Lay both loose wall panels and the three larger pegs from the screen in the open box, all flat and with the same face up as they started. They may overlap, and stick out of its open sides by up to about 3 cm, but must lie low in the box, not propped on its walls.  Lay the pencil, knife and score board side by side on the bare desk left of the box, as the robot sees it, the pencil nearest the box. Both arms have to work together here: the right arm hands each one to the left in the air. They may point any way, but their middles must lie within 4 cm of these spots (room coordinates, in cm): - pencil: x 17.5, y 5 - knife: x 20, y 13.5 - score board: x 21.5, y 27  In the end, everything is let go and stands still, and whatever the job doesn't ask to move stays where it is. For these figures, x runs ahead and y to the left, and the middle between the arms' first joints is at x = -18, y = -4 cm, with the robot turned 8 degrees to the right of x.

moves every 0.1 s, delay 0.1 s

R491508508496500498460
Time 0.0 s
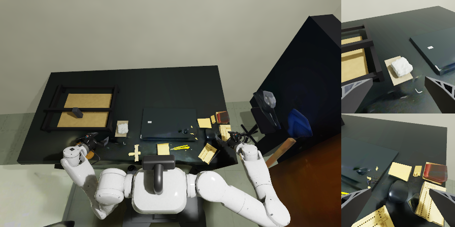C560 R591785371468559574592500539089e607716252 L387783370531559575593499463090e414771263

R482516515492499496460
R473517520490497496460
R474518520490498496467
R475518520490498496480
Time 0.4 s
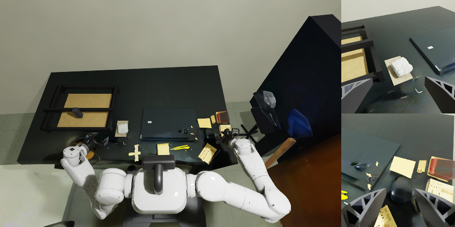C560 R584792377472570565592500539031e610714264 L387783370531559575593499463090e414771263

R476519519490498496493
R477518519490498495500
R476519519490498495500
R476519520490497495500
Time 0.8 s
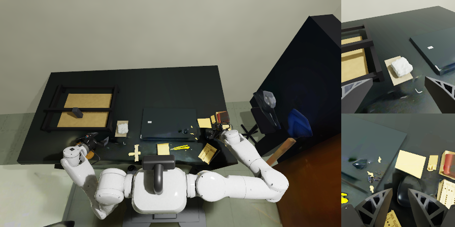C560 R575798384475579556592500540025e612710282 L387783370531559575593499463090e414771263

R477520518490497495500
R478520518490498495500
R478520518490498495500
R478519520490498494500
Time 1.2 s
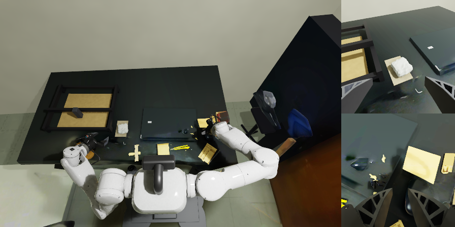C560 R566806391480588543591500542025e608706305 L387783370531559575593499463090e414771263

R477519520490498494500
R476518520490498495500
R477519520490498495500
R486511513495499497500
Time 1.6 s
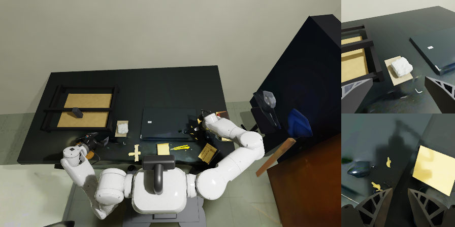C560 R556815399487595527590500544025e596705325 L387783370531559575593499463090e414771263

R487509511496499498500
R488512511494500497500
R484511513494499498500
R491506508497499499500
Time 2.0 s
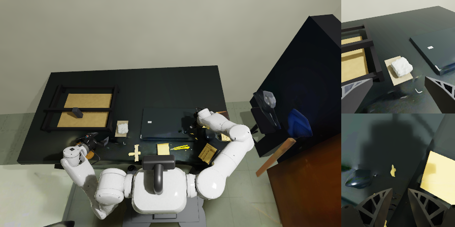C560 R551818403490597521589500545025e588707334 L387783370531559575593499463090e414771263

R494505506497500498500
R493507505496500498500
R490506507497499499500
R493505505
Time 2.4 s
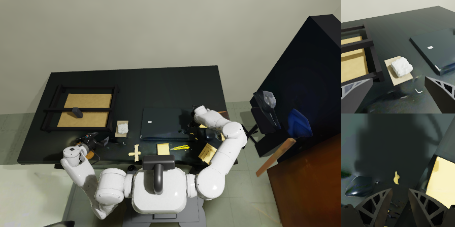C560 R549821405492598517589500545025e581709339 L387783370531559575593499463090e414771263

R495504504498500499500e486498509
R495504503e486497509
R497502505499499499500
R497502503498500499500
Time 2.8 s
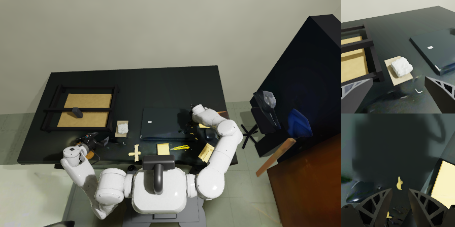C560 R546822407493599514589500546025e576710342 L387783370531559575593499463090e414771263

R497503503
R497503501
R498502500
Re495497503
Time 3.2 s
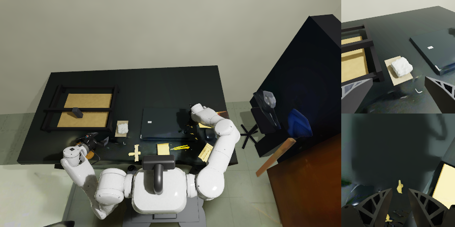C560 R546823408494599513589500545025e573710343 L387783370531559575593499463090e414771263

Re495497503
hold
hold
hold
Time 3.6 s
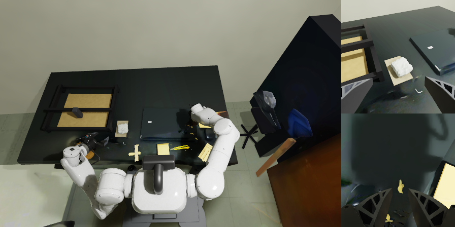C560 R545823408494599513589500545025e573710344 L387783370531559575593499463090e413771264

L502500501500501501500e500500501
L508500506501504502500e498500503
L517500512502509505500e496500507
L525500517502513507500e494499511
L533501521503517510500e492499514
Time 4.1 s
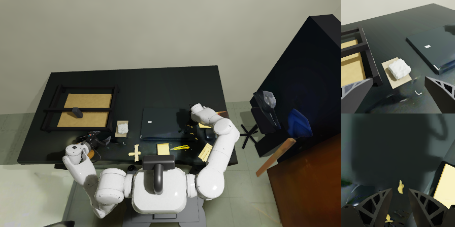C560 R545823408494599513589500545025e572710344 L392783373534560573589504455090e412771265

L540502523504520512500e491498517
L546503523504523514500e489497519
L550504521505526516500e488496521
L553506518506529517500e487495523
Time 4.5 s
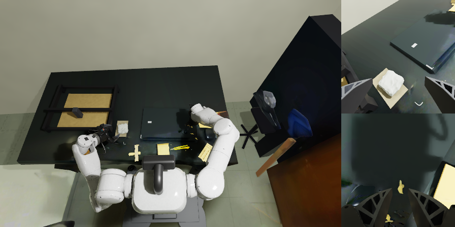C560 R545823408494599513589500545025e572710344 L408785382543564564569522431090e409770272

L555509514506531518500e487494524
L554512508506532520500e486492525
L551516502506533521500e486491524
L546521497506534522500e486489524
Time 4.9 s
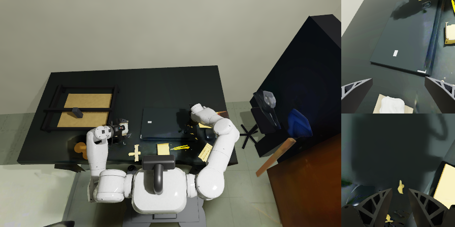C560 R545823408494599513589500545025e572710344 L433791386550574546516544412090e402767282

L539524492505535522500e485488524
L532527487504535522500e485486523
L523530483504534522500e486486520
L514532479503534522500e486485518
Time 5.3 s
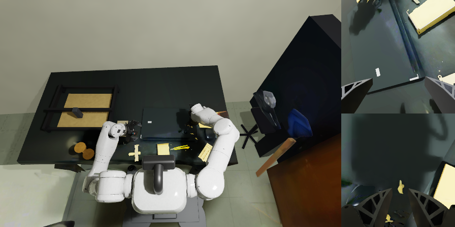C560 R545823408494599513589500545025e572710344 L446800382544585528464546419090e397763289

L505533477502533521500e487485517
L496532477500530520500e488485515
L490531477499528519500e489485514
L484528478499527518500e489485512
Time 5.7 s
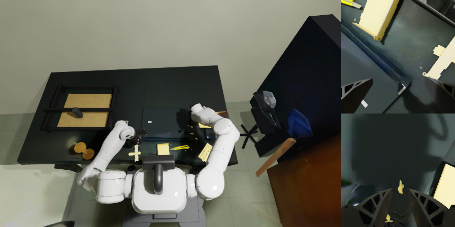C560 R545823408494599513589500545025e572710344 L448816371525596511417526451090e392757296

L481525480498524516500e490486509
L479522482498520514500e492488508
L479518485498517512500e493490506
L482514487498513510500e494491504
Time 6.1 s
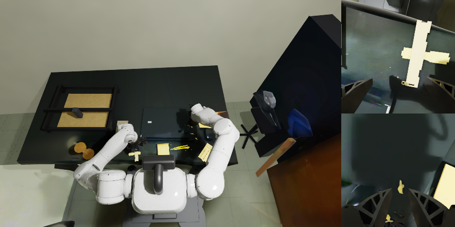C560 R545823408494599513589500545025e572710344 L442824364509600503403509476090e389752299

L486509491498509507500e496494504
L490505495499506504500e497496502
L495501499e499498501
L498500501
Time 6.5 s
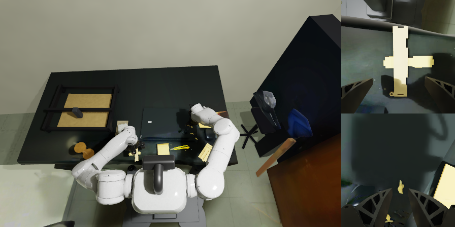C560 R545823408494599513589500545025e572710344 L437828360500600500401500488090e387750300

hold
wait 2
Le494489508
Le489477516
L497498502e488470520
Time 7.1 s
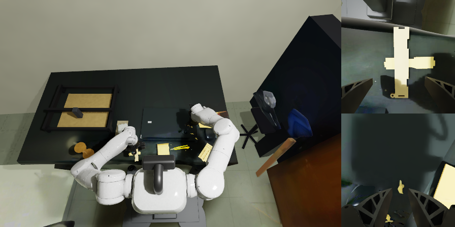C560 R545823408494599513589500545025e572710344 L438828359501600500401501488090e386747302

L496497504e490469521
L496497504e493469521
L496497505e495468521
L497497505e498468522
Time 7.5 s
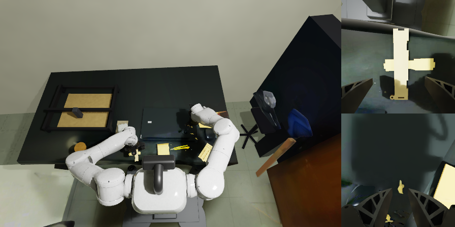C560 R545823408494599513589500545025e572710344 L438829359501600499401501488090e382735310

L497496506e500468522
L497496506e502468521
L498496506e505468521
L498496505e508469521
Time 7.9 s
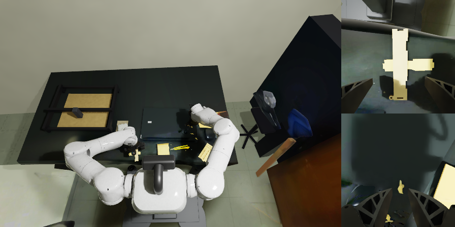C560 R545823408494599513589500545025e572710344 L437829359501600499401501488090e382723318

L498496505
L499497505
L502499501
hold
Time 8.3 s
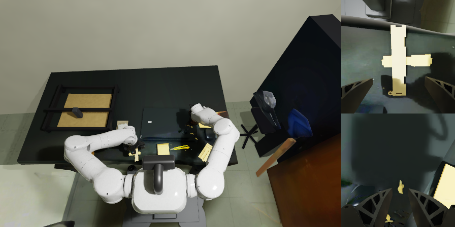C560 R545823408494599513589500545025e572710344 L437828360500600500401500488090e383717322

hold
hold
R500505501 L500506499500500500460
R500511503 L499511498500500500460
R500514502 L498515497499500500466
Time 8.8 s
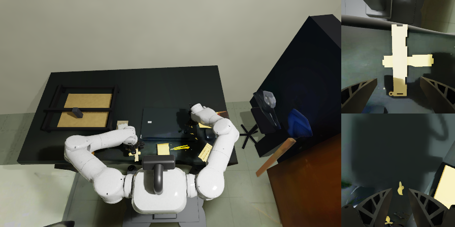C560 R545824408493599513589500545025e572710344 L437829360500600500401500488066e383717322

R501511501 L498512498499500500486
R501509501 L499510499500500500495
R501510500 L500510499
R500509500e491503504 L500509498
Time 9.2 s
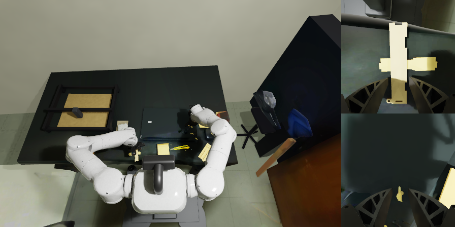C560 R545828409493599513589500545025e569714345 L436833360501600500401501488042e384719323

R500506499e492501503 L499506499
R501502500499499499475 L499503499499500501460
R501501500499499500475 L499502499499500501460
R501501500500500499488 L500501499500500500470
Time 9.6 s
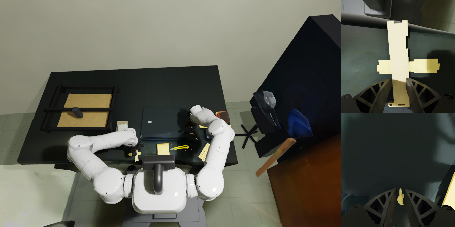C560 R545830410493599512589501546005e567714346 L436835360500600500401500488030e385720323

R501502498500500499495 L500501499500500500470
R501501498500500500495 L500501499500500500470
R501501498500500500495
R501496498 L500495499
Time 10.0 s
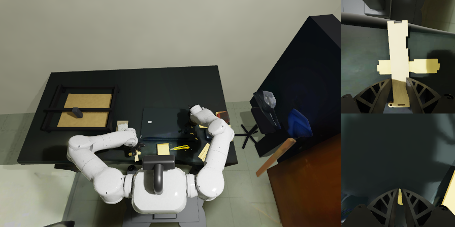C560 R545830410494599513589500546005e567714346 L436835360500600500401500488030e385720323

R501491498 L500489499
R501488500 L500485500
R501488500 L500484501
R501487500 L500484501
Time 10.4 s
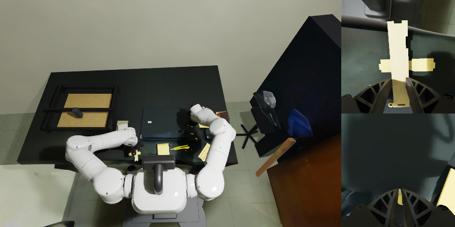C560 R545827409494599513589500546005e568712345 L436831359500600500401500488030e384718323

R501489500 L500487501
R501495500 L500493501
L500498500
hold
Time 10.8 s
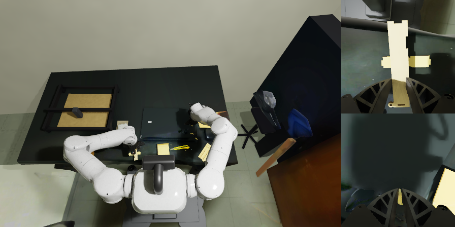C560 R545823409494599513589500546005e570709345 L436827360500600500401500488030e383716322

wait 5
L505500499499501499490e502500502
L518500498498501497490e508499510
L536500497497502495490e518496520
L549500495497503494490e527494528
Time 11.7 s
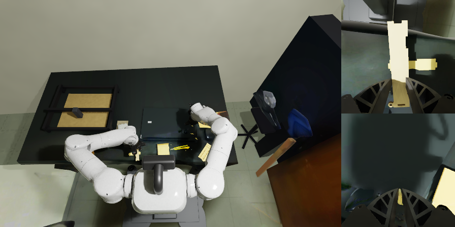C560 R545823409494599513589500546005e570709345 L441827358503600497401503489030e385716325

L557498492496503495490e536490533
L560497490495503496490e545486536
L559497490496504497490e552481535
L552497491498503499490e558477531
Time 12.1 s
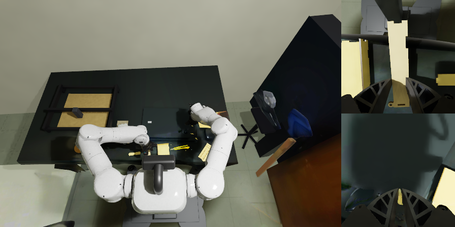C560 R545823409494599513589500546005e570709345 L465826354511599490401510491030e400711337

L543498494500502502490e561473526
L534499500502501504490e563472519
L526499505505501506490e562473512
L519500510507500506490e558474505
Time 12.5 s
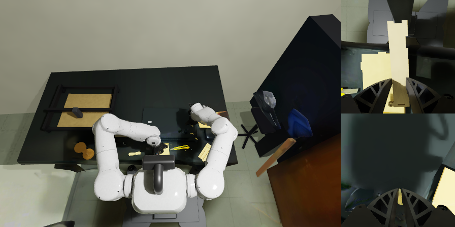C560 R545823409494599513589500546005e570709345 L483826352508599489401507490030e425701347

L514500513507500506490e552477500
L507499516508500506490e544481497
L505498515507500504490e533486496
L502499510505500502490e520491497
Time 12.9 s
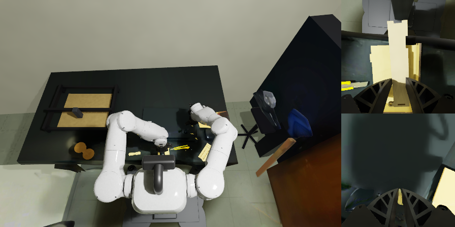C560 R545823409494599513589500546005e570709345 L487826355502600497401501490030e441694348

L501499507e508496498
L500500503
hold
hold
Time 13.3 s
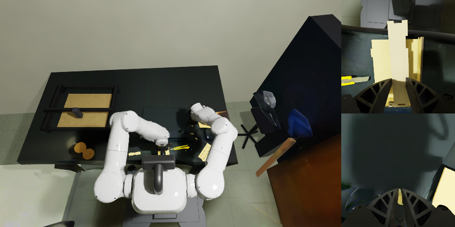C560 R545823409494599513589500546005e570709345 L487826357500600500401500490030e446692348

hold
L500506501
L500512502
L500515500
L500515500
L500513500
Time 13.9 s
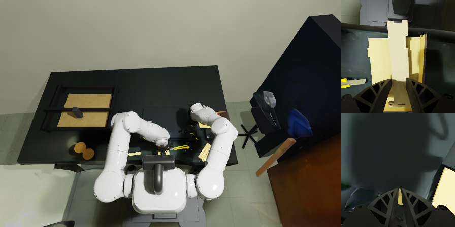C560 R545823409494599513589500546005e570709345 L487831358500600500401500489030e447696348

L500511500
L500508499
L500506500
L501503500500500500514
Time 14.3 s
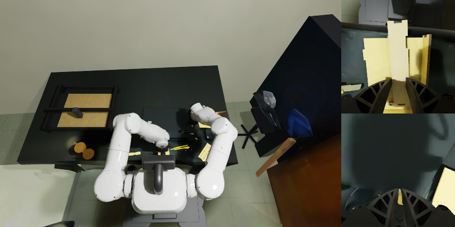C560 R545823409494599513589500546005e570709345 L487834358500600500401500489030e447698349

L501501500500500500511
L501500500500500500509
hold
hold
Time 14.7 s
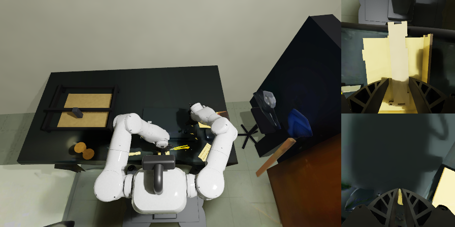C560 R545823409494599513589500546005e570709345 L487834358500600500401500489040e448699349

hold
L500495500500496500495
L500489500500492500495
L500488501500493500500
L499490501500491500500
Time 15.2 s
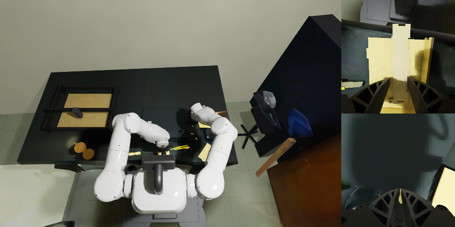C560 R545823409494599513589500546000e570709345 L487831358500600500402500482036e446697349

L499491501500487500500
L499490501500485500500
L500490501500485500500
L500490500500485500500
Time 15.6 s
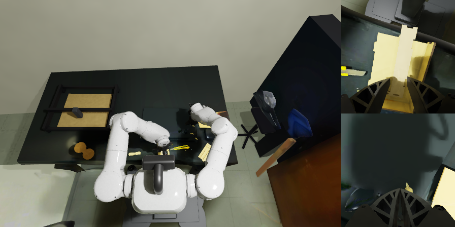C560 R545823409494599513589500546000e570709345 L487828358500600500408500462036e443696349

L500491500500485500500
L500494500500491499500
L500497500
hold
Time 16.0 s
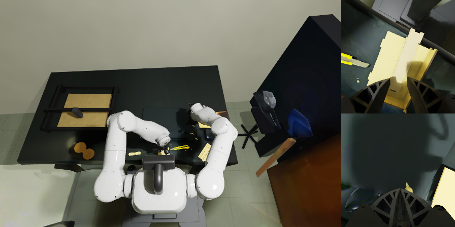C560 R545823409494599513589500546000e570709345 L487826358500600500413500450036e441695349

hold
hold
L494500503500496500500e495499500
L480501507500486498500e481498500
L459502512500473497500e463496499
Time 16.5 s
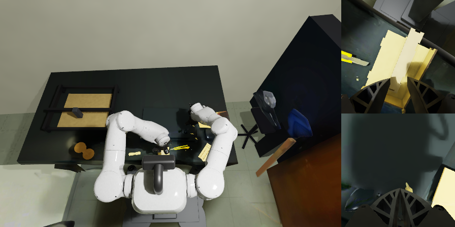C560 R545823409494599513589500546000e570709345 L486825358501600500416501445036e438695348

L439502513499462497500e447495495
L426502510499455498500e437496489
L418503502500452500500e434497483
L419504492499454502500e437499478
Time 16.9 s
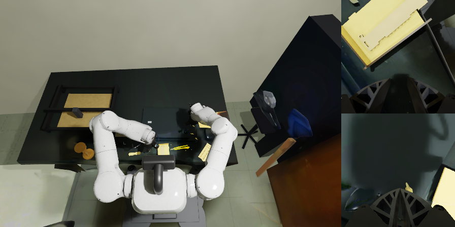C560 R545823409494599513589500546000e570709345 L461826362505600502459503409036e418694345

L427505482498459503500e445500475
L444504480498468502500e458501478
L466502483498481501500e474501484
L486500493499493501500e489500493
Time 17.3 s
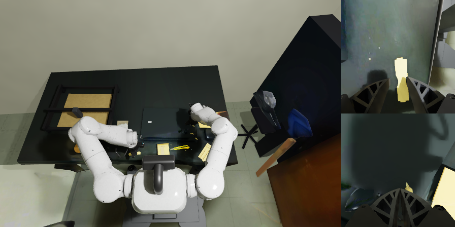C560 R545823409494599513589500546000e570709345 L434828354500600500512500401036e399694337

L497500498
hold
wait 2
R500500500501477497500
R500500500502454494500
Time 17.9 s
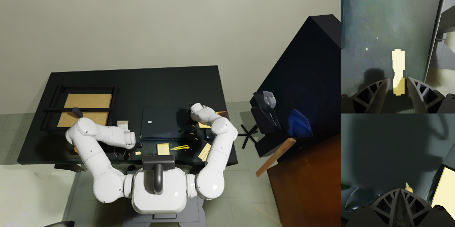C560 R545823409494599513586499552000e569709345 L433828354500600500513500401036e397694335

R500499499503447493500
R501499499503447493500
R501500498502447492500
R501500499503447492500
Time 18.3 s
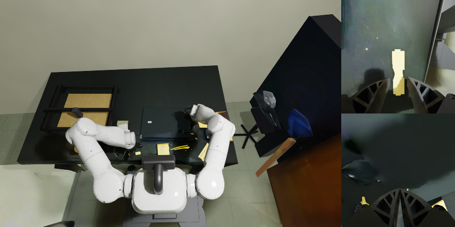C560 R545823410493599513516489598000e563704347 L433828354500600500513500401036e397694335

R501499499503447492500
R502499498503448492500
R500499499503447493500e492494502
R501500499502447493500e493496502
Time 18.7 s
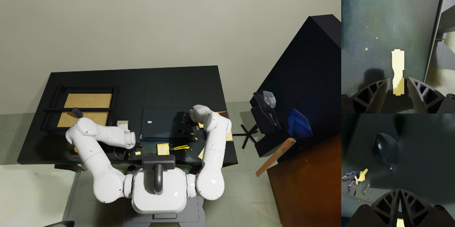C560 R545823409493599513448486584000e559700348 L433828354500600500513500401036e397694335

R500500500503448493500
R501499501504448492500
R502499499507464495527
R503500500510481499527
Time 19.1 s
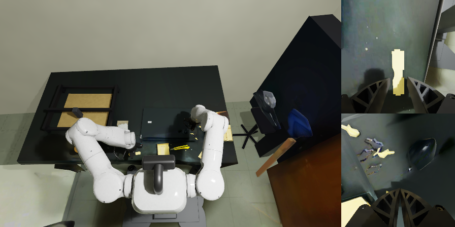C560 R545823410493599515404489526004e556698349 L433828354500600500513500401036e397694335

R504501499511486500519
R505501498511487500500
R505501498510487500500
R505502499510487500500
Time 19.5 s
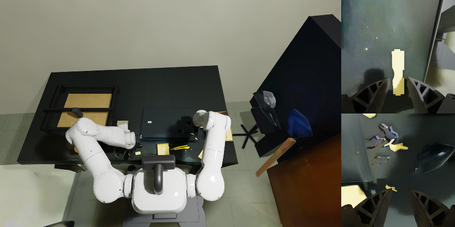C560 R546824410488595529401487501026e558696348 L433828354500600500513500401036e397694335

R505501500511486500500e512502497
R505501499511486501500e513503497
R505502498511487501500
R505503498511487500500
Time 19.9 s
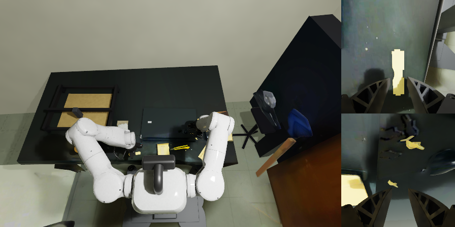C560 R547824411479588542403487478026e562696347 L433828354500600500513500401036e397694335

R505504497511487500500
R506503498511487500500
R506503498511486500500
R506502500511486500500
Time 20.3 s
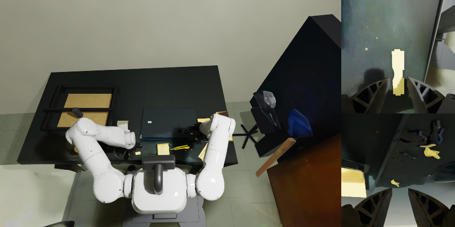C560 R547824411468580551410492457026e564700347 L433828354500600500513500401036e397694335

R506503500511487500500
R506503500512487500500
R505503499506493500500
R505502499
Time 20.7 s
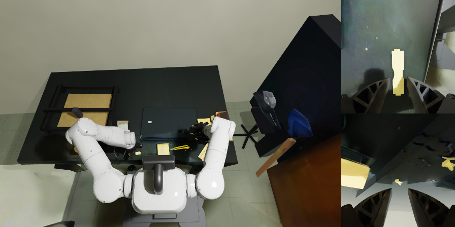C560 R549825411457571556420499440026e566706346 L433828354500600500513500401036e397694335

R501499502
hold
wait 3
R499503502500503499500
R498505503499505498500
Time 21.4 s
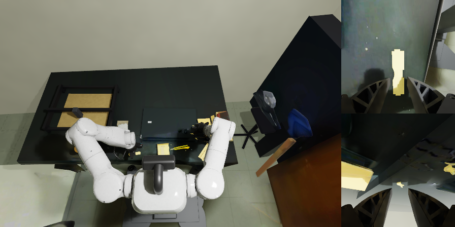C560 R550825411458571556420500440026e566707346 L433828354500600500513500401036e397694335

R495506501498504499500
R496505500498503499500
R499505499
R498505499
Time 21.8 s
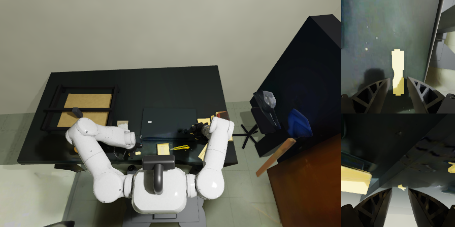C560 R549827412462573557417500445026e565707347 L433828354500600500513500401036e397694335

R499506500
R499506500
R500504500
R499502499
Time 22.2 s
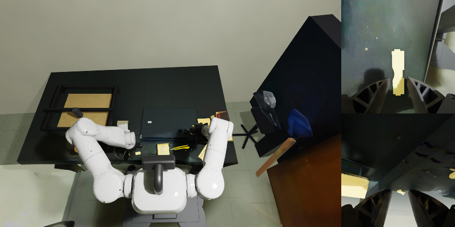C560 R549829412463573557416500445026e565708347 L433828354500600500513500401036e397694335

R499500500
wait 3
R499501500
R499503500
R500504500
R500504499
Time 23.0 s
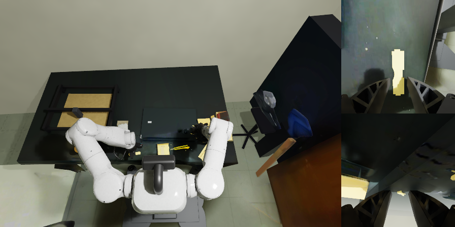C560 R549829412463573557416500445026e564709347 L433828354500600500513500401036e397694335

R499503499500500500474
R499502499500500500474
R500501500500500500487
R500500500500500500493
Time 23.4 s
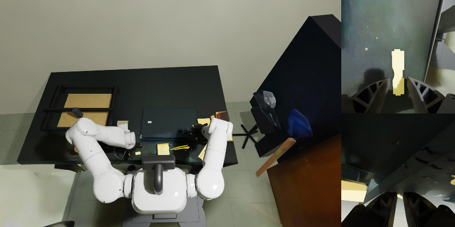C560 R549830412463573557416500445007e564710347 L433828354500600500513500401036e397694335

R500500500500500500493
R500501499500500500493
R500494499
R500488499
R501484501
R501484500
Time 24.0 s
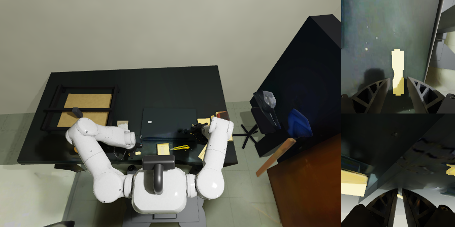C560 R548826412462573557417500445007e564706347 L433828354500600500513500401036e397694335

R502491499
R502498499
R503501498
R502501499
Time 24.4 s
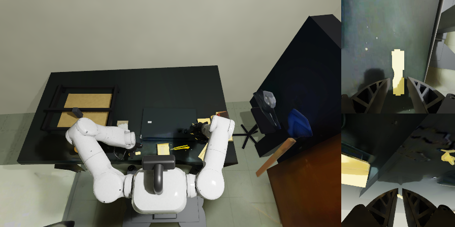C560 R548823412462573557417500445007e565703347 L433828354500600500513500401036e397694335

R502501499
R502500499
R502500499
R502501500
R502501500
R502501499
R502501499
R502501499
R502501499
R499496496497506505505
R496491493494512510500
R491489492494513513500
R490491491494513513500
R490493489493513513500
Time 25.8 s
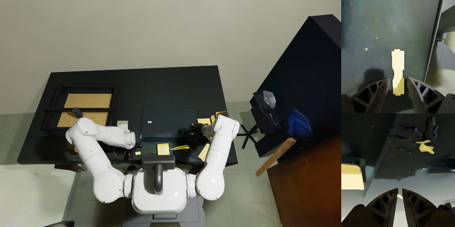C560 R546821409462573557410485459007e569700345 L433828354500600500513500401036e397694335

R489493489494513513500
R489494489494513513500
R488496488494513513500
R487496488494513513500
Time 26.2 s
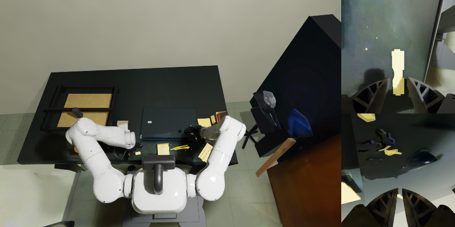C560 R542818405460571558409465479007e575698342 L433828354500600500513500401036e397694335

R486496486494513514500
R487496486494512514500
R486497486494512514500
R486499485494512514500
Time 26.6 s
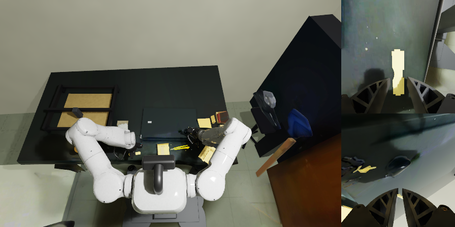C560 R537817399457568559416445502007e582699338 L433828354500600500513500401036e397694335

R485500484494512514500
R485500484493512514500
R484499484493511514500
R484500483494511514500
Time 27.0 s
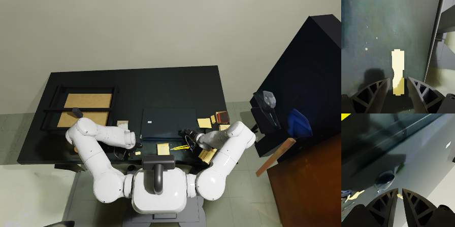C560 R532816393454566560429433519007e586702335 L433828354500600500513500401036e397694335

R485501483494512515500
R485502483493511515500
R485502483493511515500
R484502483493511515500
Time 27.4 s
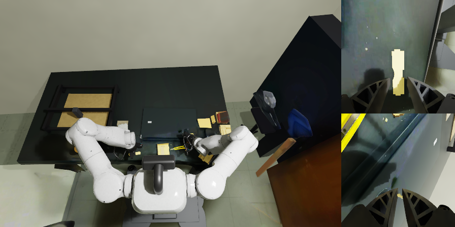C560 R526817387451562562448422537007e591707331 L433828354500600500513500401036e397694335

R484502482493510515500
R484502483494510515500
R485503483493510515500
R485504482493509515500
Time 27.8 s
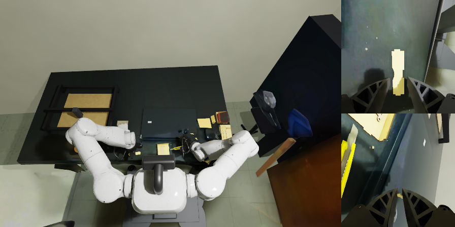C560 R520817380448557563472418551007e594714328 L433828354500600500513500401036e397694335

R485503484493509515500
R485504483492509515500
R485503484493509515500
R486504484493509515500
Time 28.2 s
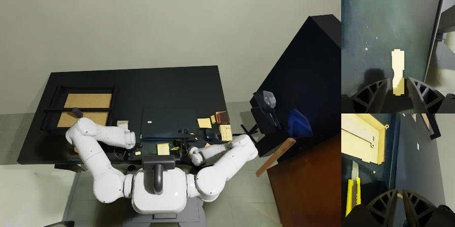C560 R514818374444552565497421561007e595720325 L433828354500600500513500401036e397694335

R486505484492509516500
R486505484492508516500
R487505485493507516500
R487505486493507515500
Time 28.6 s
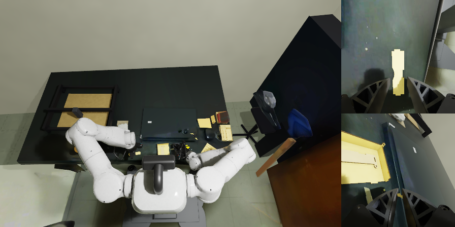C560 R508820366440545566526433569007e594728323 L433828354500600500513500401036e397694335

R487506486492507515500
R487505486492506516500
R488506487492506516500
R489506488492506516500
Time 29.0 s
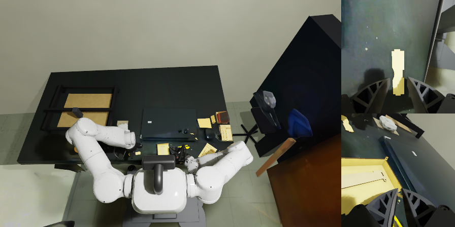C560 R503822362437540567544448573007e593733322 L433828354500600500513500401036e397694335

R489506488492506516500
R490506489492506516500
R491506490492505515500e496516492
R494504494495503509500e498510493
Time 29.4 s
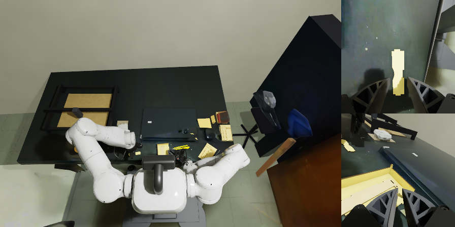C560 R499823357434533568560469573007e591739320 L433828354500600500513500401036e397694335

R496504495496502508500
R495503495495502509500
R495505494495502508500
R496502496497501506500
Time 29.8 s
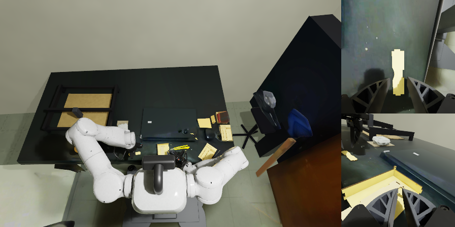C560 R498825355433529568566483573007e590742318 L433828354500600500513500401036e397694335

R496503496497501506500
R496503496496502508500
R495504495495502509500
R496503496496501508500
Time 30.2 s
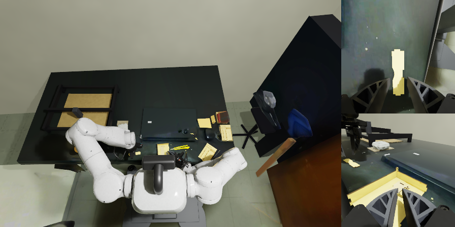C560 R496826353432525569570496571007e588745317 L433828354500600500513500401036e397694335

R497502497498500504500
R499502499
hold
hold
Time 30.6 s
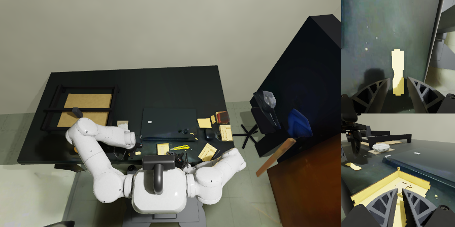C560 R496826353431524568570500571007e587746317 L433828354500600500513500401036e397694335

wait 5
R498506499
R497512499
R499512500
R500508501
R500505500
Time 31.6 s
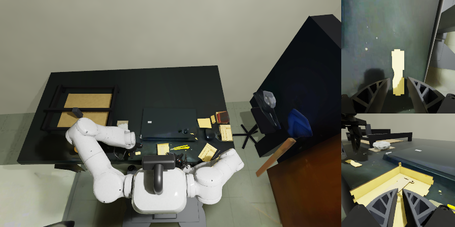C560 R495830353431524568570500571007e585749317 L433828354500600500513500401036e397694335

R500504499
R500502500e501503495
Re502502495
R502500501500501500517
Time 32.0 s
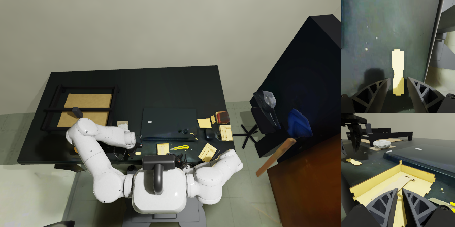C560 R494831353431524568570500571007e585750316 L433828354500600500513500401036e397694335

R502501500500501500517
R501501500500500500511
hold
hold
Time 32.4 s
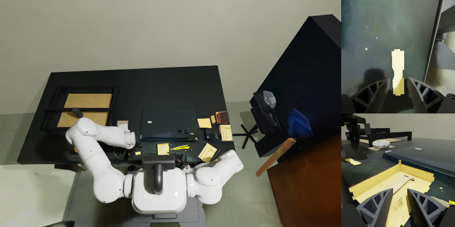C560 R495831352431524568570500571023e585750315 L433828354500600500513500401036e397694335

hold
R501491500498499497500
R501483500495497495500
R501478501494497495500
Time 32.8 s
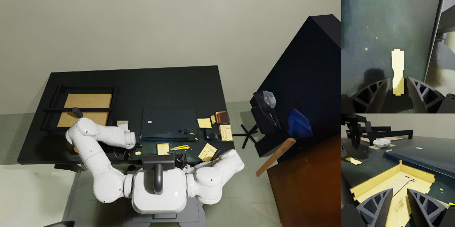C560 R494828352430529566569500573023e588746316 L433828354500600500513500401036e397694335

R501479501494497494500
R501487500497498497500
R501494500
R501501498
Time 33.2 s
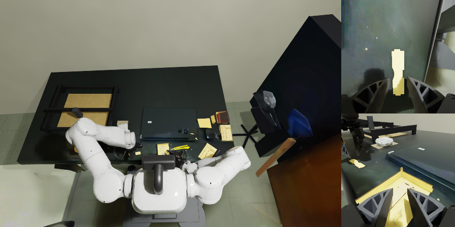C560 R494823353430536562567500574023e592739317 L433828354500600500513500401036e397694335

R501500499
hold
R514501506494500494500
R527501512489500488500
R533497519489501487500
R532497517488501488500
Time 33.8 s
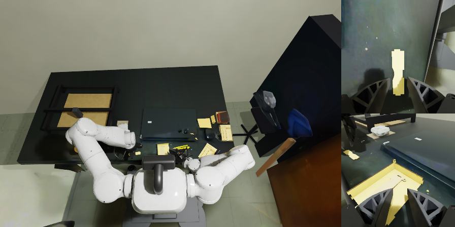C560 R501824356435550557567501575023e596733317 L433828354500600500513500401036e397694335

R532497517488502488500
R532496517489502487500
R531496518489501487500
R532496519488501488500
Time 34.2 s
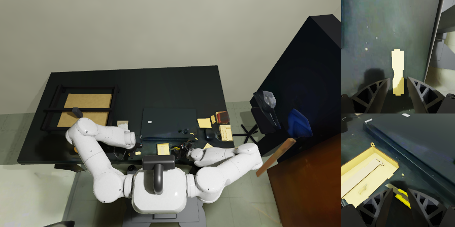C560 R514824362448571547568501573023e601722316 L433828354500600500513500401036e397694335

R532496520488501488500
R533497520489501487500
R531497520489501487500
R530497519489501487500
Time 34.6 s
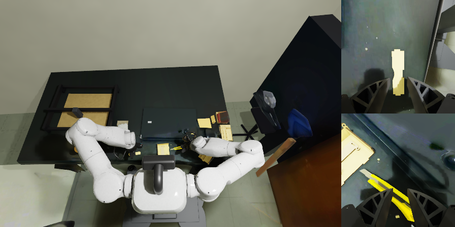C560 R527824368464587533569502572023e601716317 L433828354500600500513500401036e397694335

R530497520489500487500
R531498519488500487500
R529497519490501488500
R524498516492501490500
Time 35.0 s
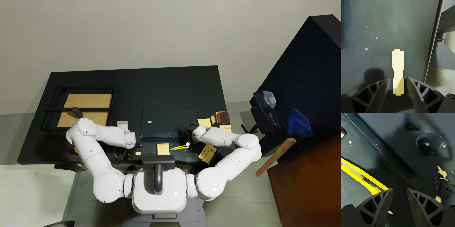C560 R540824375481597516570501572023e597712324 L433828354500600500513500401036e397694335

R519499512493500492500
R511500507496500496500
R510500506497500496500
R512500504496500495500e488490513
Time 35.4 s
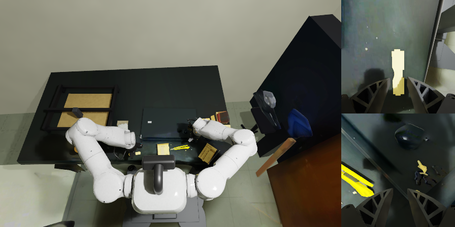C560 R546823379490599508570501571023e593710329 L433828354500600500513500401036e397694335

R510499506497500495500e487488514
R510500505497500496500
R508500503497500497500
R508500503498500497500
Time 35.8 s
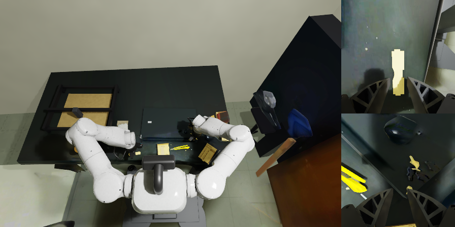C560 R549823381496600503571501571023e589707333 L433828354500600500513500401036e397694335

R506500503498500497500e490491509
R507500502498500497500e488489510
R507499503498499497500
R505500501
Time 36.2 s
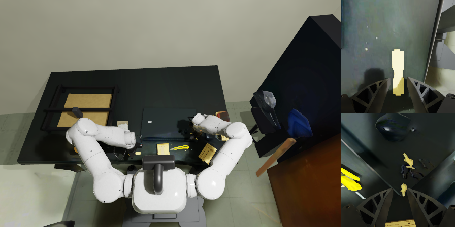C560 R552823382499600500571501571023e585705336 L433828354500600500513500401036e397694335

R503500501
Re497496502
Re497496502
hold
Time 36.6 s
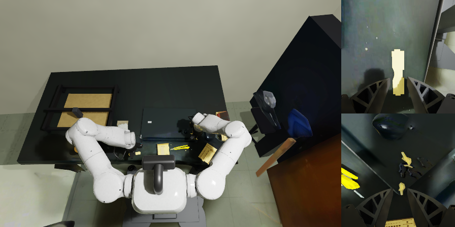C560 R552823382500600500570500571023e584704337 L433828354500600500513500401036e397694335

hold
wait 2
R501506501 L500506500
R501512502 L501511500
R501515500 L501514500
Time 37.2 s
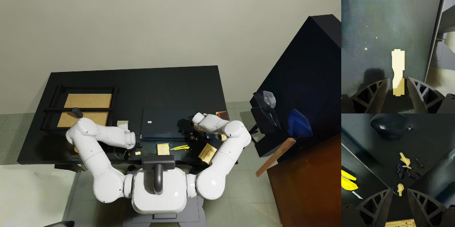C560 R553824383500600500570500571023e583704337 L433830354500600500513500401036e397695335

R501511500 L501510500
R501509500e492500506 L501509500
R501509500e491500506 L501509501
R502507499 L501508500
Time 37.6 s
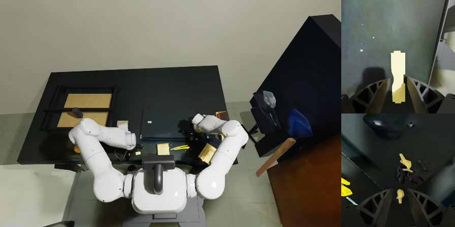C560 R553829383500600500570500571023e581706339 L433834354500600500513500401036e398698337

R501506499 L500506500
R500504498500500500495 L501503500500500499464
R500502499500500500495 L501501501500500500464
R500501499500500500490 L500500501500500500479
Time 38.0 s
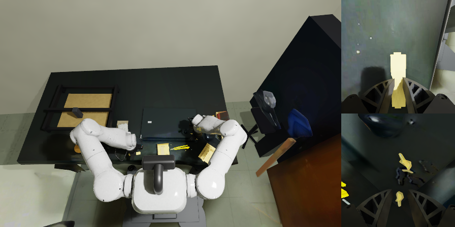C560 R553830383500600500570500571019e579707340 L434835354500600500513500401020e399699337

R501501499500500500491 L500500500500500500480
R501501499500500500492 L500500500500500500480
R501501499500500500494 L500500500500500500480
R501501499500500500495
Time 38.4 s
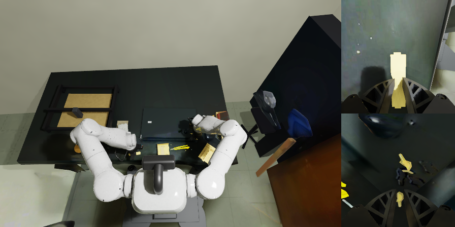C560 R553830384500600500570500571008e579707340 L434835354500600500513500401020e399699337

R501501498500500499495
R501501498500500499495
R501501498499500500495
R501499498499500500505 L500497500500497500490
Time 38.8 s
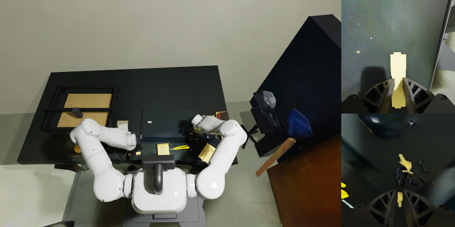C560 R552830383500600500570500571007e579706340 L434835354500600500513500401020e399699337

R502497499 L500493500500495500490
R501496500 L500492501500495500490
R502497500 L500492502501496500490
R502498499e497493502 L501493502501496500490
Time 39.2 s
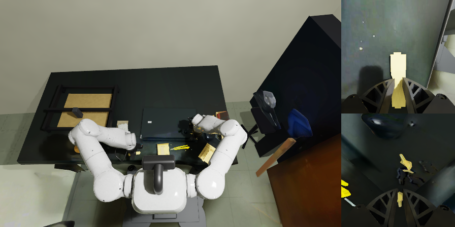C560 R552829383500600500570500571007e579706340 L433833354500600500519500402020e397698336

R502495499e497491502 L501492501500491500490
R500492499 L501492501500487500490
R500491499 L501491501500485499490
R501492499 L501491501500485499490
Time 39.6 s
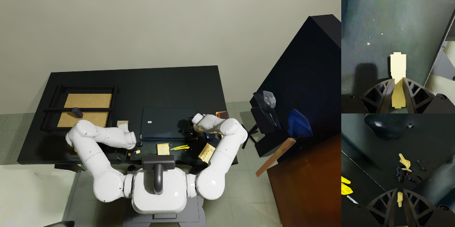C560 R552827383500600500570500571007e579703340 L433830354500600500533500406020e394698334

R502492499 L500491501501485500490
R501492498 L501491501501485500490
R501495498 L501495500500491499490
R501498499e498495501
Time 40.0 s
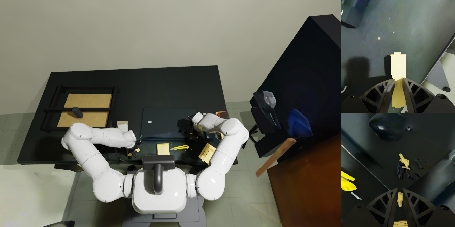C560 R553824383500600500570500571007e580701339 L433827354500600500552500414020e390698331

Re497496502
hold
hold
hold
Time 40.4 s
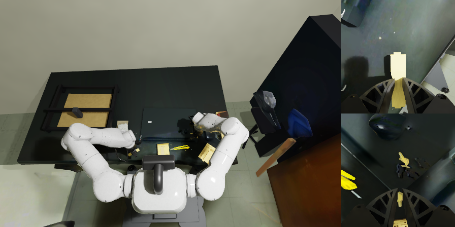C560 R553823383500600500570500571007e579700340 L433827354500600500553500415020e390698330

hold
R487501494500496500500
R474501490500493500500
R466500487500491500500
R467500488500490500500
R467500487500490500500
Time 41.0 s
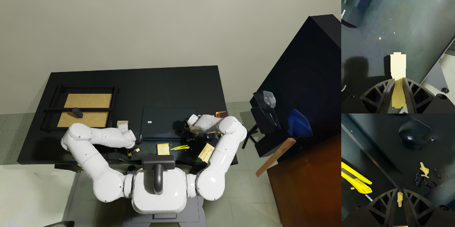C560 R543824379500600500563500577007e576699341 L433827354500600500553500415020e390698330

R468500488500490500500
R467501486499490500500
R468501487500490500500e480497509
R467501486500490500500e478496509
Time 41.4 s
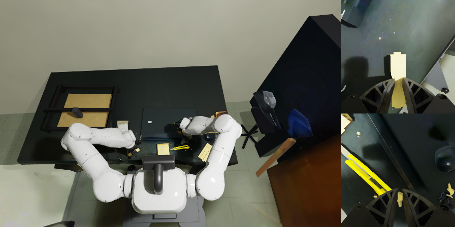C560 R530824374500600500552500585007e570699344 L433827354500600500553500415020e390698330

R469500487500490500500
R468500488500490500500
R467501487500490500500
R468501486500490500500
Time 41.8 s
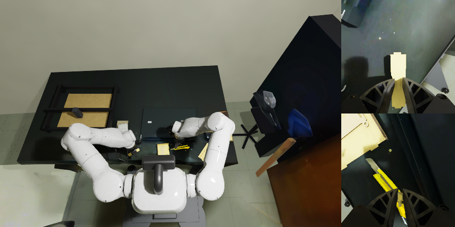C560 R518824369500600500540500592007e562698347 L433827354500600500553500415020e390698330

R468500486500490500500
R468500487500490500500
R467501487500490500500e471499506
R468504488500489500500e468500505
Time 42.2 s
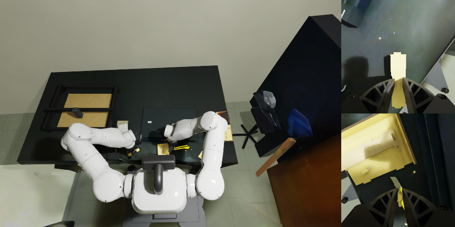C560 R505824363500600500527500596007e553699349 L433827354500600500553500415020e390698330

R469505489500488499500
R480517492500493500500
R488527495
R498523498
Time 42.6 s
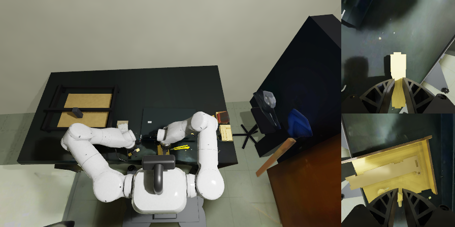C560 R495828359500600500515500599007e543702351 L433827354500600500553500415020e390698330

R499515500
R500508501
R500506500
R500503500500500499514
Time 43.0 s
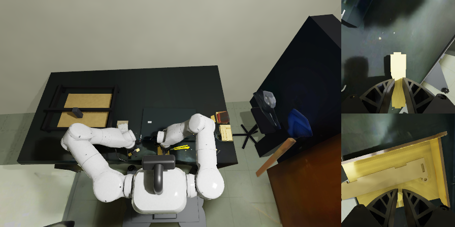C560 R494834359500600500515500599007e541707351 L433827354500600500553500415020e390698330

R501501500500500499512
R501500500500500500508
hold
hold
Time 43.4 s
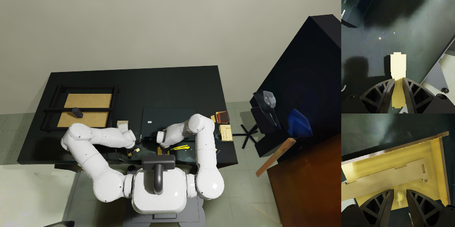C560 R494834359500600500515500599018e541707351 L433827354500600500553500415020e390698330

hold
R501491500
R500481500
R499474501500500500506
R499473501500500500506e501475498
R499484500e499483499
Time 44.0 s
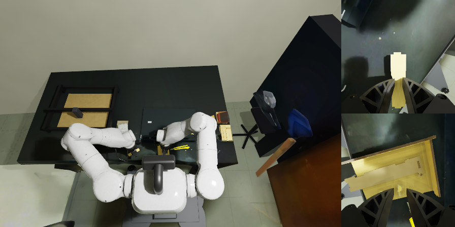C560 R494827359500600499515501599022e542702351 L433827354500600500553500415020e390698330

R500495501
hold
hold
hold
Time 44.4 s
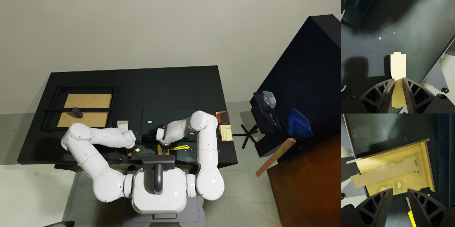C560 R494824359500600499515500599023e543698350 L433827354500600500553500415020e390698330

R505502505501501500500e501499500
R518506521501503501500e505498499
R539510542501505502500e511496499
R562509559503505502500e516495498
R579504562503503500500e518494497
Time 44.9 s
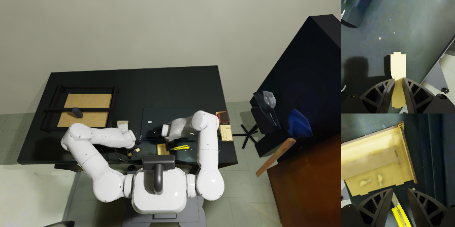C560 R504827370497600500519501598023e545697350 L433827354500600500553500415020e390698330

R589497556501500498500e517494497
R590490545500498497500e516494497
R578487532500497496500e514495497
R552490518500498496500e509497498
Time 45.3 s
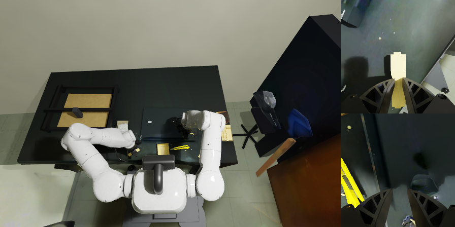C560 R536825390498600500516500599023e551695349 L433827354500600500553500415020e390698330

R522496507e503499499
R505499501
hold
hold
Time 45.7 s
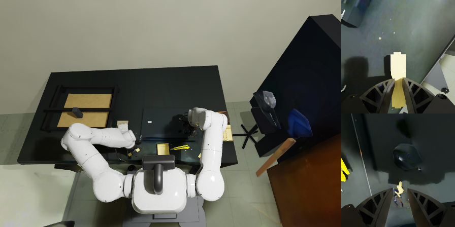C560 R545823393500600500515500599023e553694349 L433827354500600500553500415020e390698330

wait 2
L502500501e502500501
L509500505501498499490e504501504
L518500510503496498490e508502507
L525500514504494497490e512504510
L532500515504492496490e515505512
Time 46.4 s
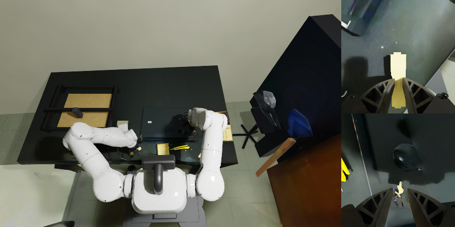C560 R545823393500600500515500599023e553694349 L439827358503600504558501419020e393699333

L538500517504490496490e518507514
L542501516504489496490e521509515
L544501514503487496490e524510515
L544500510502486497490e525511515
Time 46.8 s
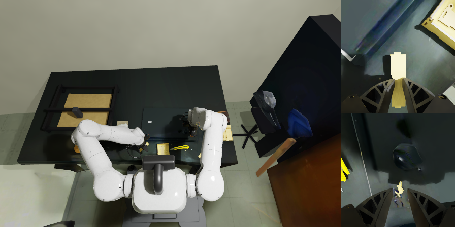C560 R545823393500600500515500599023e553694349 L453827365507599510570502429020e399702338

L544500506501485498490e526512514
L543501499499484498490e527513513
L540501492497484499490e527513511
L537501487496485501490e527513510
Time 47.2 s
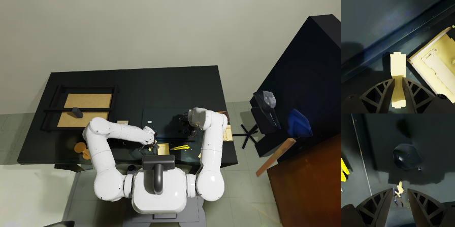C560 R545823393500600500515500599023e553694349 L470827367507599513586500448020e409707343

L534500482495486502490e526513508
L530500479494488502490e523512506
L525499478493490502490e520510504
L519499479494492502490e517508503
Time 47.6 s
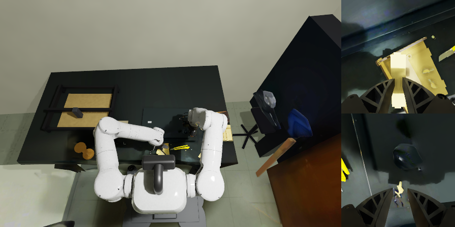C560 R545823393500600500515500599023e553694349 L482826361503600506594500467020e418711346

L514499483495494502490e513506502
L508499489497497502490e508505501
L504500496e504502500
L502500498
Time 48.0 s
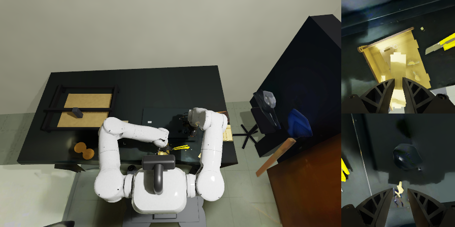C560 R545823393500600500515500599023e553694349 L487826356500600500597500474020e423713347

hold
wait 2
R500506500 L500506499500500500504
R500511501 L500512499
R500514500 L499515499
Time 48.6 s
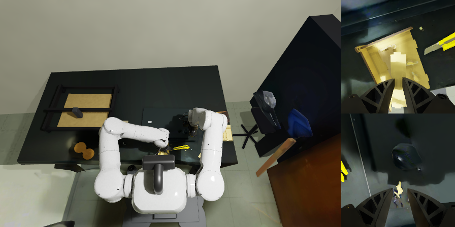C560 R545825394500600500516500599023e553695349 L487827356500600501597500474020e424714347

R499510500 L500512499
R498509500 L500510499
R497510500 L500510499
R497508500 L499508499e499509498
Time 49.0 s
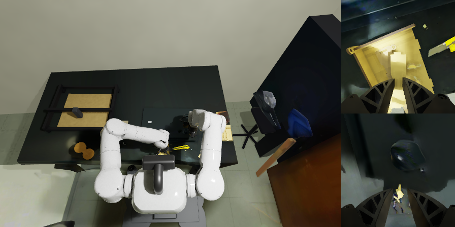C560 R546829394500600500516500599023e552699350 L487832356500600500597500474021e425717347

R498505500 L500506499e498508498
R498503501500499501494 L500503499499500500514
R498502500500499501494 L499501499499500500511
R499501500500500500488 L500500500500500500506
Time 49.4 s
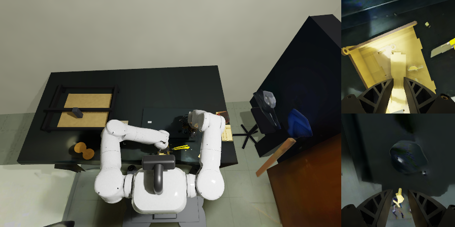C560 R545830394500600500515500599019e552700350 L487834355500600500597500474031e425719347

R499501499500500500489
R499501499499500500491
R499501499499500500494
R499501500500500500495
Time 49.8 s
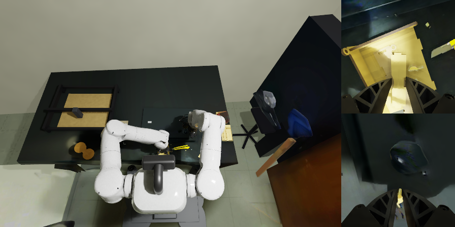C560 R545830394500600500515500599006e552700350 L487834355500600500597500474031e425719347

R499501499500500500495
R499501499500500500495
R499501499500500500504
R499498499 L500494499500505500511
R499495499 L500488499500509500511
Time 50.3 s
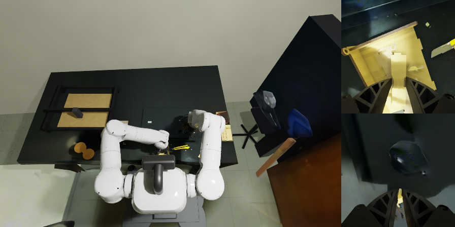C560 R545830394500600500515500599006e552700350 L487833355500600500596500473033e425719347

R499494500 L500488502500507500506
R500493501 L499491503500509500500
R500492500 L499492502500513500500
R500491500 L499492502501515500500
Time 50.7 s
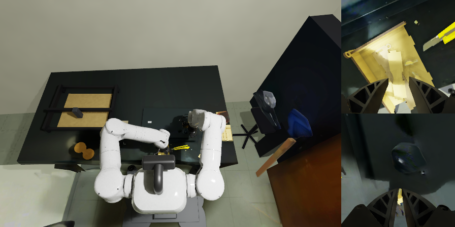C560 R545828394500600500515500599006e552698350 L487829355500600500592500460041e424716347

R501491499 L499492501501515500500
R501491499 L499491500500515500500
R501491500 L500491501500515500500
R501495500 L500495502500509500500
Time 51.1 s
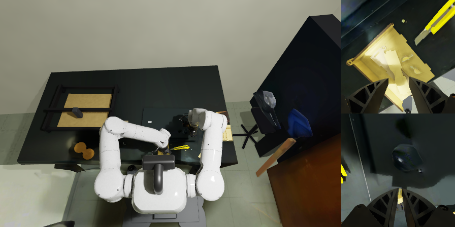C560 R545825394499600500515500599006e553695349 L487826355500600500581500441041e424712348

R501498500 L499498501
hold
hold
hold
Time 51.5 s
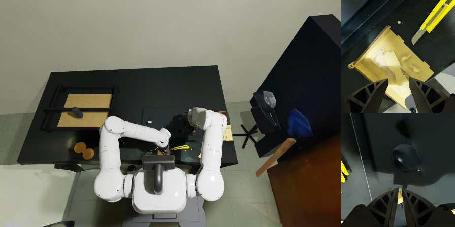C560 R545824394499600500515500599006e553695349 L487825355500600500578500437041e425711348

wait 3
L498500501e498500500
L495501505502499499500e493500499
L489502510503499497500e485500497
L483503513504499496500e477500495
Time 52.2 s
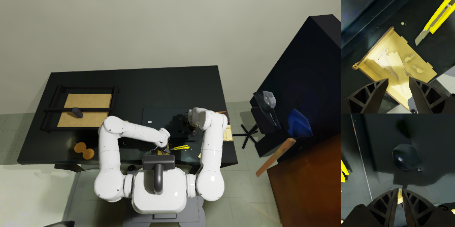C560 R545824394500600500515500599006e553695349 L486826357501600502578500437041e422711347

L477503517505498495500e470500492
L473503517506499494500e465500489
L469503516507499493500e461500485
L467501513507499493500e458500481
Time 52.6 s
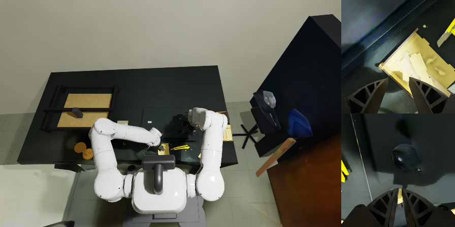C560 R545824394500600500515500599006e553695349 L475827364511599512577499437041e408711342

L465499511507500493500e456500477
L466498507507501492500e456500472
L467497502507501492500e457499468
L469495497507502492500e458499464
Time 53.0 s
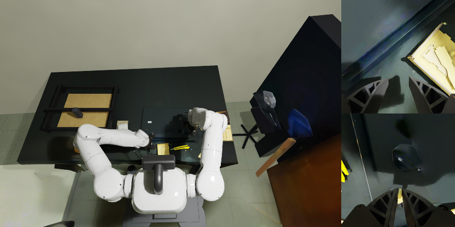C560 R545824394500600500515500599006e553695349 L464826368520595522576499435041e394711333

L471493492507503492500e461499461
L474492488507504492500e464498459
L478491485506504493500e469498459
L481489484506504494500e474498459
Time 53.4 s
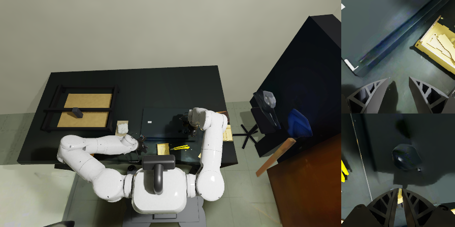C560 R545824394500600500515500599006e553695349 L454822365533590530571498429041e379710318

L485489484505504494500e478498461
L488490483505503495500e482499464
L491491486505503496500e486499468
L494493486503503497500e490499474
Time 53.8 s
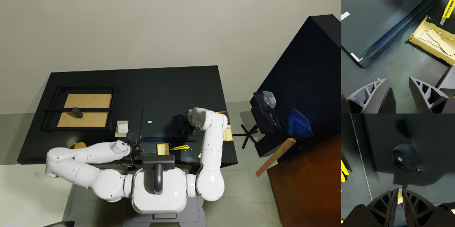C560 R545824394500600500515500599006e553695349 L448817358542583536565500424041e371709302

L495495490502502498500e493499481
L498497493e496499488
L499498498e498500495
hold
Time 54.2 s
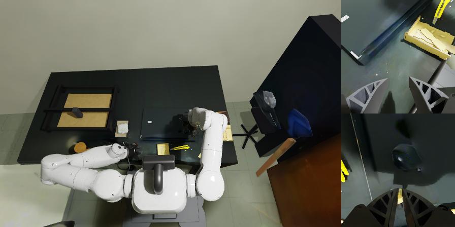C560 R545824394500600500515500599006e553694349 L447816355544582536563500423041e369709296

hold
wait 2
R488500493500497500500
R475500486500495500500
R466500482500494500500
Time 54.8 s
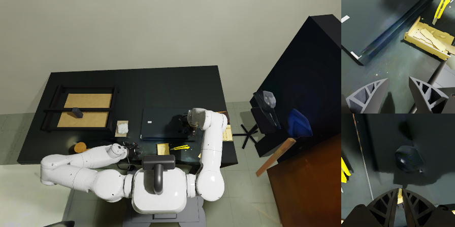C560 R543824392500600500513500599006e552694349 L447816355544582536563500423041e369709296

R466500483500494500500
R466500483499494501500
R466501483499494501500
R467500483500494500500
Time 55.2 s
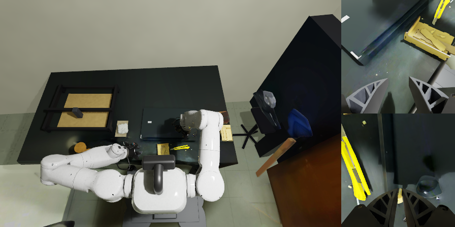C560 R530824385500600500505500600006e546691349 L447816355544582536563500423041e369709296

R466500482500494500500
R466500482500494501500
R467500483500494501500
R467500483500494500500
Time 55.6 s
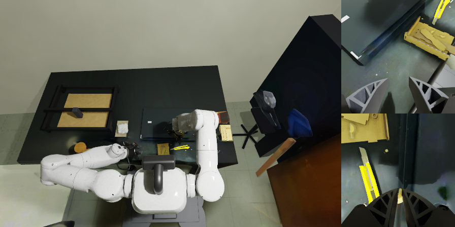C560 R516824377500600500496500600006e539690349 L447816355544582536563500423041e369709296

R466500483500494500500
R466500482499494501500
R467501482499494501500
R468503482500494500500
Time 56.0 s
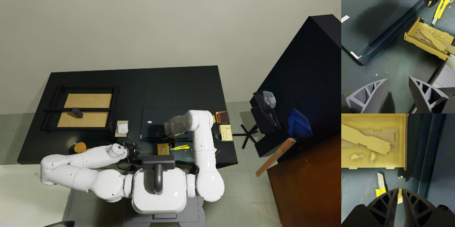C560 R505823372500600500489500599006e533690348 L447816355544582536563500423041e369709296

R468506481500493500500
R477517486500496501500
R486528492
R495520496
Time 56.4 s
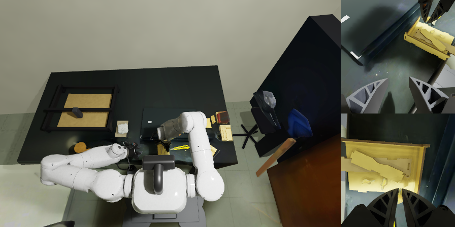C560 R495828366500600501482500598006e527693348 L447816355544582536563500423041e369709296

R498511498
R499508500
R499508498
R499506499
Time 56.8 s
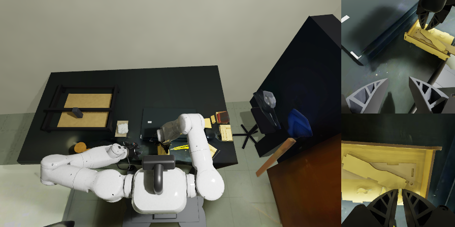C560 R494833365500600500482500598006e526698349 L447816355544582536563500423041e369709296

R499504500500499500514e504506501
R499503499500499500512e505505501
R498501498499501501508
hold
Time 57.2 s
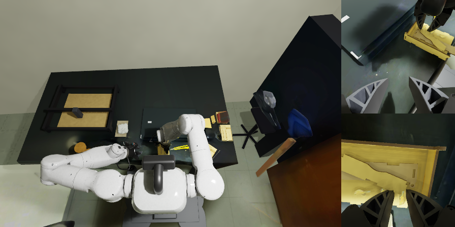C560 R494834365501600500481500598017e527700349 L447816355544582536563500423041e369709296

hold
hold
R499490499
R499480499
R500474501500500500517
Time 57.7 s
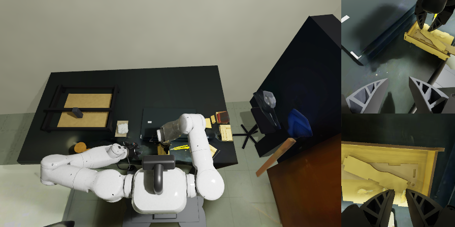C560 R494830365500600500482500598017e528697349 L447816355544582536563500423041e369709296

R500474500500500500517
R500484500500500500510
R500494499
hold
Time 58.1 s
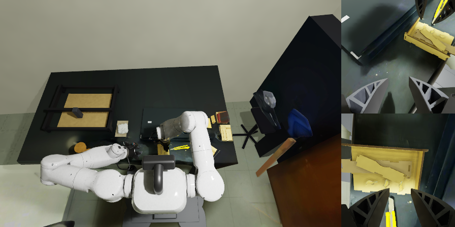C560 R494824365500600500482500598034e529691348 L447816355544582536563500423041e369709296

hold
hold
R504500502e505500501
R514500506500500502500e519501502
R529502510499501505500e538503503
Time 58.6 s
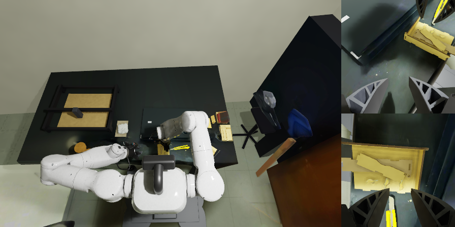C560 R495824366500600500481500598034e532691348 L447816355544582536563500423041e369709296

R543504509498501506500e554506502
R553505506499501506500e564508497
R555507500498502507500e568510490
R554508493498502507500e565511485
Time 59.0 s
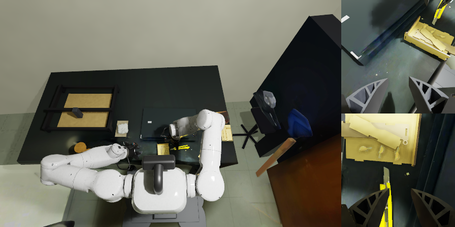C560 R512825370491600499480500598034e552693348 L447816355544582536563500423041e369709296

R549508490499502506500e557511481
R538506487498501505500e544509482
R523504490499501503500e527506487
R509503495e511503494
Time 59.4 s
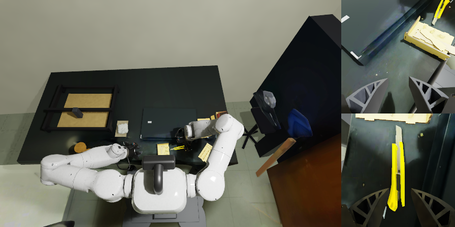C560 R530827368484599497481500598034e573697343 L447816355544582536563500423041e369709296

R502502498
hold
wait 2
R499509501
R498518501
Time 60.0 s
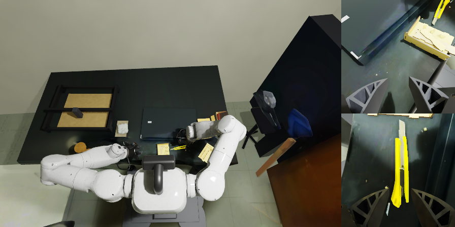C560 R531828367483599497482500598034e575698342 L447816355544582536563500423041e369709296

R497517500
R497512500
R497507501
R498505500
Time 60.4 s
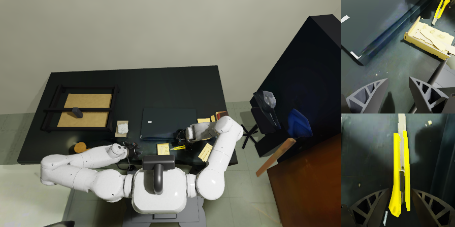C560 R531834367483599497482500598034e573702343 L447816355544582536563500423041e369709296

R498502501500500500466
R499501500500500500466
R499500500500500500480
R499500500500500500482
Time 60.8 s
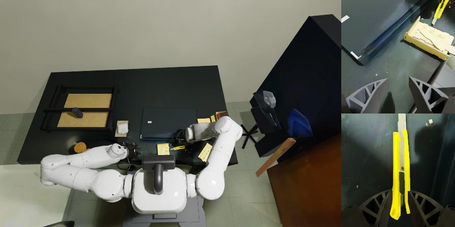C560 R531835367483599497482500598019e573702343 L447816355544582536563500423041e369709296

R499500500500500500482
R499500500500500500482
R499484500
R499468500
R500476501
R501493499
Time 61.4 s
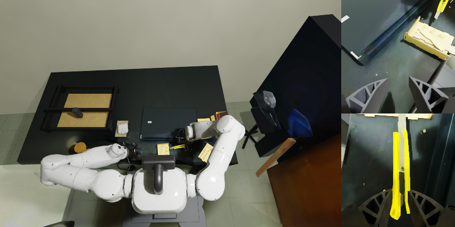C560 R530828367483599497482499598019e574698342 L447816355544582536563500423041e369709296

R502500498
R502500499
R502500499
R502500499
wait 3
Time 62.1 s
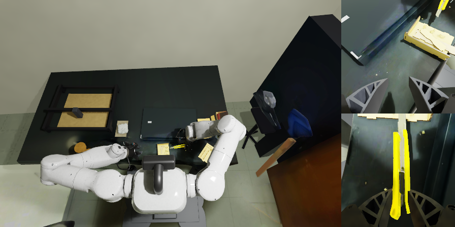C560 R530827367483599497482500598019e575697342 L447816355544582536563500423041e369709296

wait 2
L504500501e501500503
L514499505501501498500e505501514
L528498509501501497500e510501528
L538498513e517501541
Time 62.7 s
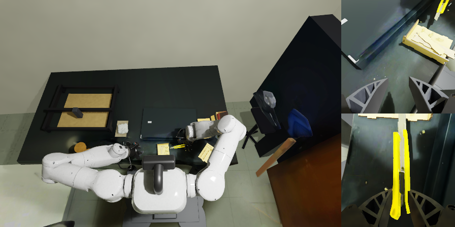C560 R530827367483599497482500598019e575697342 L451816356545581537563500423041e371710300

L547497513501502498500e524501549
L552497510501502498500e531499552
L550499506e537499552
L549500501e540498548
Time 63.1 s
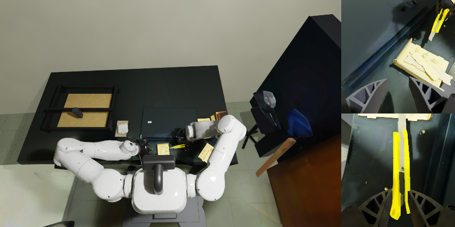C560 R530827367483599497482500598019e575697342 L471815361547580537564498423041e382710320

L543502498500501502500e541498542
L535503495499501503500e539498534
L527502495500501503500e531498524
L516501498e520499514
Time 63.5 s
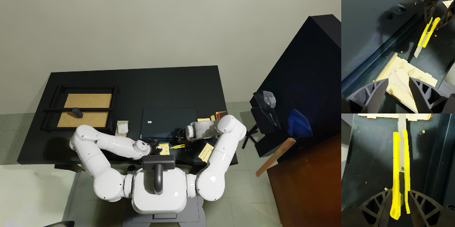C560 R530827367483599497482500598019e575697342 L485816360545582537564500423041e394709334

L508500500e509499506
L501500502
L499500502
L499500502
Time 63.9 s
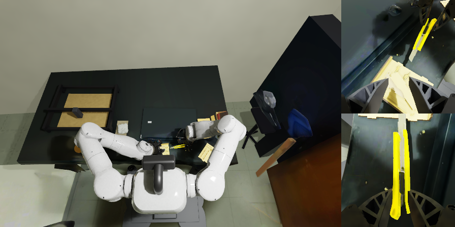C560 R530827367483599497482500598019e574697342 L487816360545582536563500423041e398709337

L499500502
L500500502
L500500502
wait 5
R491492503499494501490
R481484506499489501490
R473487511501486500490
R469494511501484500490
R468498510501484500490
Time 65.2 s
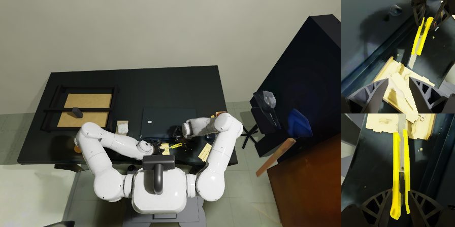C560 R523823369483598493467501594019e569694344 L487816360544582537563500423041e398709337

R468499510501484500490
R468500509500484500490
R471500509500486500490
R480500506500491500490
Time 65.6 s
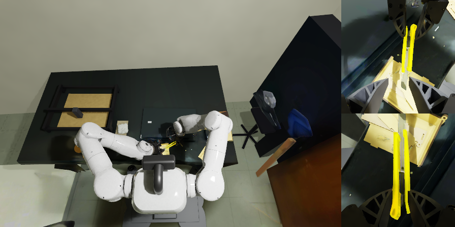C560 R510822372485598490445501583019e558695348 L487816360544582537563500423041e398709337

R485496503500493500490
R485494502500494500490
R484493503501494500490
R490495502501496500490
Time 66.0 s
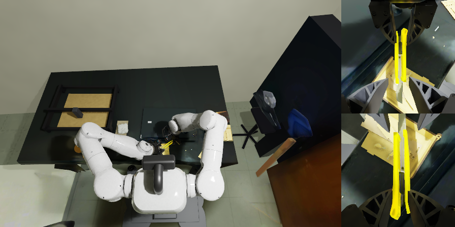C560 R505821373487598488438501579019e553695349 L487816360544582537563500423041e398709337

R492489499
R492482496
R493487497
R497496499
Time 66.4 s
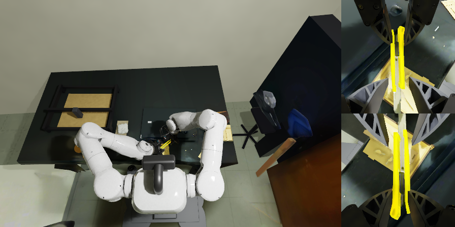C560 R502816372487599489436500577019e552692349 L487816360544582537563500423041e398709337

hold
hold
L500500500500500500460
L500500500500500500460
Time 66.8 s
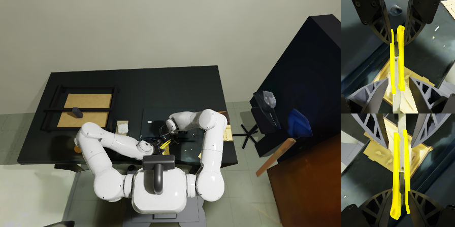C560 R502815372487599489436500577019e552692349 L487816360544582537563500423034e398709337

L500500500500500500473
L500500500500500500487
L500500500500500500487
L500500500500500500487
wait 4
R500500500500500500518
R500500500500500500518
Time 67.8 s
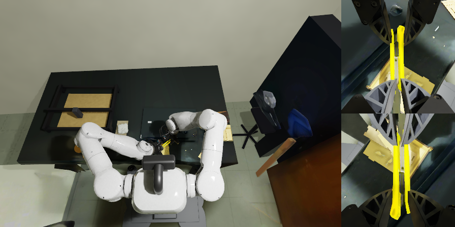C560 R501815372487598489436500577021e552692349 L487816360544582537563500423013e398709337

R500500500500500500515
hold
hold
hold
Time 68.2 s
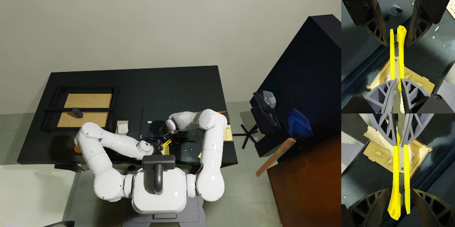C560 R501815372487598489436500577035e552691348 L487816360544582537563500423013e398709337

hold
R507484501500500501483
R515468502500500501483
R525478501500500501490
R531497495
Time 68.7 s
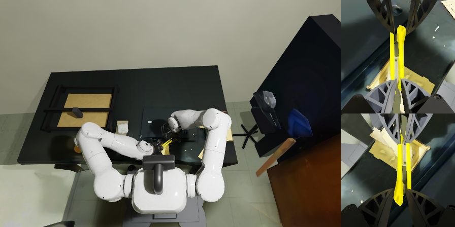C560 R505808373486598488436500577019e556687347 L487816360544582537563500423013e398709337

R536507491498499501500
R535506493
R535507494499500501500
R534507493499499501500
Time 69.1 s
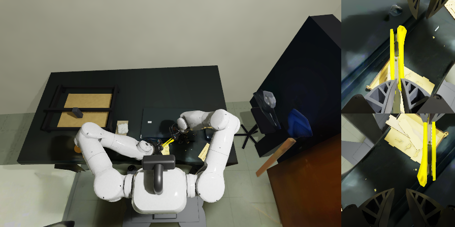C560 R519810370484598486435500576019e565686344 L487816360544582537563500423013e398709337

R535507493499499501500
R534506493499499501500
R534507493499500501500
R534507493499500501500
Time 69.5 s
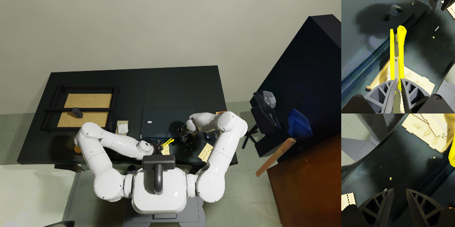C560 R532813367483597484434500575019e573686340 L487816360544582537563500423013e398709337

R535507493499499501500
R535507494499499502500
R535507494
R535507494499500501500
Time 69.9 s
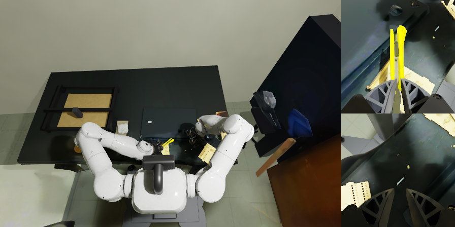C560 R546816365481597482432500574019e580688337 L487816360544582537563500423013e398709337

R534506494
R535507494499500501500
R535508493
R535508493499499501500
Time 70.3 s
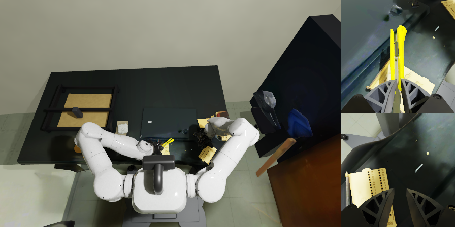C560 R559819363479596481432500573019e586690333 L487816360544582537563500423013e398709337

R535508492
R536508493499500501500
R535508493498500501500
R535508493498499501500
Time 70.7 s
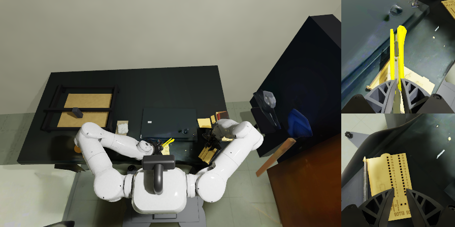C560 R573822360478595479430500572019e590693330 L487816360544582537563500423013e398709337

R521505496
R519505496
R519506496
R522507495499500501500
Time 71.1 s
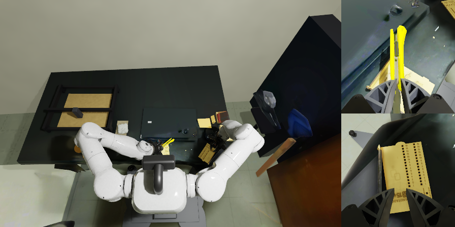C560 R582824358477595477430500571019e592696329 L487816360544582537563500423013e398709337

R513504497
R511503499
R509503499
R510504498
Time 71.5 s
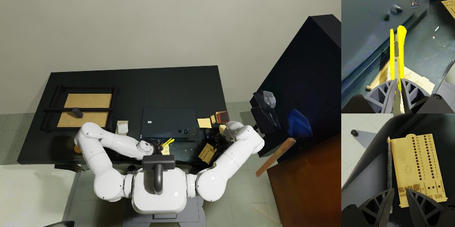C560 R588826357476594476430500571019e593699328 L487816360544582537563500423013e398709337

R508504498
R506503498
R505502499
R505502499
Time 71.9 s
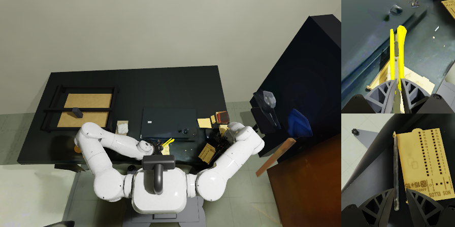C560 R591827357476594476430500571019e594701328 L487816360544582537563500423013e398709337

R506502499500499501500
R505502499
R504501500
hold
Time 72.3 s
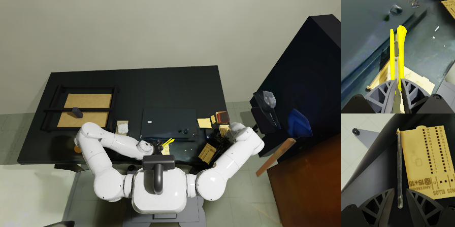C560 R593828356476594476429500571019e594702327 L487816360544582537563500423013e398709337

hold
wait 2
L494501502500497499490e496501497
L479505507499488498490e485507489
L455513510499477497490e471514477
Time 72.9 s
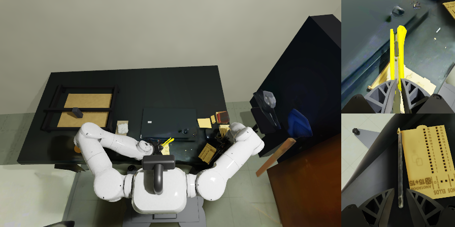C560 R593828356476594476429500571019e594702327 L485816362544581539567500425013e396710335

L433519507498468497490e462518466
L413525499497462498490e459518457
L403526488497460500490e461514452
L404525477497464503490e467510453
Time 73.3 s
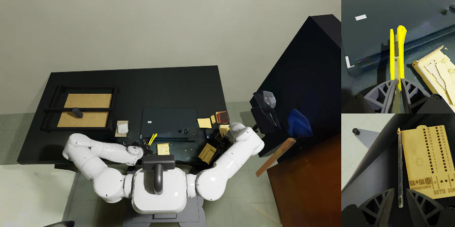C560 R593828356476594476429500570019e594702327 L457822365525579556593497464013e383715322

L419519472497471504490e475505460
L448512477497482503490e485502474
L480505488498493501490e494501489
L496501495
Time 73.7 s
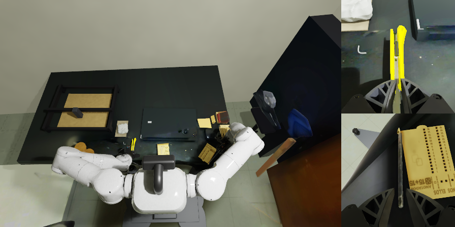C560 R593828356476594476429500570019e594702327 L430828357501581558600500497013e375717309

L500500498
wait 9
R499506499 L500505499
R498512499499499500500 L500509499
R498514498 L500511500
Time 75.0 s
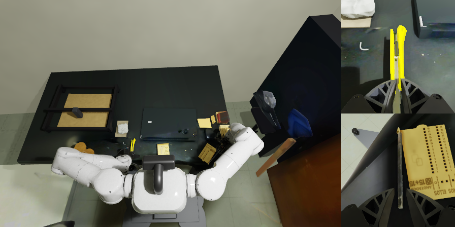C560 R593830356475594476429500571019e594703328 L430830356501582557600500498013e375718308

R497508501 L501507500
R498506499 L501506500
R498507500 L500508501
R498507499 L499508501
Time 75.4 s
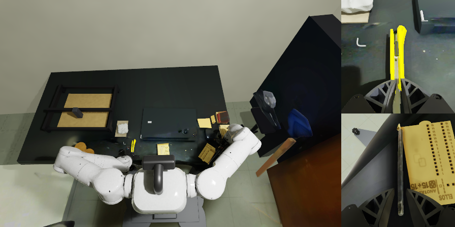C560 R592833355475594475429500570019e593706329 L430833355501582557600500498013e376720310

R499505500 L500506501
R499503500501499499481 L500502501500499500517
R500501500501499499481 L500500501500499500517
R499499500500500500493 L500500501500500500513
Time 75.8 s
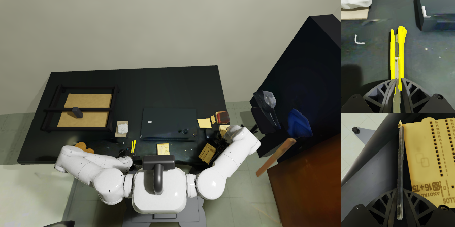C560 R592835355476594475428500569006e592707329 L430835355501582557600500499022e377721311

R500500500500500500495
R500500500500500500495
R500500500500500500495
hold
R500494500 L500494501
R500489500 L500488501
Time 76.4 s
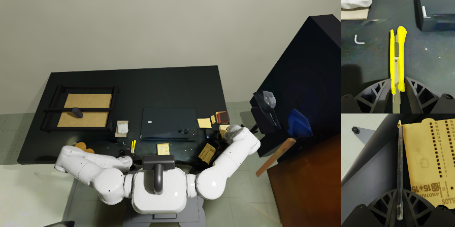C560 R592834355476594475428500569005e593706329 L430834355501582557600500498029e376720310

R501487500 L500484501
R500486499 L499484501
R500485499 L499484502
R500487500 L499486502
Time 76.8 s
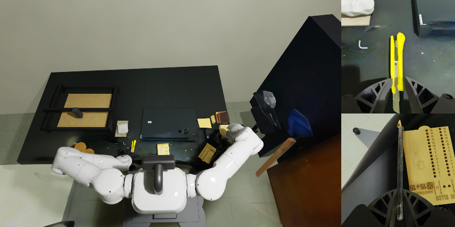C560 R592829355476594476428500569005e594703328 L430829355501582557600500499029e375718308

R500493500 L500492501
R500498499 L500497501
hold
hold
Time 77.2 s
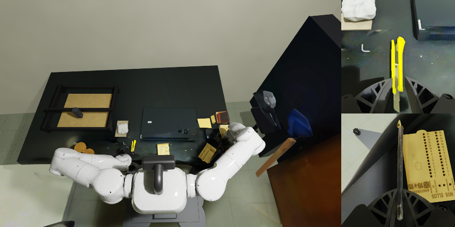C560 R592827355476594476428500569005e595700327 L430826356501582557600500499029e374716307

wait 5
L514498505501506499500e503500507
L549492516503520497500e512500523
L589484523506537495500e524499541
L612478518507547496500e535495552
L608478503506548499500e541490552
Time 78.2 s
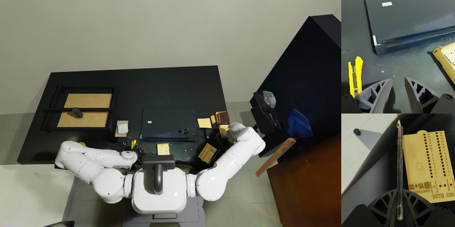C560 R592827355476594475428500569005e595700327 L454822361526579556593496462029e380715317

L587481493505542500500e539488542
L552488492504527501500e527490526
L520495498502510501500e512495511
L504500499
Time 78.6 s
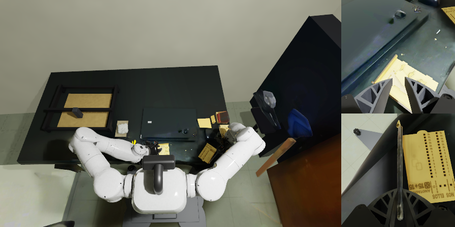C560 R592827355476594475428500569005e595700327 L484816360550576541564500423029e391712332

hold
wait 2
R489492503500504500496
R478484506499508500496
R469487508500505500496
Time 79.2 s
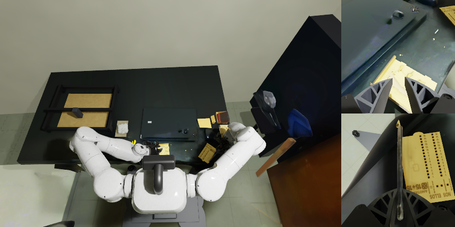C560 R589825356475594476432500573005e594699327 L484816360550576541564500423029e392712332

R466495509
R464499508
R464499510
R464499509
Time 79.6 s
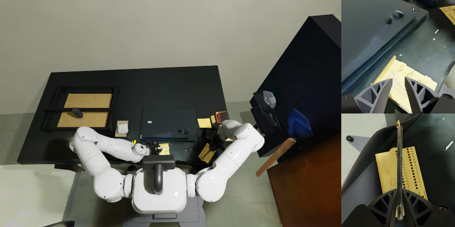C560 R576823359475594478434500575005e591695330 L484816360550576541564500423029e392712332

R464499508499500500496
R464500508
R464500508
R463500508
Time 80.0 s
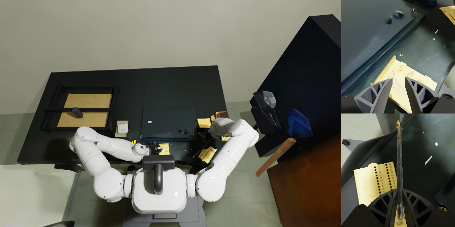C560 R560822363475594477435501576005e585694335 L484816360550576541564500423029e392712332

R463500509500500501496
R464500509
R464500508
R464499508
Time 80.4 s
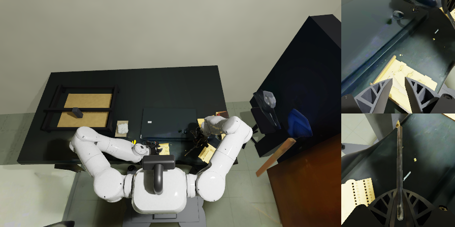C560 R548822366474594477436501577005e579694339 L484816360550576541564500423029e392712332

R463499508
R464500508
R464500509501500500496
R464500509
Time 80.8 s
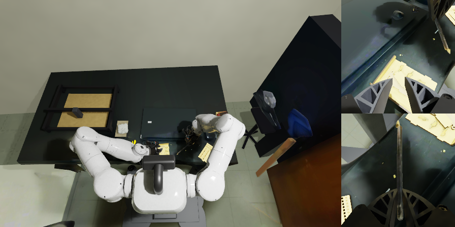C560 R532822369474594478436500577005e571696343 L484816360550576541564500423029e392712332

R463500509
R464500509
R464500509
R464500509500500500495
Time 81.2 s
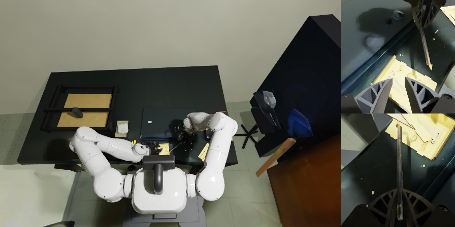C560 R520822372474594478436500577005e564697346 L484816360550576541564500423029e392712332

R465500508
R477500505
R481497503
R482496503
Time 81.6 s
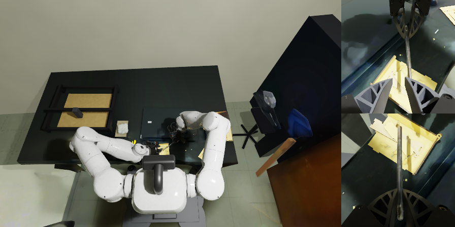C560 R509821374474594478436501577005e557699349 L484816360550576541564500423029e392712332

R480495503
R487497502
R490489498
R490481495
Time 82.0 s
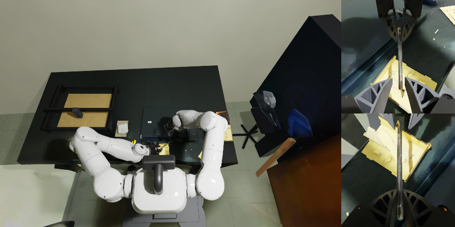C560 R503819375474594478436501577005e555698349 L484816360550576541564500423029e392712332

R492485497
R497495499
hold
hold
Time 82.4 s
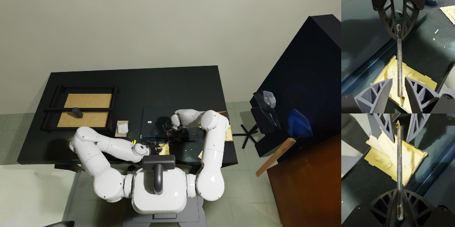C560 R501815373474594478436501577005e555695349 L484816360550576541564500423029e392712332

hold
hold
L500500500500500500471
L500500500500500500471
L500500500500500500485
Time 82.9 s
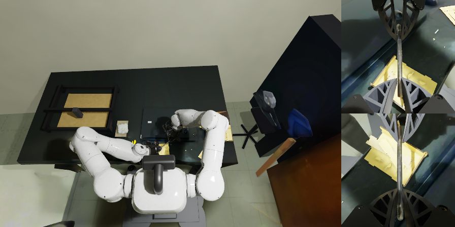C560 R501815373474594478436500577005e555695349 L484816360550576541563500423010e392712332

hold
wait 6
R500500500500501500518
R500500500500501500518
R499500500500501500514
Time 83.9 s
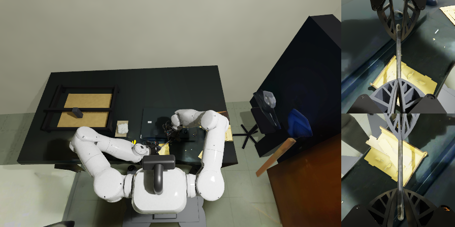C560 R501815373474594478436501577014e555695349 L484816360550576541564500423004e392712332

hold
hold
hold
hold
R508485501500499501540
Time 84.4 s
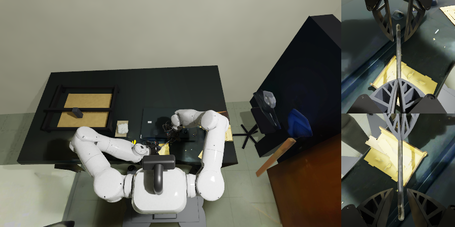C560 R501815373474594478437501578022e556694348 L484816360550576541564500423005e392712332

R517471503500499501540
R528482499500499500540
R531500489499497501534
R533510483498497501522
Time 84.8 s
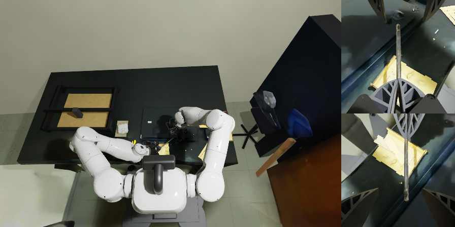C560 R508808373473594477435500576074e561690346 L484816360550576541564500423005e392712332

R532510485498498501509
R531510484498498501500
R532510484499497501500
R532510484499497501500
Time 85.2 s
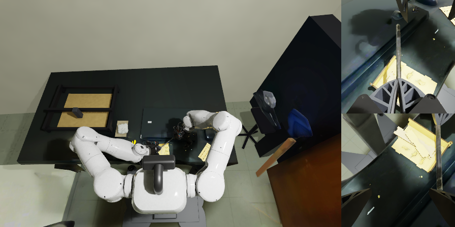C560 R521812367473593474432500573089e569690343 L484816360550576541564500423005e392712332

R532510485498498501500
R531510485498498501500
R532510484499497501500
R532511482499497501500
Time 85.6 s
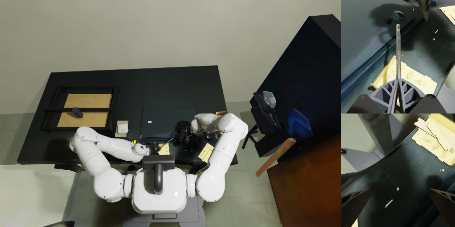C560 R533816362472592472428500570089e575692340 L484816360550576541564500423005e392712332

R531510483498498501500
R531510484498498501500
R532511484499498501500
R532511483498498501500
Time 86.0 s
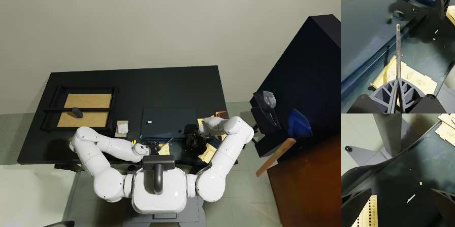C560 R545820356472591469425500566089e582693337 L484816360550576541564500423005e392712332

R532511483498497501500
R520507491
R517507491
R518507491499499500500
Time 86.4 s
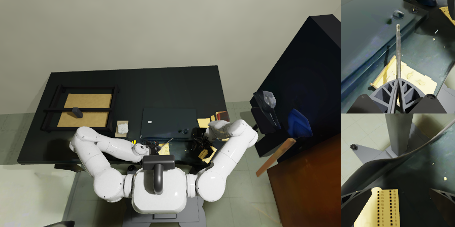C560 R555823351472590467423500564089e586696334 L484816360550576541564500423005e392712332

R521508488498499500500
R512505494
R510505495500499500500
R510505495
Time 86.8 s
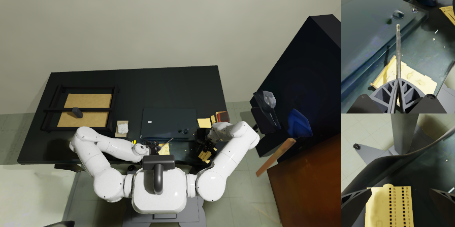C560 R561825348472590465422500563089e588697333 L484816360550576541564500423005e392712332

R511505493
R509504494499499500500
R507504495
R506504497
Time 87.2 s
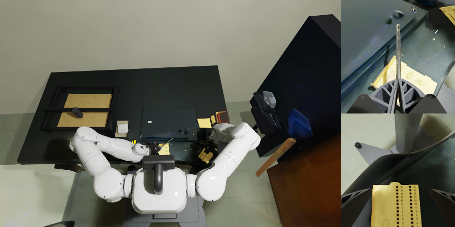C560 R564827347472589465421500562089e589698332 L484816360550576541564500423005e392712332

R506503496
R507503496
R507503496499500500500
R505502497
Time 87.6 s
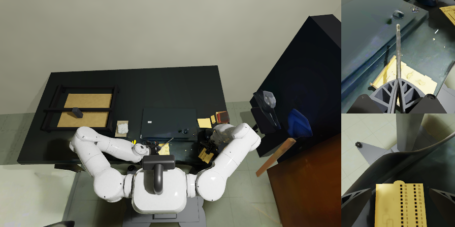C560 R566828346472589465421500561089e590699331 L484816360550576541564500423005e392712332

R503501498
R502501498
R502501498
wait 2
L498501501500498500496e499502499
L490505501501491498496e495509495
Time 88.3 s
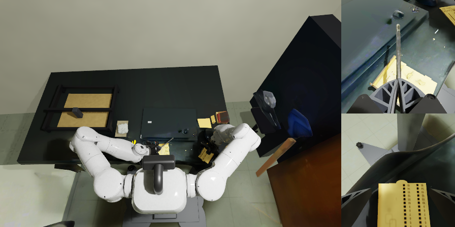C560 R567828346472589464421500561089e590700331 L484816360550576541564500423005e392713332

L478511500501482497496e490517489
L463518491500475497496e487523483
L452522485499470498496e485526479
L443525475497469500496e485525477
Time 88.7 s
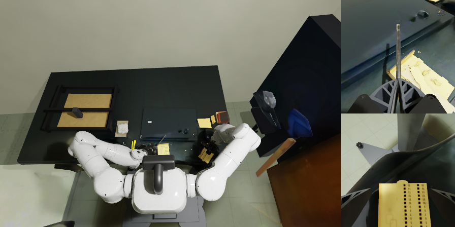C560 R567828345472589464421500561089e590700331 L473820361538573557584499445005e388718327

L443523470496471502496e486521477
L450519469495476503496e489516481
L469512477496485502496e493509487
L488506488498494501496e497504494
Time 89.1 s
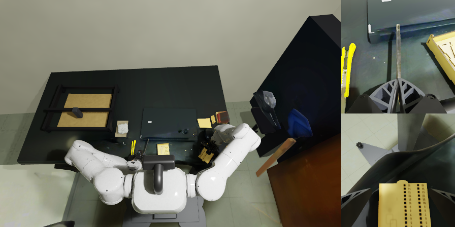C560 R567828345472589464421500561089e590700331 L452828351513576564598500480005e384726320

L498501496
hold
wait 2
R498505498501500502500
R496510495502500504500
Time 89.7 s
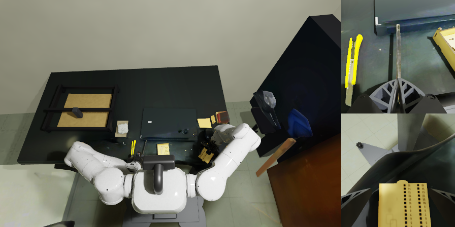C560 R567828345472589464421500561089e590700331 L450829349510577563599501483005e383727318

R495512493503500504500
R495510495502500503500
R496509498
R498509501
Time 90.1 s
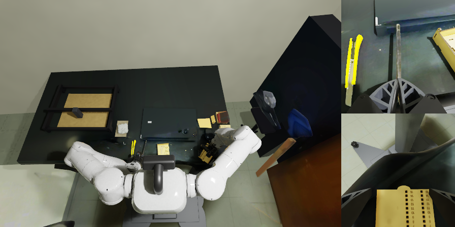C560 R566833343468589467421494561089e592703330 L450829349510577564599501483005e383727318

R499505501
R499501501
R496500504
R494500506
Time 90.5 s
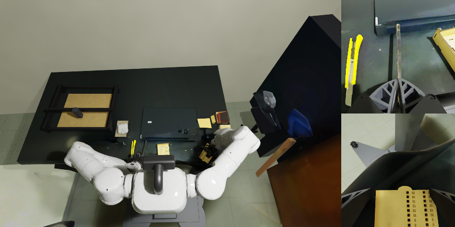C560 R566835343468589467421494561089e591705330 L450829349510577563599500483005e383727318

R494500505
R496500504500500499500
R496500504500500498500
R496501504499500498500
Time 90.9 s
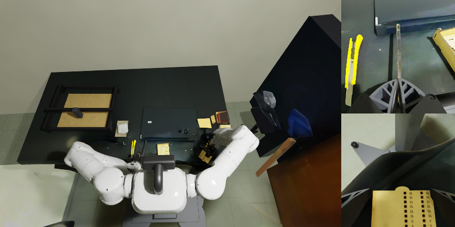C560 R565835343469589465421496561090e590705332 L450829349510577563599500483005e383727318

R496501504
R498501504499500498500
R499502503
R499502503500500498500
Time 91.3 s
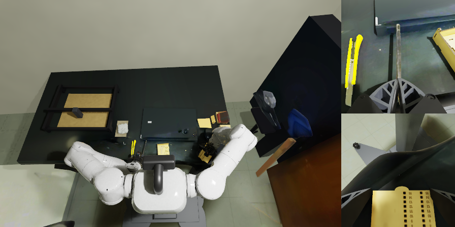C560 R564835344470588464421498561089e589705333 L450829349510577563599500483005e383727318

R501502505 L500506500
R504503507 L501512500
R505503508 L501512499
R507503510 L501510499
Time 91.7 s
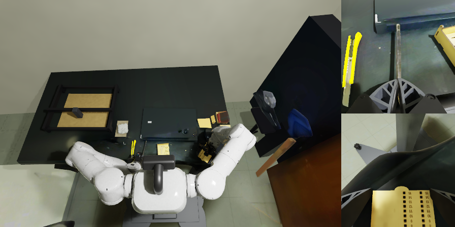C560 R564835344470588463421499561089e588706334 L450831349510576564599500484005e384728319

R509503513 L501510500
R511503513 L501508500
R512503512 L500506500
R510503508 L500503500
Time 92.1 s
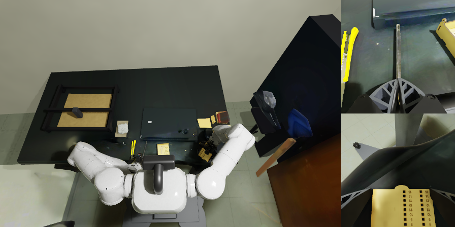C560 R565835348470588463421499561089e587706334 L450834349510576564599500483005e386730319

R507503505501500497485 L500502500500501500517
R505502503500500497485 L500501500500501499517
R506503501500500498490 L500501500500500500512
R505503501501500498492
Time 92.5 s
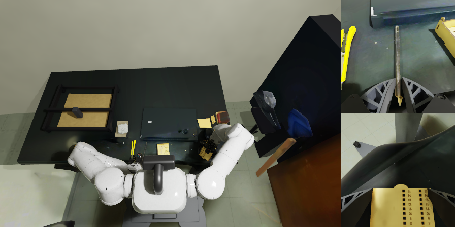C560 R566835349471588463421499561082e586707335 L450835349511576563599500483020e386731319

R504503501501500498494
R504503501501500498494
R504503501500501498494
R504497501500501498504 L499495501
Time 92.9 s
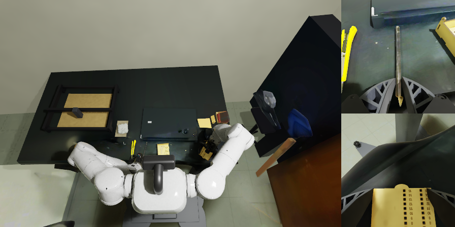C560 R566835349471588463421499561080e587706335 L450835349511576564599500483020e386730319

R504491501 L499488500
R503487501 L499484501
R499491501 L500490501
R500491501e507494493 L500491501500500500540
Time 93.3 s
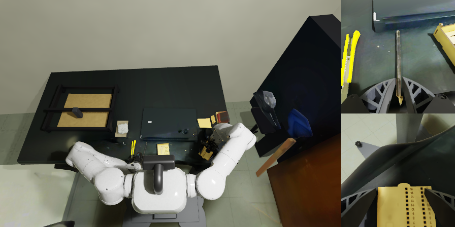C560 R567832349472589464421500561075e588704334 L450831349511577563599500483020e384728318

R500488500e508492492 L500488500500501500540
R498486503 L499486501500500500540
R498491502 L499492501500500500536
R500497500 L500497500500500500523
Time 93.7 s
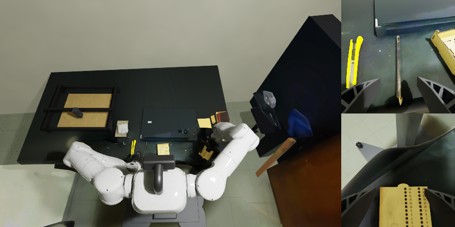C560 R567827350472589464421500561075e590701332 L450827349511577563599500483073e383726318

L500499500500500500509
hold
hold
hold
R497508499505499505515
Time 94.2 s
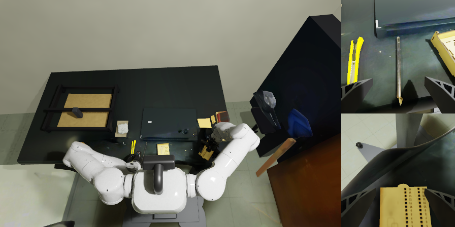C560 R567827349472589464421500562075e591702331 L450826349511577563599500483089e382726318

R494517497509499511515
R495517494505501508509
R499513498
R499506503
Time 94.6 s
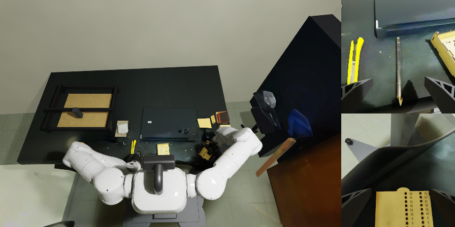C560 R566832348464588470421488561089e594705328 L450826349511576563599500483089e382725318

R499502501
R497500502
R495500503
R494500504
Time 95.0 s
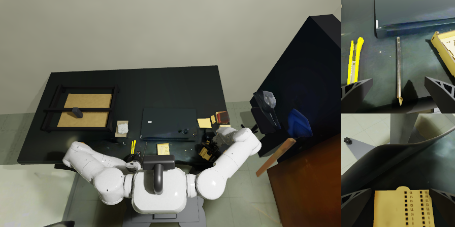C560 R566833349464588470422488561089e593706329 L450826349511577563599500483089e382725318

R495500503
R497501503499499499500
R498502502498499497500
R498502502498500497500
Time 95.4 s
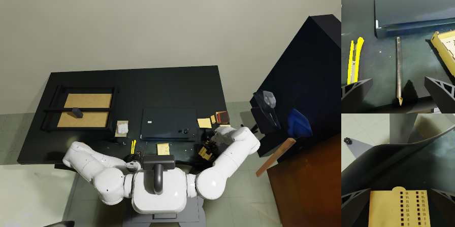C560 R565834350465589470421490561089e592706330 L450826349511577563599500483089e382725318

R498502501498500497500
R499503500497500496500
R498503501497499496500
R499503501497499497500
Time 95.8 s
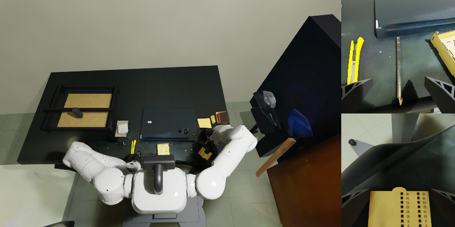C560 R564834350470589466421496561089e589707333 L450826349511577563599500483089e382725318

R499502501497500497500
R502501503
R505501507
R507501509
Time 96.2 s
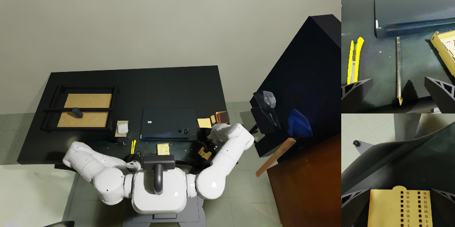C560 R565835351472589464421500561089e586708335 L450826349511577563599500483089e382725318

R506501509
R506500510
R506500509
R503500506501500500485
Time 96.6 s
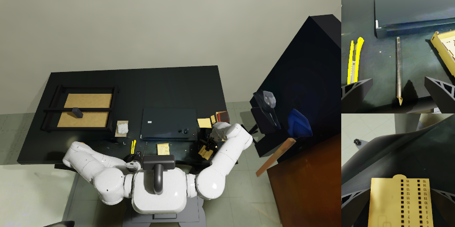C560 R568835354472589464421500561089e585709336 L450826349511577563599500483089e382725318

R499500502500500500485
R498500501500500500486
R499501501500499500487
R499501501500499500487
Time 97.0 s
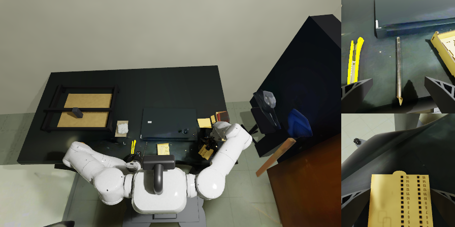C560 R568835355473589464421500561088e585709336 L450826349511577563599500483089e382725318

R496495497
R493490493e509490492
R494480493e513483489
R495473497
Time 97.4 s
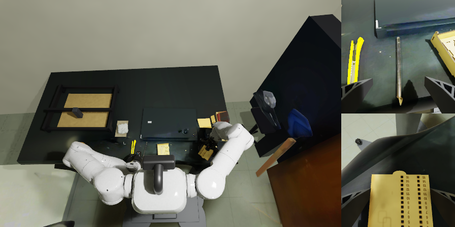C560 R567832353474589463420501560088e587707335 L450826349511577563599500483089e382725318

R497482501
R499495500
hold
hold
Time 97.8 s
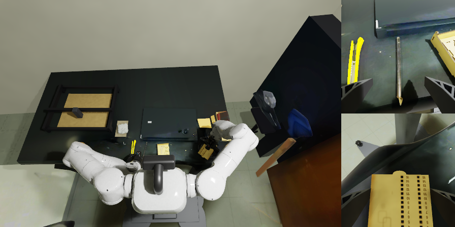C560 R566827353473589464420500560088e589702332 L450826349511577563599500483089e383725318

hold
L508499505501503500500e502499504
L528494518502511499500e509495514
L553486533503521497500e518488526
L571477542504528497500e527480535
L577470540504531499500e533473539
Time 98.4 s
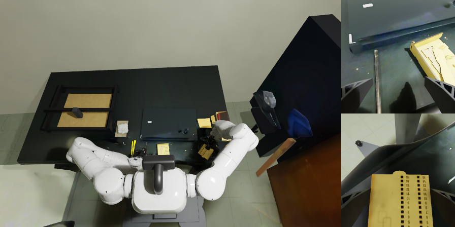C560 R566827353473589464420500560088e589702332 L465824356526576560593498462089e387722324

L575467533503531500500e536468537
L565467524502528502500e535466530
L548472515501522503500e530470522
L530481509501513502500e520480513
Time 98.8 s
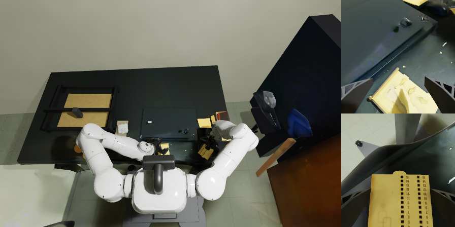C560 R566827353473589464420500560088e589702332 L492813366547576544569499428089e399712337

L512491506501505501500e509491505
L503498502
L501499502
hold
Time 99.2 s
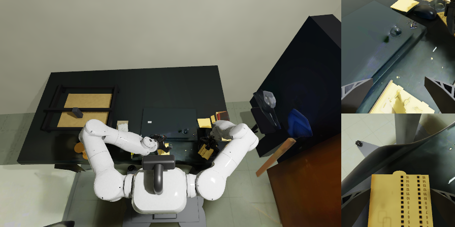C560 R566827353473589464420500560088e589702332 L497810368550577540563500423089e403707340

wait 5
R489492504500505500490
R478484509500509500490
R470486514501506501490
R468494514501503500490
R465498515500502500490
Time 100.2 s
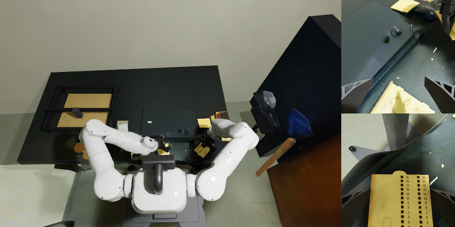C560 R556823357469589467427500569088e587699334 L497810368550577541563500423089e403707340

R465498514
R466499515500501500490
R466499515501502500490
R466499515501502500490
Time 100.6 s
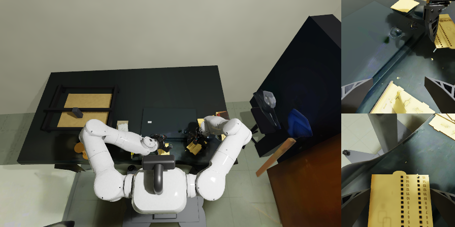C560 R543822362468589468429500571088e581700339 L497810368550577541563500423089e403707340

R466498515500502500490
R466498515500502500490
R466499515500502500490
R465499515500502500490
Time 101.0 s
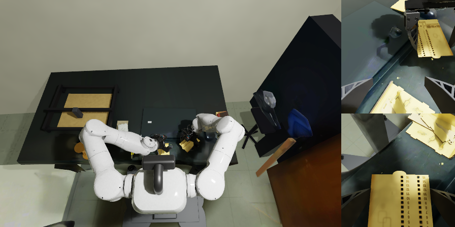C560 R530822367467589469433500574088e573701343 L497810368550577541563500423089e403707340

R465499516
R465498515501501500490
R468498514501502500490
R479499509
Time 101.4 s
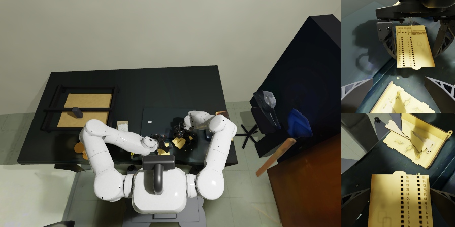C560 R516821372466589470435501576088e566703346 L497810368550577541563500423089e403707340

R483497507500501501490
R483495506
R482494506501501500490
R487496504
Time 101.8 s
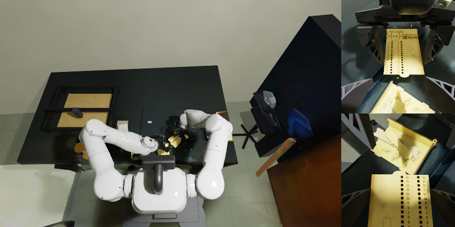C560 R509820375465589471437500578088e562704348 L497810368550577541563500423089e403707340

R489487500
R489479497
R493484498
R498494500
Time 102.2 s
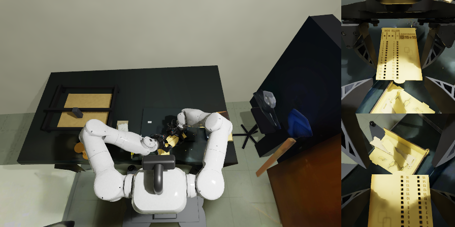C560 R505815374465589471437500578088e561701348 L497810368550577541563500423089e403707340

hold
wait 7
L500503501496500497500
L500505502493500494500
L497507505491500493500
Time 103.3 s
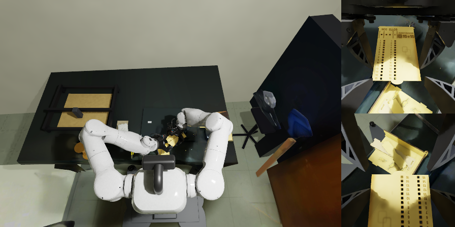C560 R505815374465589472437500578088e561700348 L498810368552577537562495422089e403707340

L498507504491500492500
L499508506495499496500
L502509504
L506507501
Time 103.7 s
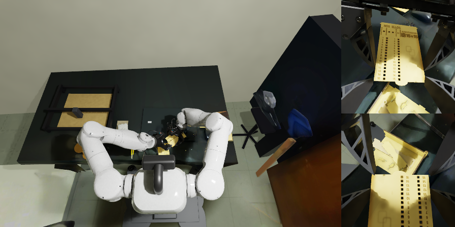C560 R505815374465589472437500578088e561700348 L497813370558575531562483423089e401709339

L506507499
L505506500
L504505499
L505503498
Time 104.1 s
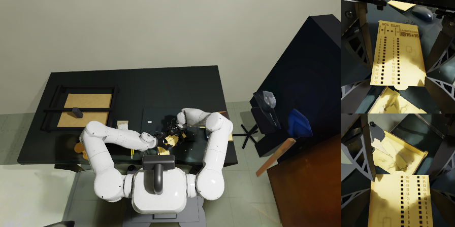C560 R505815374465589472437500578088e561700348 L499815370558575530562483423089e403711340

L505503497
L503502498
L502503499
L503504500
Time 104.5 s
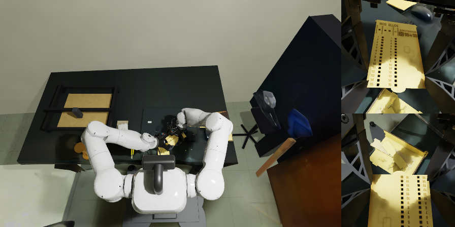C560 R505815374465589471437500578088e561700348 L501816370558575530562483423089e404712340

L502503500
L502503500
L503504500
L503503499
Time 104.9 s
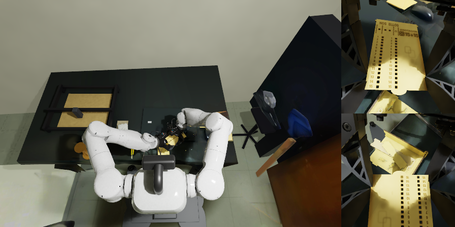C560 R505815374465589471437500578088e561700348 L502817371558575530562483423089e405713341

L500501499502500501500
L499498499505500504500
L499497497506500505500
L499497497506501504500
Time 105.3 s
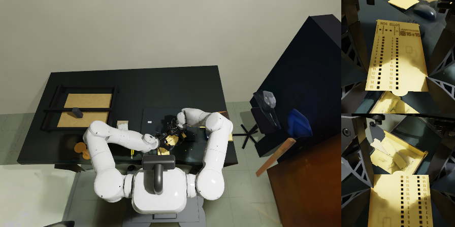C560 R505815374465589472437500578088e561700348 L501817371554576535563491423089e406713341

L499498497506501504500
L499497498506500505500
L500498498504501503484
L500499498501501501484
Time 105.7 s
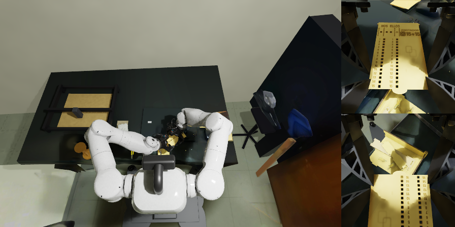C560 R505815374465589472437500578088e561700348 L501816371550576540563500423088e408712342

L500500499500501500487
L500500498500501500488
L500500498500500500488
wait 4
R500500499500500500514
hold
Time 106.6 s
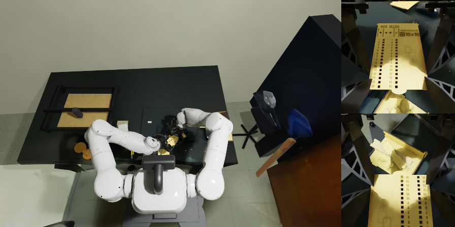C560 R505814374465589472437500578088e561700348 L501816371550576541563500422087e408712342

hold
hold
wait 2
R502495502
R504490504
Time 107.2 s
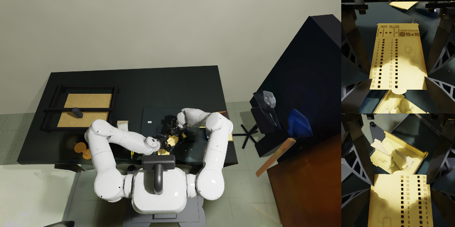C560 R505814374465589472437500578089e562700348 L501816370550576541563500422087e408712342

R508480507
R510473508
R513470508
R514470506
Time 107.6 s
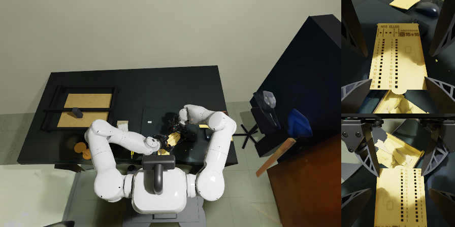C560 R509806377465589472437500578089e564695346 L501816370550576541563500422087e408712342

R516470506
R517470506
R510482503
R502494501
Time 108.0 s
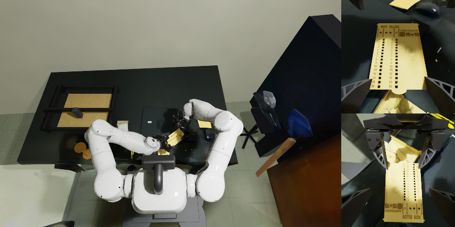C560 R515794379465589472437499578089e569689343 L501816370550576541563500422087e408712342

R499500498
hold
hold
L486503502500498500490e493499497
L452510504501491501490e476495489
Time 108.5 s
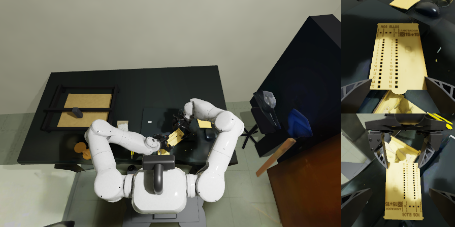C560 R515794379465589472437500578089e570688342 L500816370550576541563500423087e406711341

L413515501502483502490e457492477
L391516490501477502490e446490466
L392511477499475501490e446490459
L413506471498477499490e456492460
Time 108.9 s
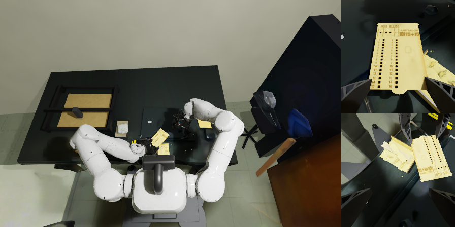C560 R515794379465589472437500578089e570688342 L461822366535576554583502444087e391709331

L447501478499484498490e472495471
L479499490499493499490e488498487
L497498499
L501498501
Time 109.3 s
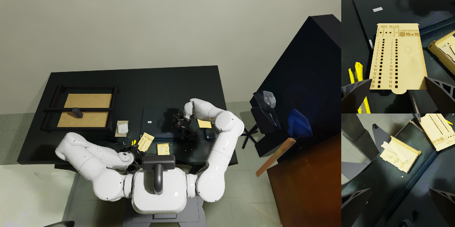C560 R515794379465589472437500578089e570688342 L447823359528577558590500457087e382707322

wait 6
L493502501500499501490e499499499
L472507500499494501490e495496494
L446512498498487500490e490492487
L424514495499482501490e485490480
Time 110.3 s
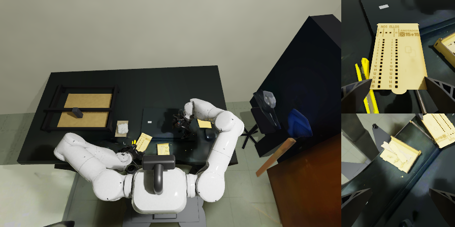C560 R515794379465589472437500578089e570688342 L438825358523578559593499464087e380705319

L414512491500480501490e484489476
L413509485500480501490e485490475
L421504483501482501490e487491476
L438501485502486501490e490494480
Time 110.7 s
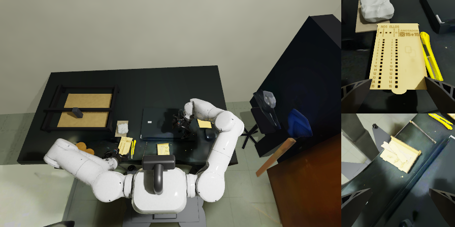C560 R515794379465589472437500578089e570688342 L408828353509578562599499488087e375702312

L461500490502491501490e494497487
L483500497501496501490e497499495
L495499500
L498499501
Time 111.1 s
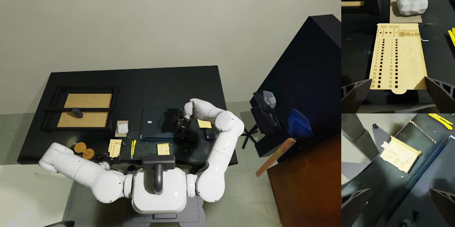C560 R515794379465589472437500578089e570688342 L395829349501577564600500499087e373701307

L499500501
hold
hold
hold
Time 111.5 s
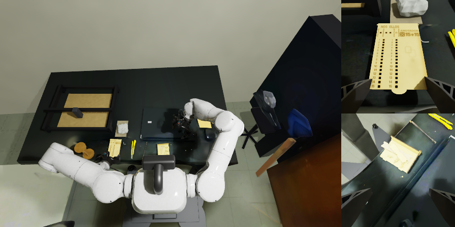C560 R515794379465589472437500578089e570688342 L395828349501577564600500499087e373701307

L499507499
L499512500
L499512498
L499511498
L499510499e498511496
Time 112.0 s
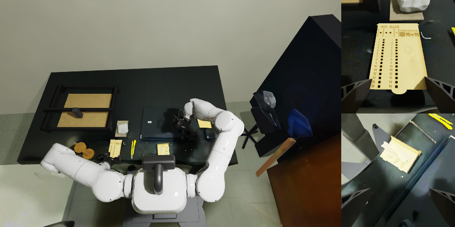C560 R515794379465589472437500578089e570688342 L395832349501577564600500499087e373704307

L500508499e498509495
L499506499
L499503499500500500514
hold
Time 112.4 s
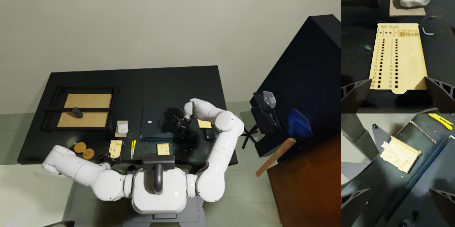C560 R515794379465589472437500578089e570688342 L395835349501577564600500499087e372707306

hold
hold
hold
hold
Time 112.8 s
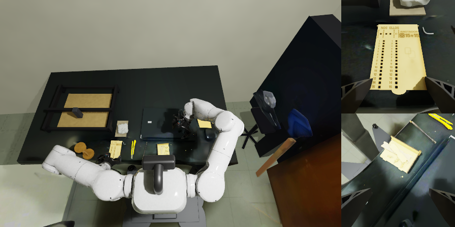C560 R515794379465589472437500578089e570688342 L395835349501577564600500499089e372707306

L500496496
L500491493
L500486495
L500484500
L500484502
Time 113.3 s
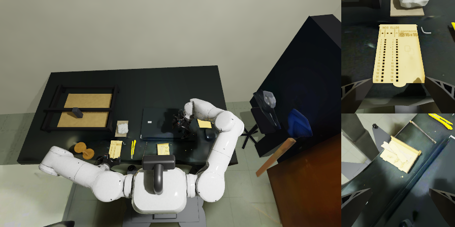C560 R515794379465589472437500578089e570688342 L395831346501577564600500499089e371703303

L501483502e498486493
L501483501e499485495
L501484502
L501490503
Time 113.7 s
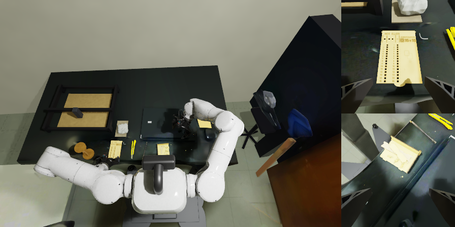C560 R515794379465589472437500578089e570688342 L394825345500577564600500499089e371699302

L501496503
L501499501
hold
hold
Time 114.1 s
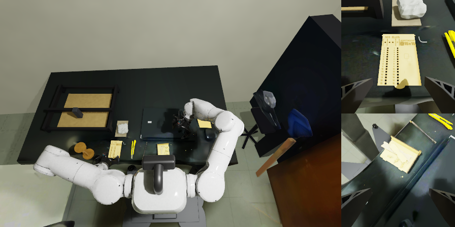C560 R515794379465589472437500578089e570688342 L394824346501577564600500499089e371697302

hold
hold
hold
hold
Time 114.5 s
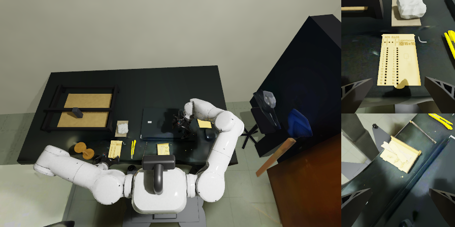C560 R515794379465589472437500578089e570688342 L395824346501577564600500499089e371697302

hold
hold
hold
hold
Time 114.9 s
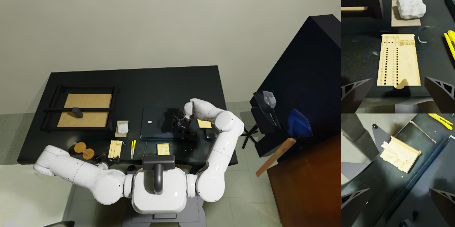C560 R515794379465589472437500578089e570688342 L395824346501577564600500499089e371697302

hold
hold
hold
hold
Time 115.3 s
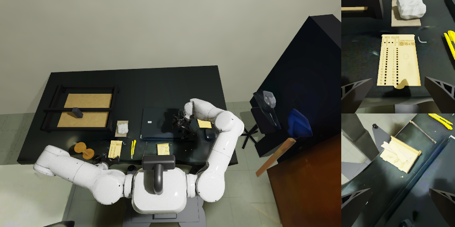C560 R515794379465589472437500578089e570688342 L395824346501577564600500499089e371697302

done
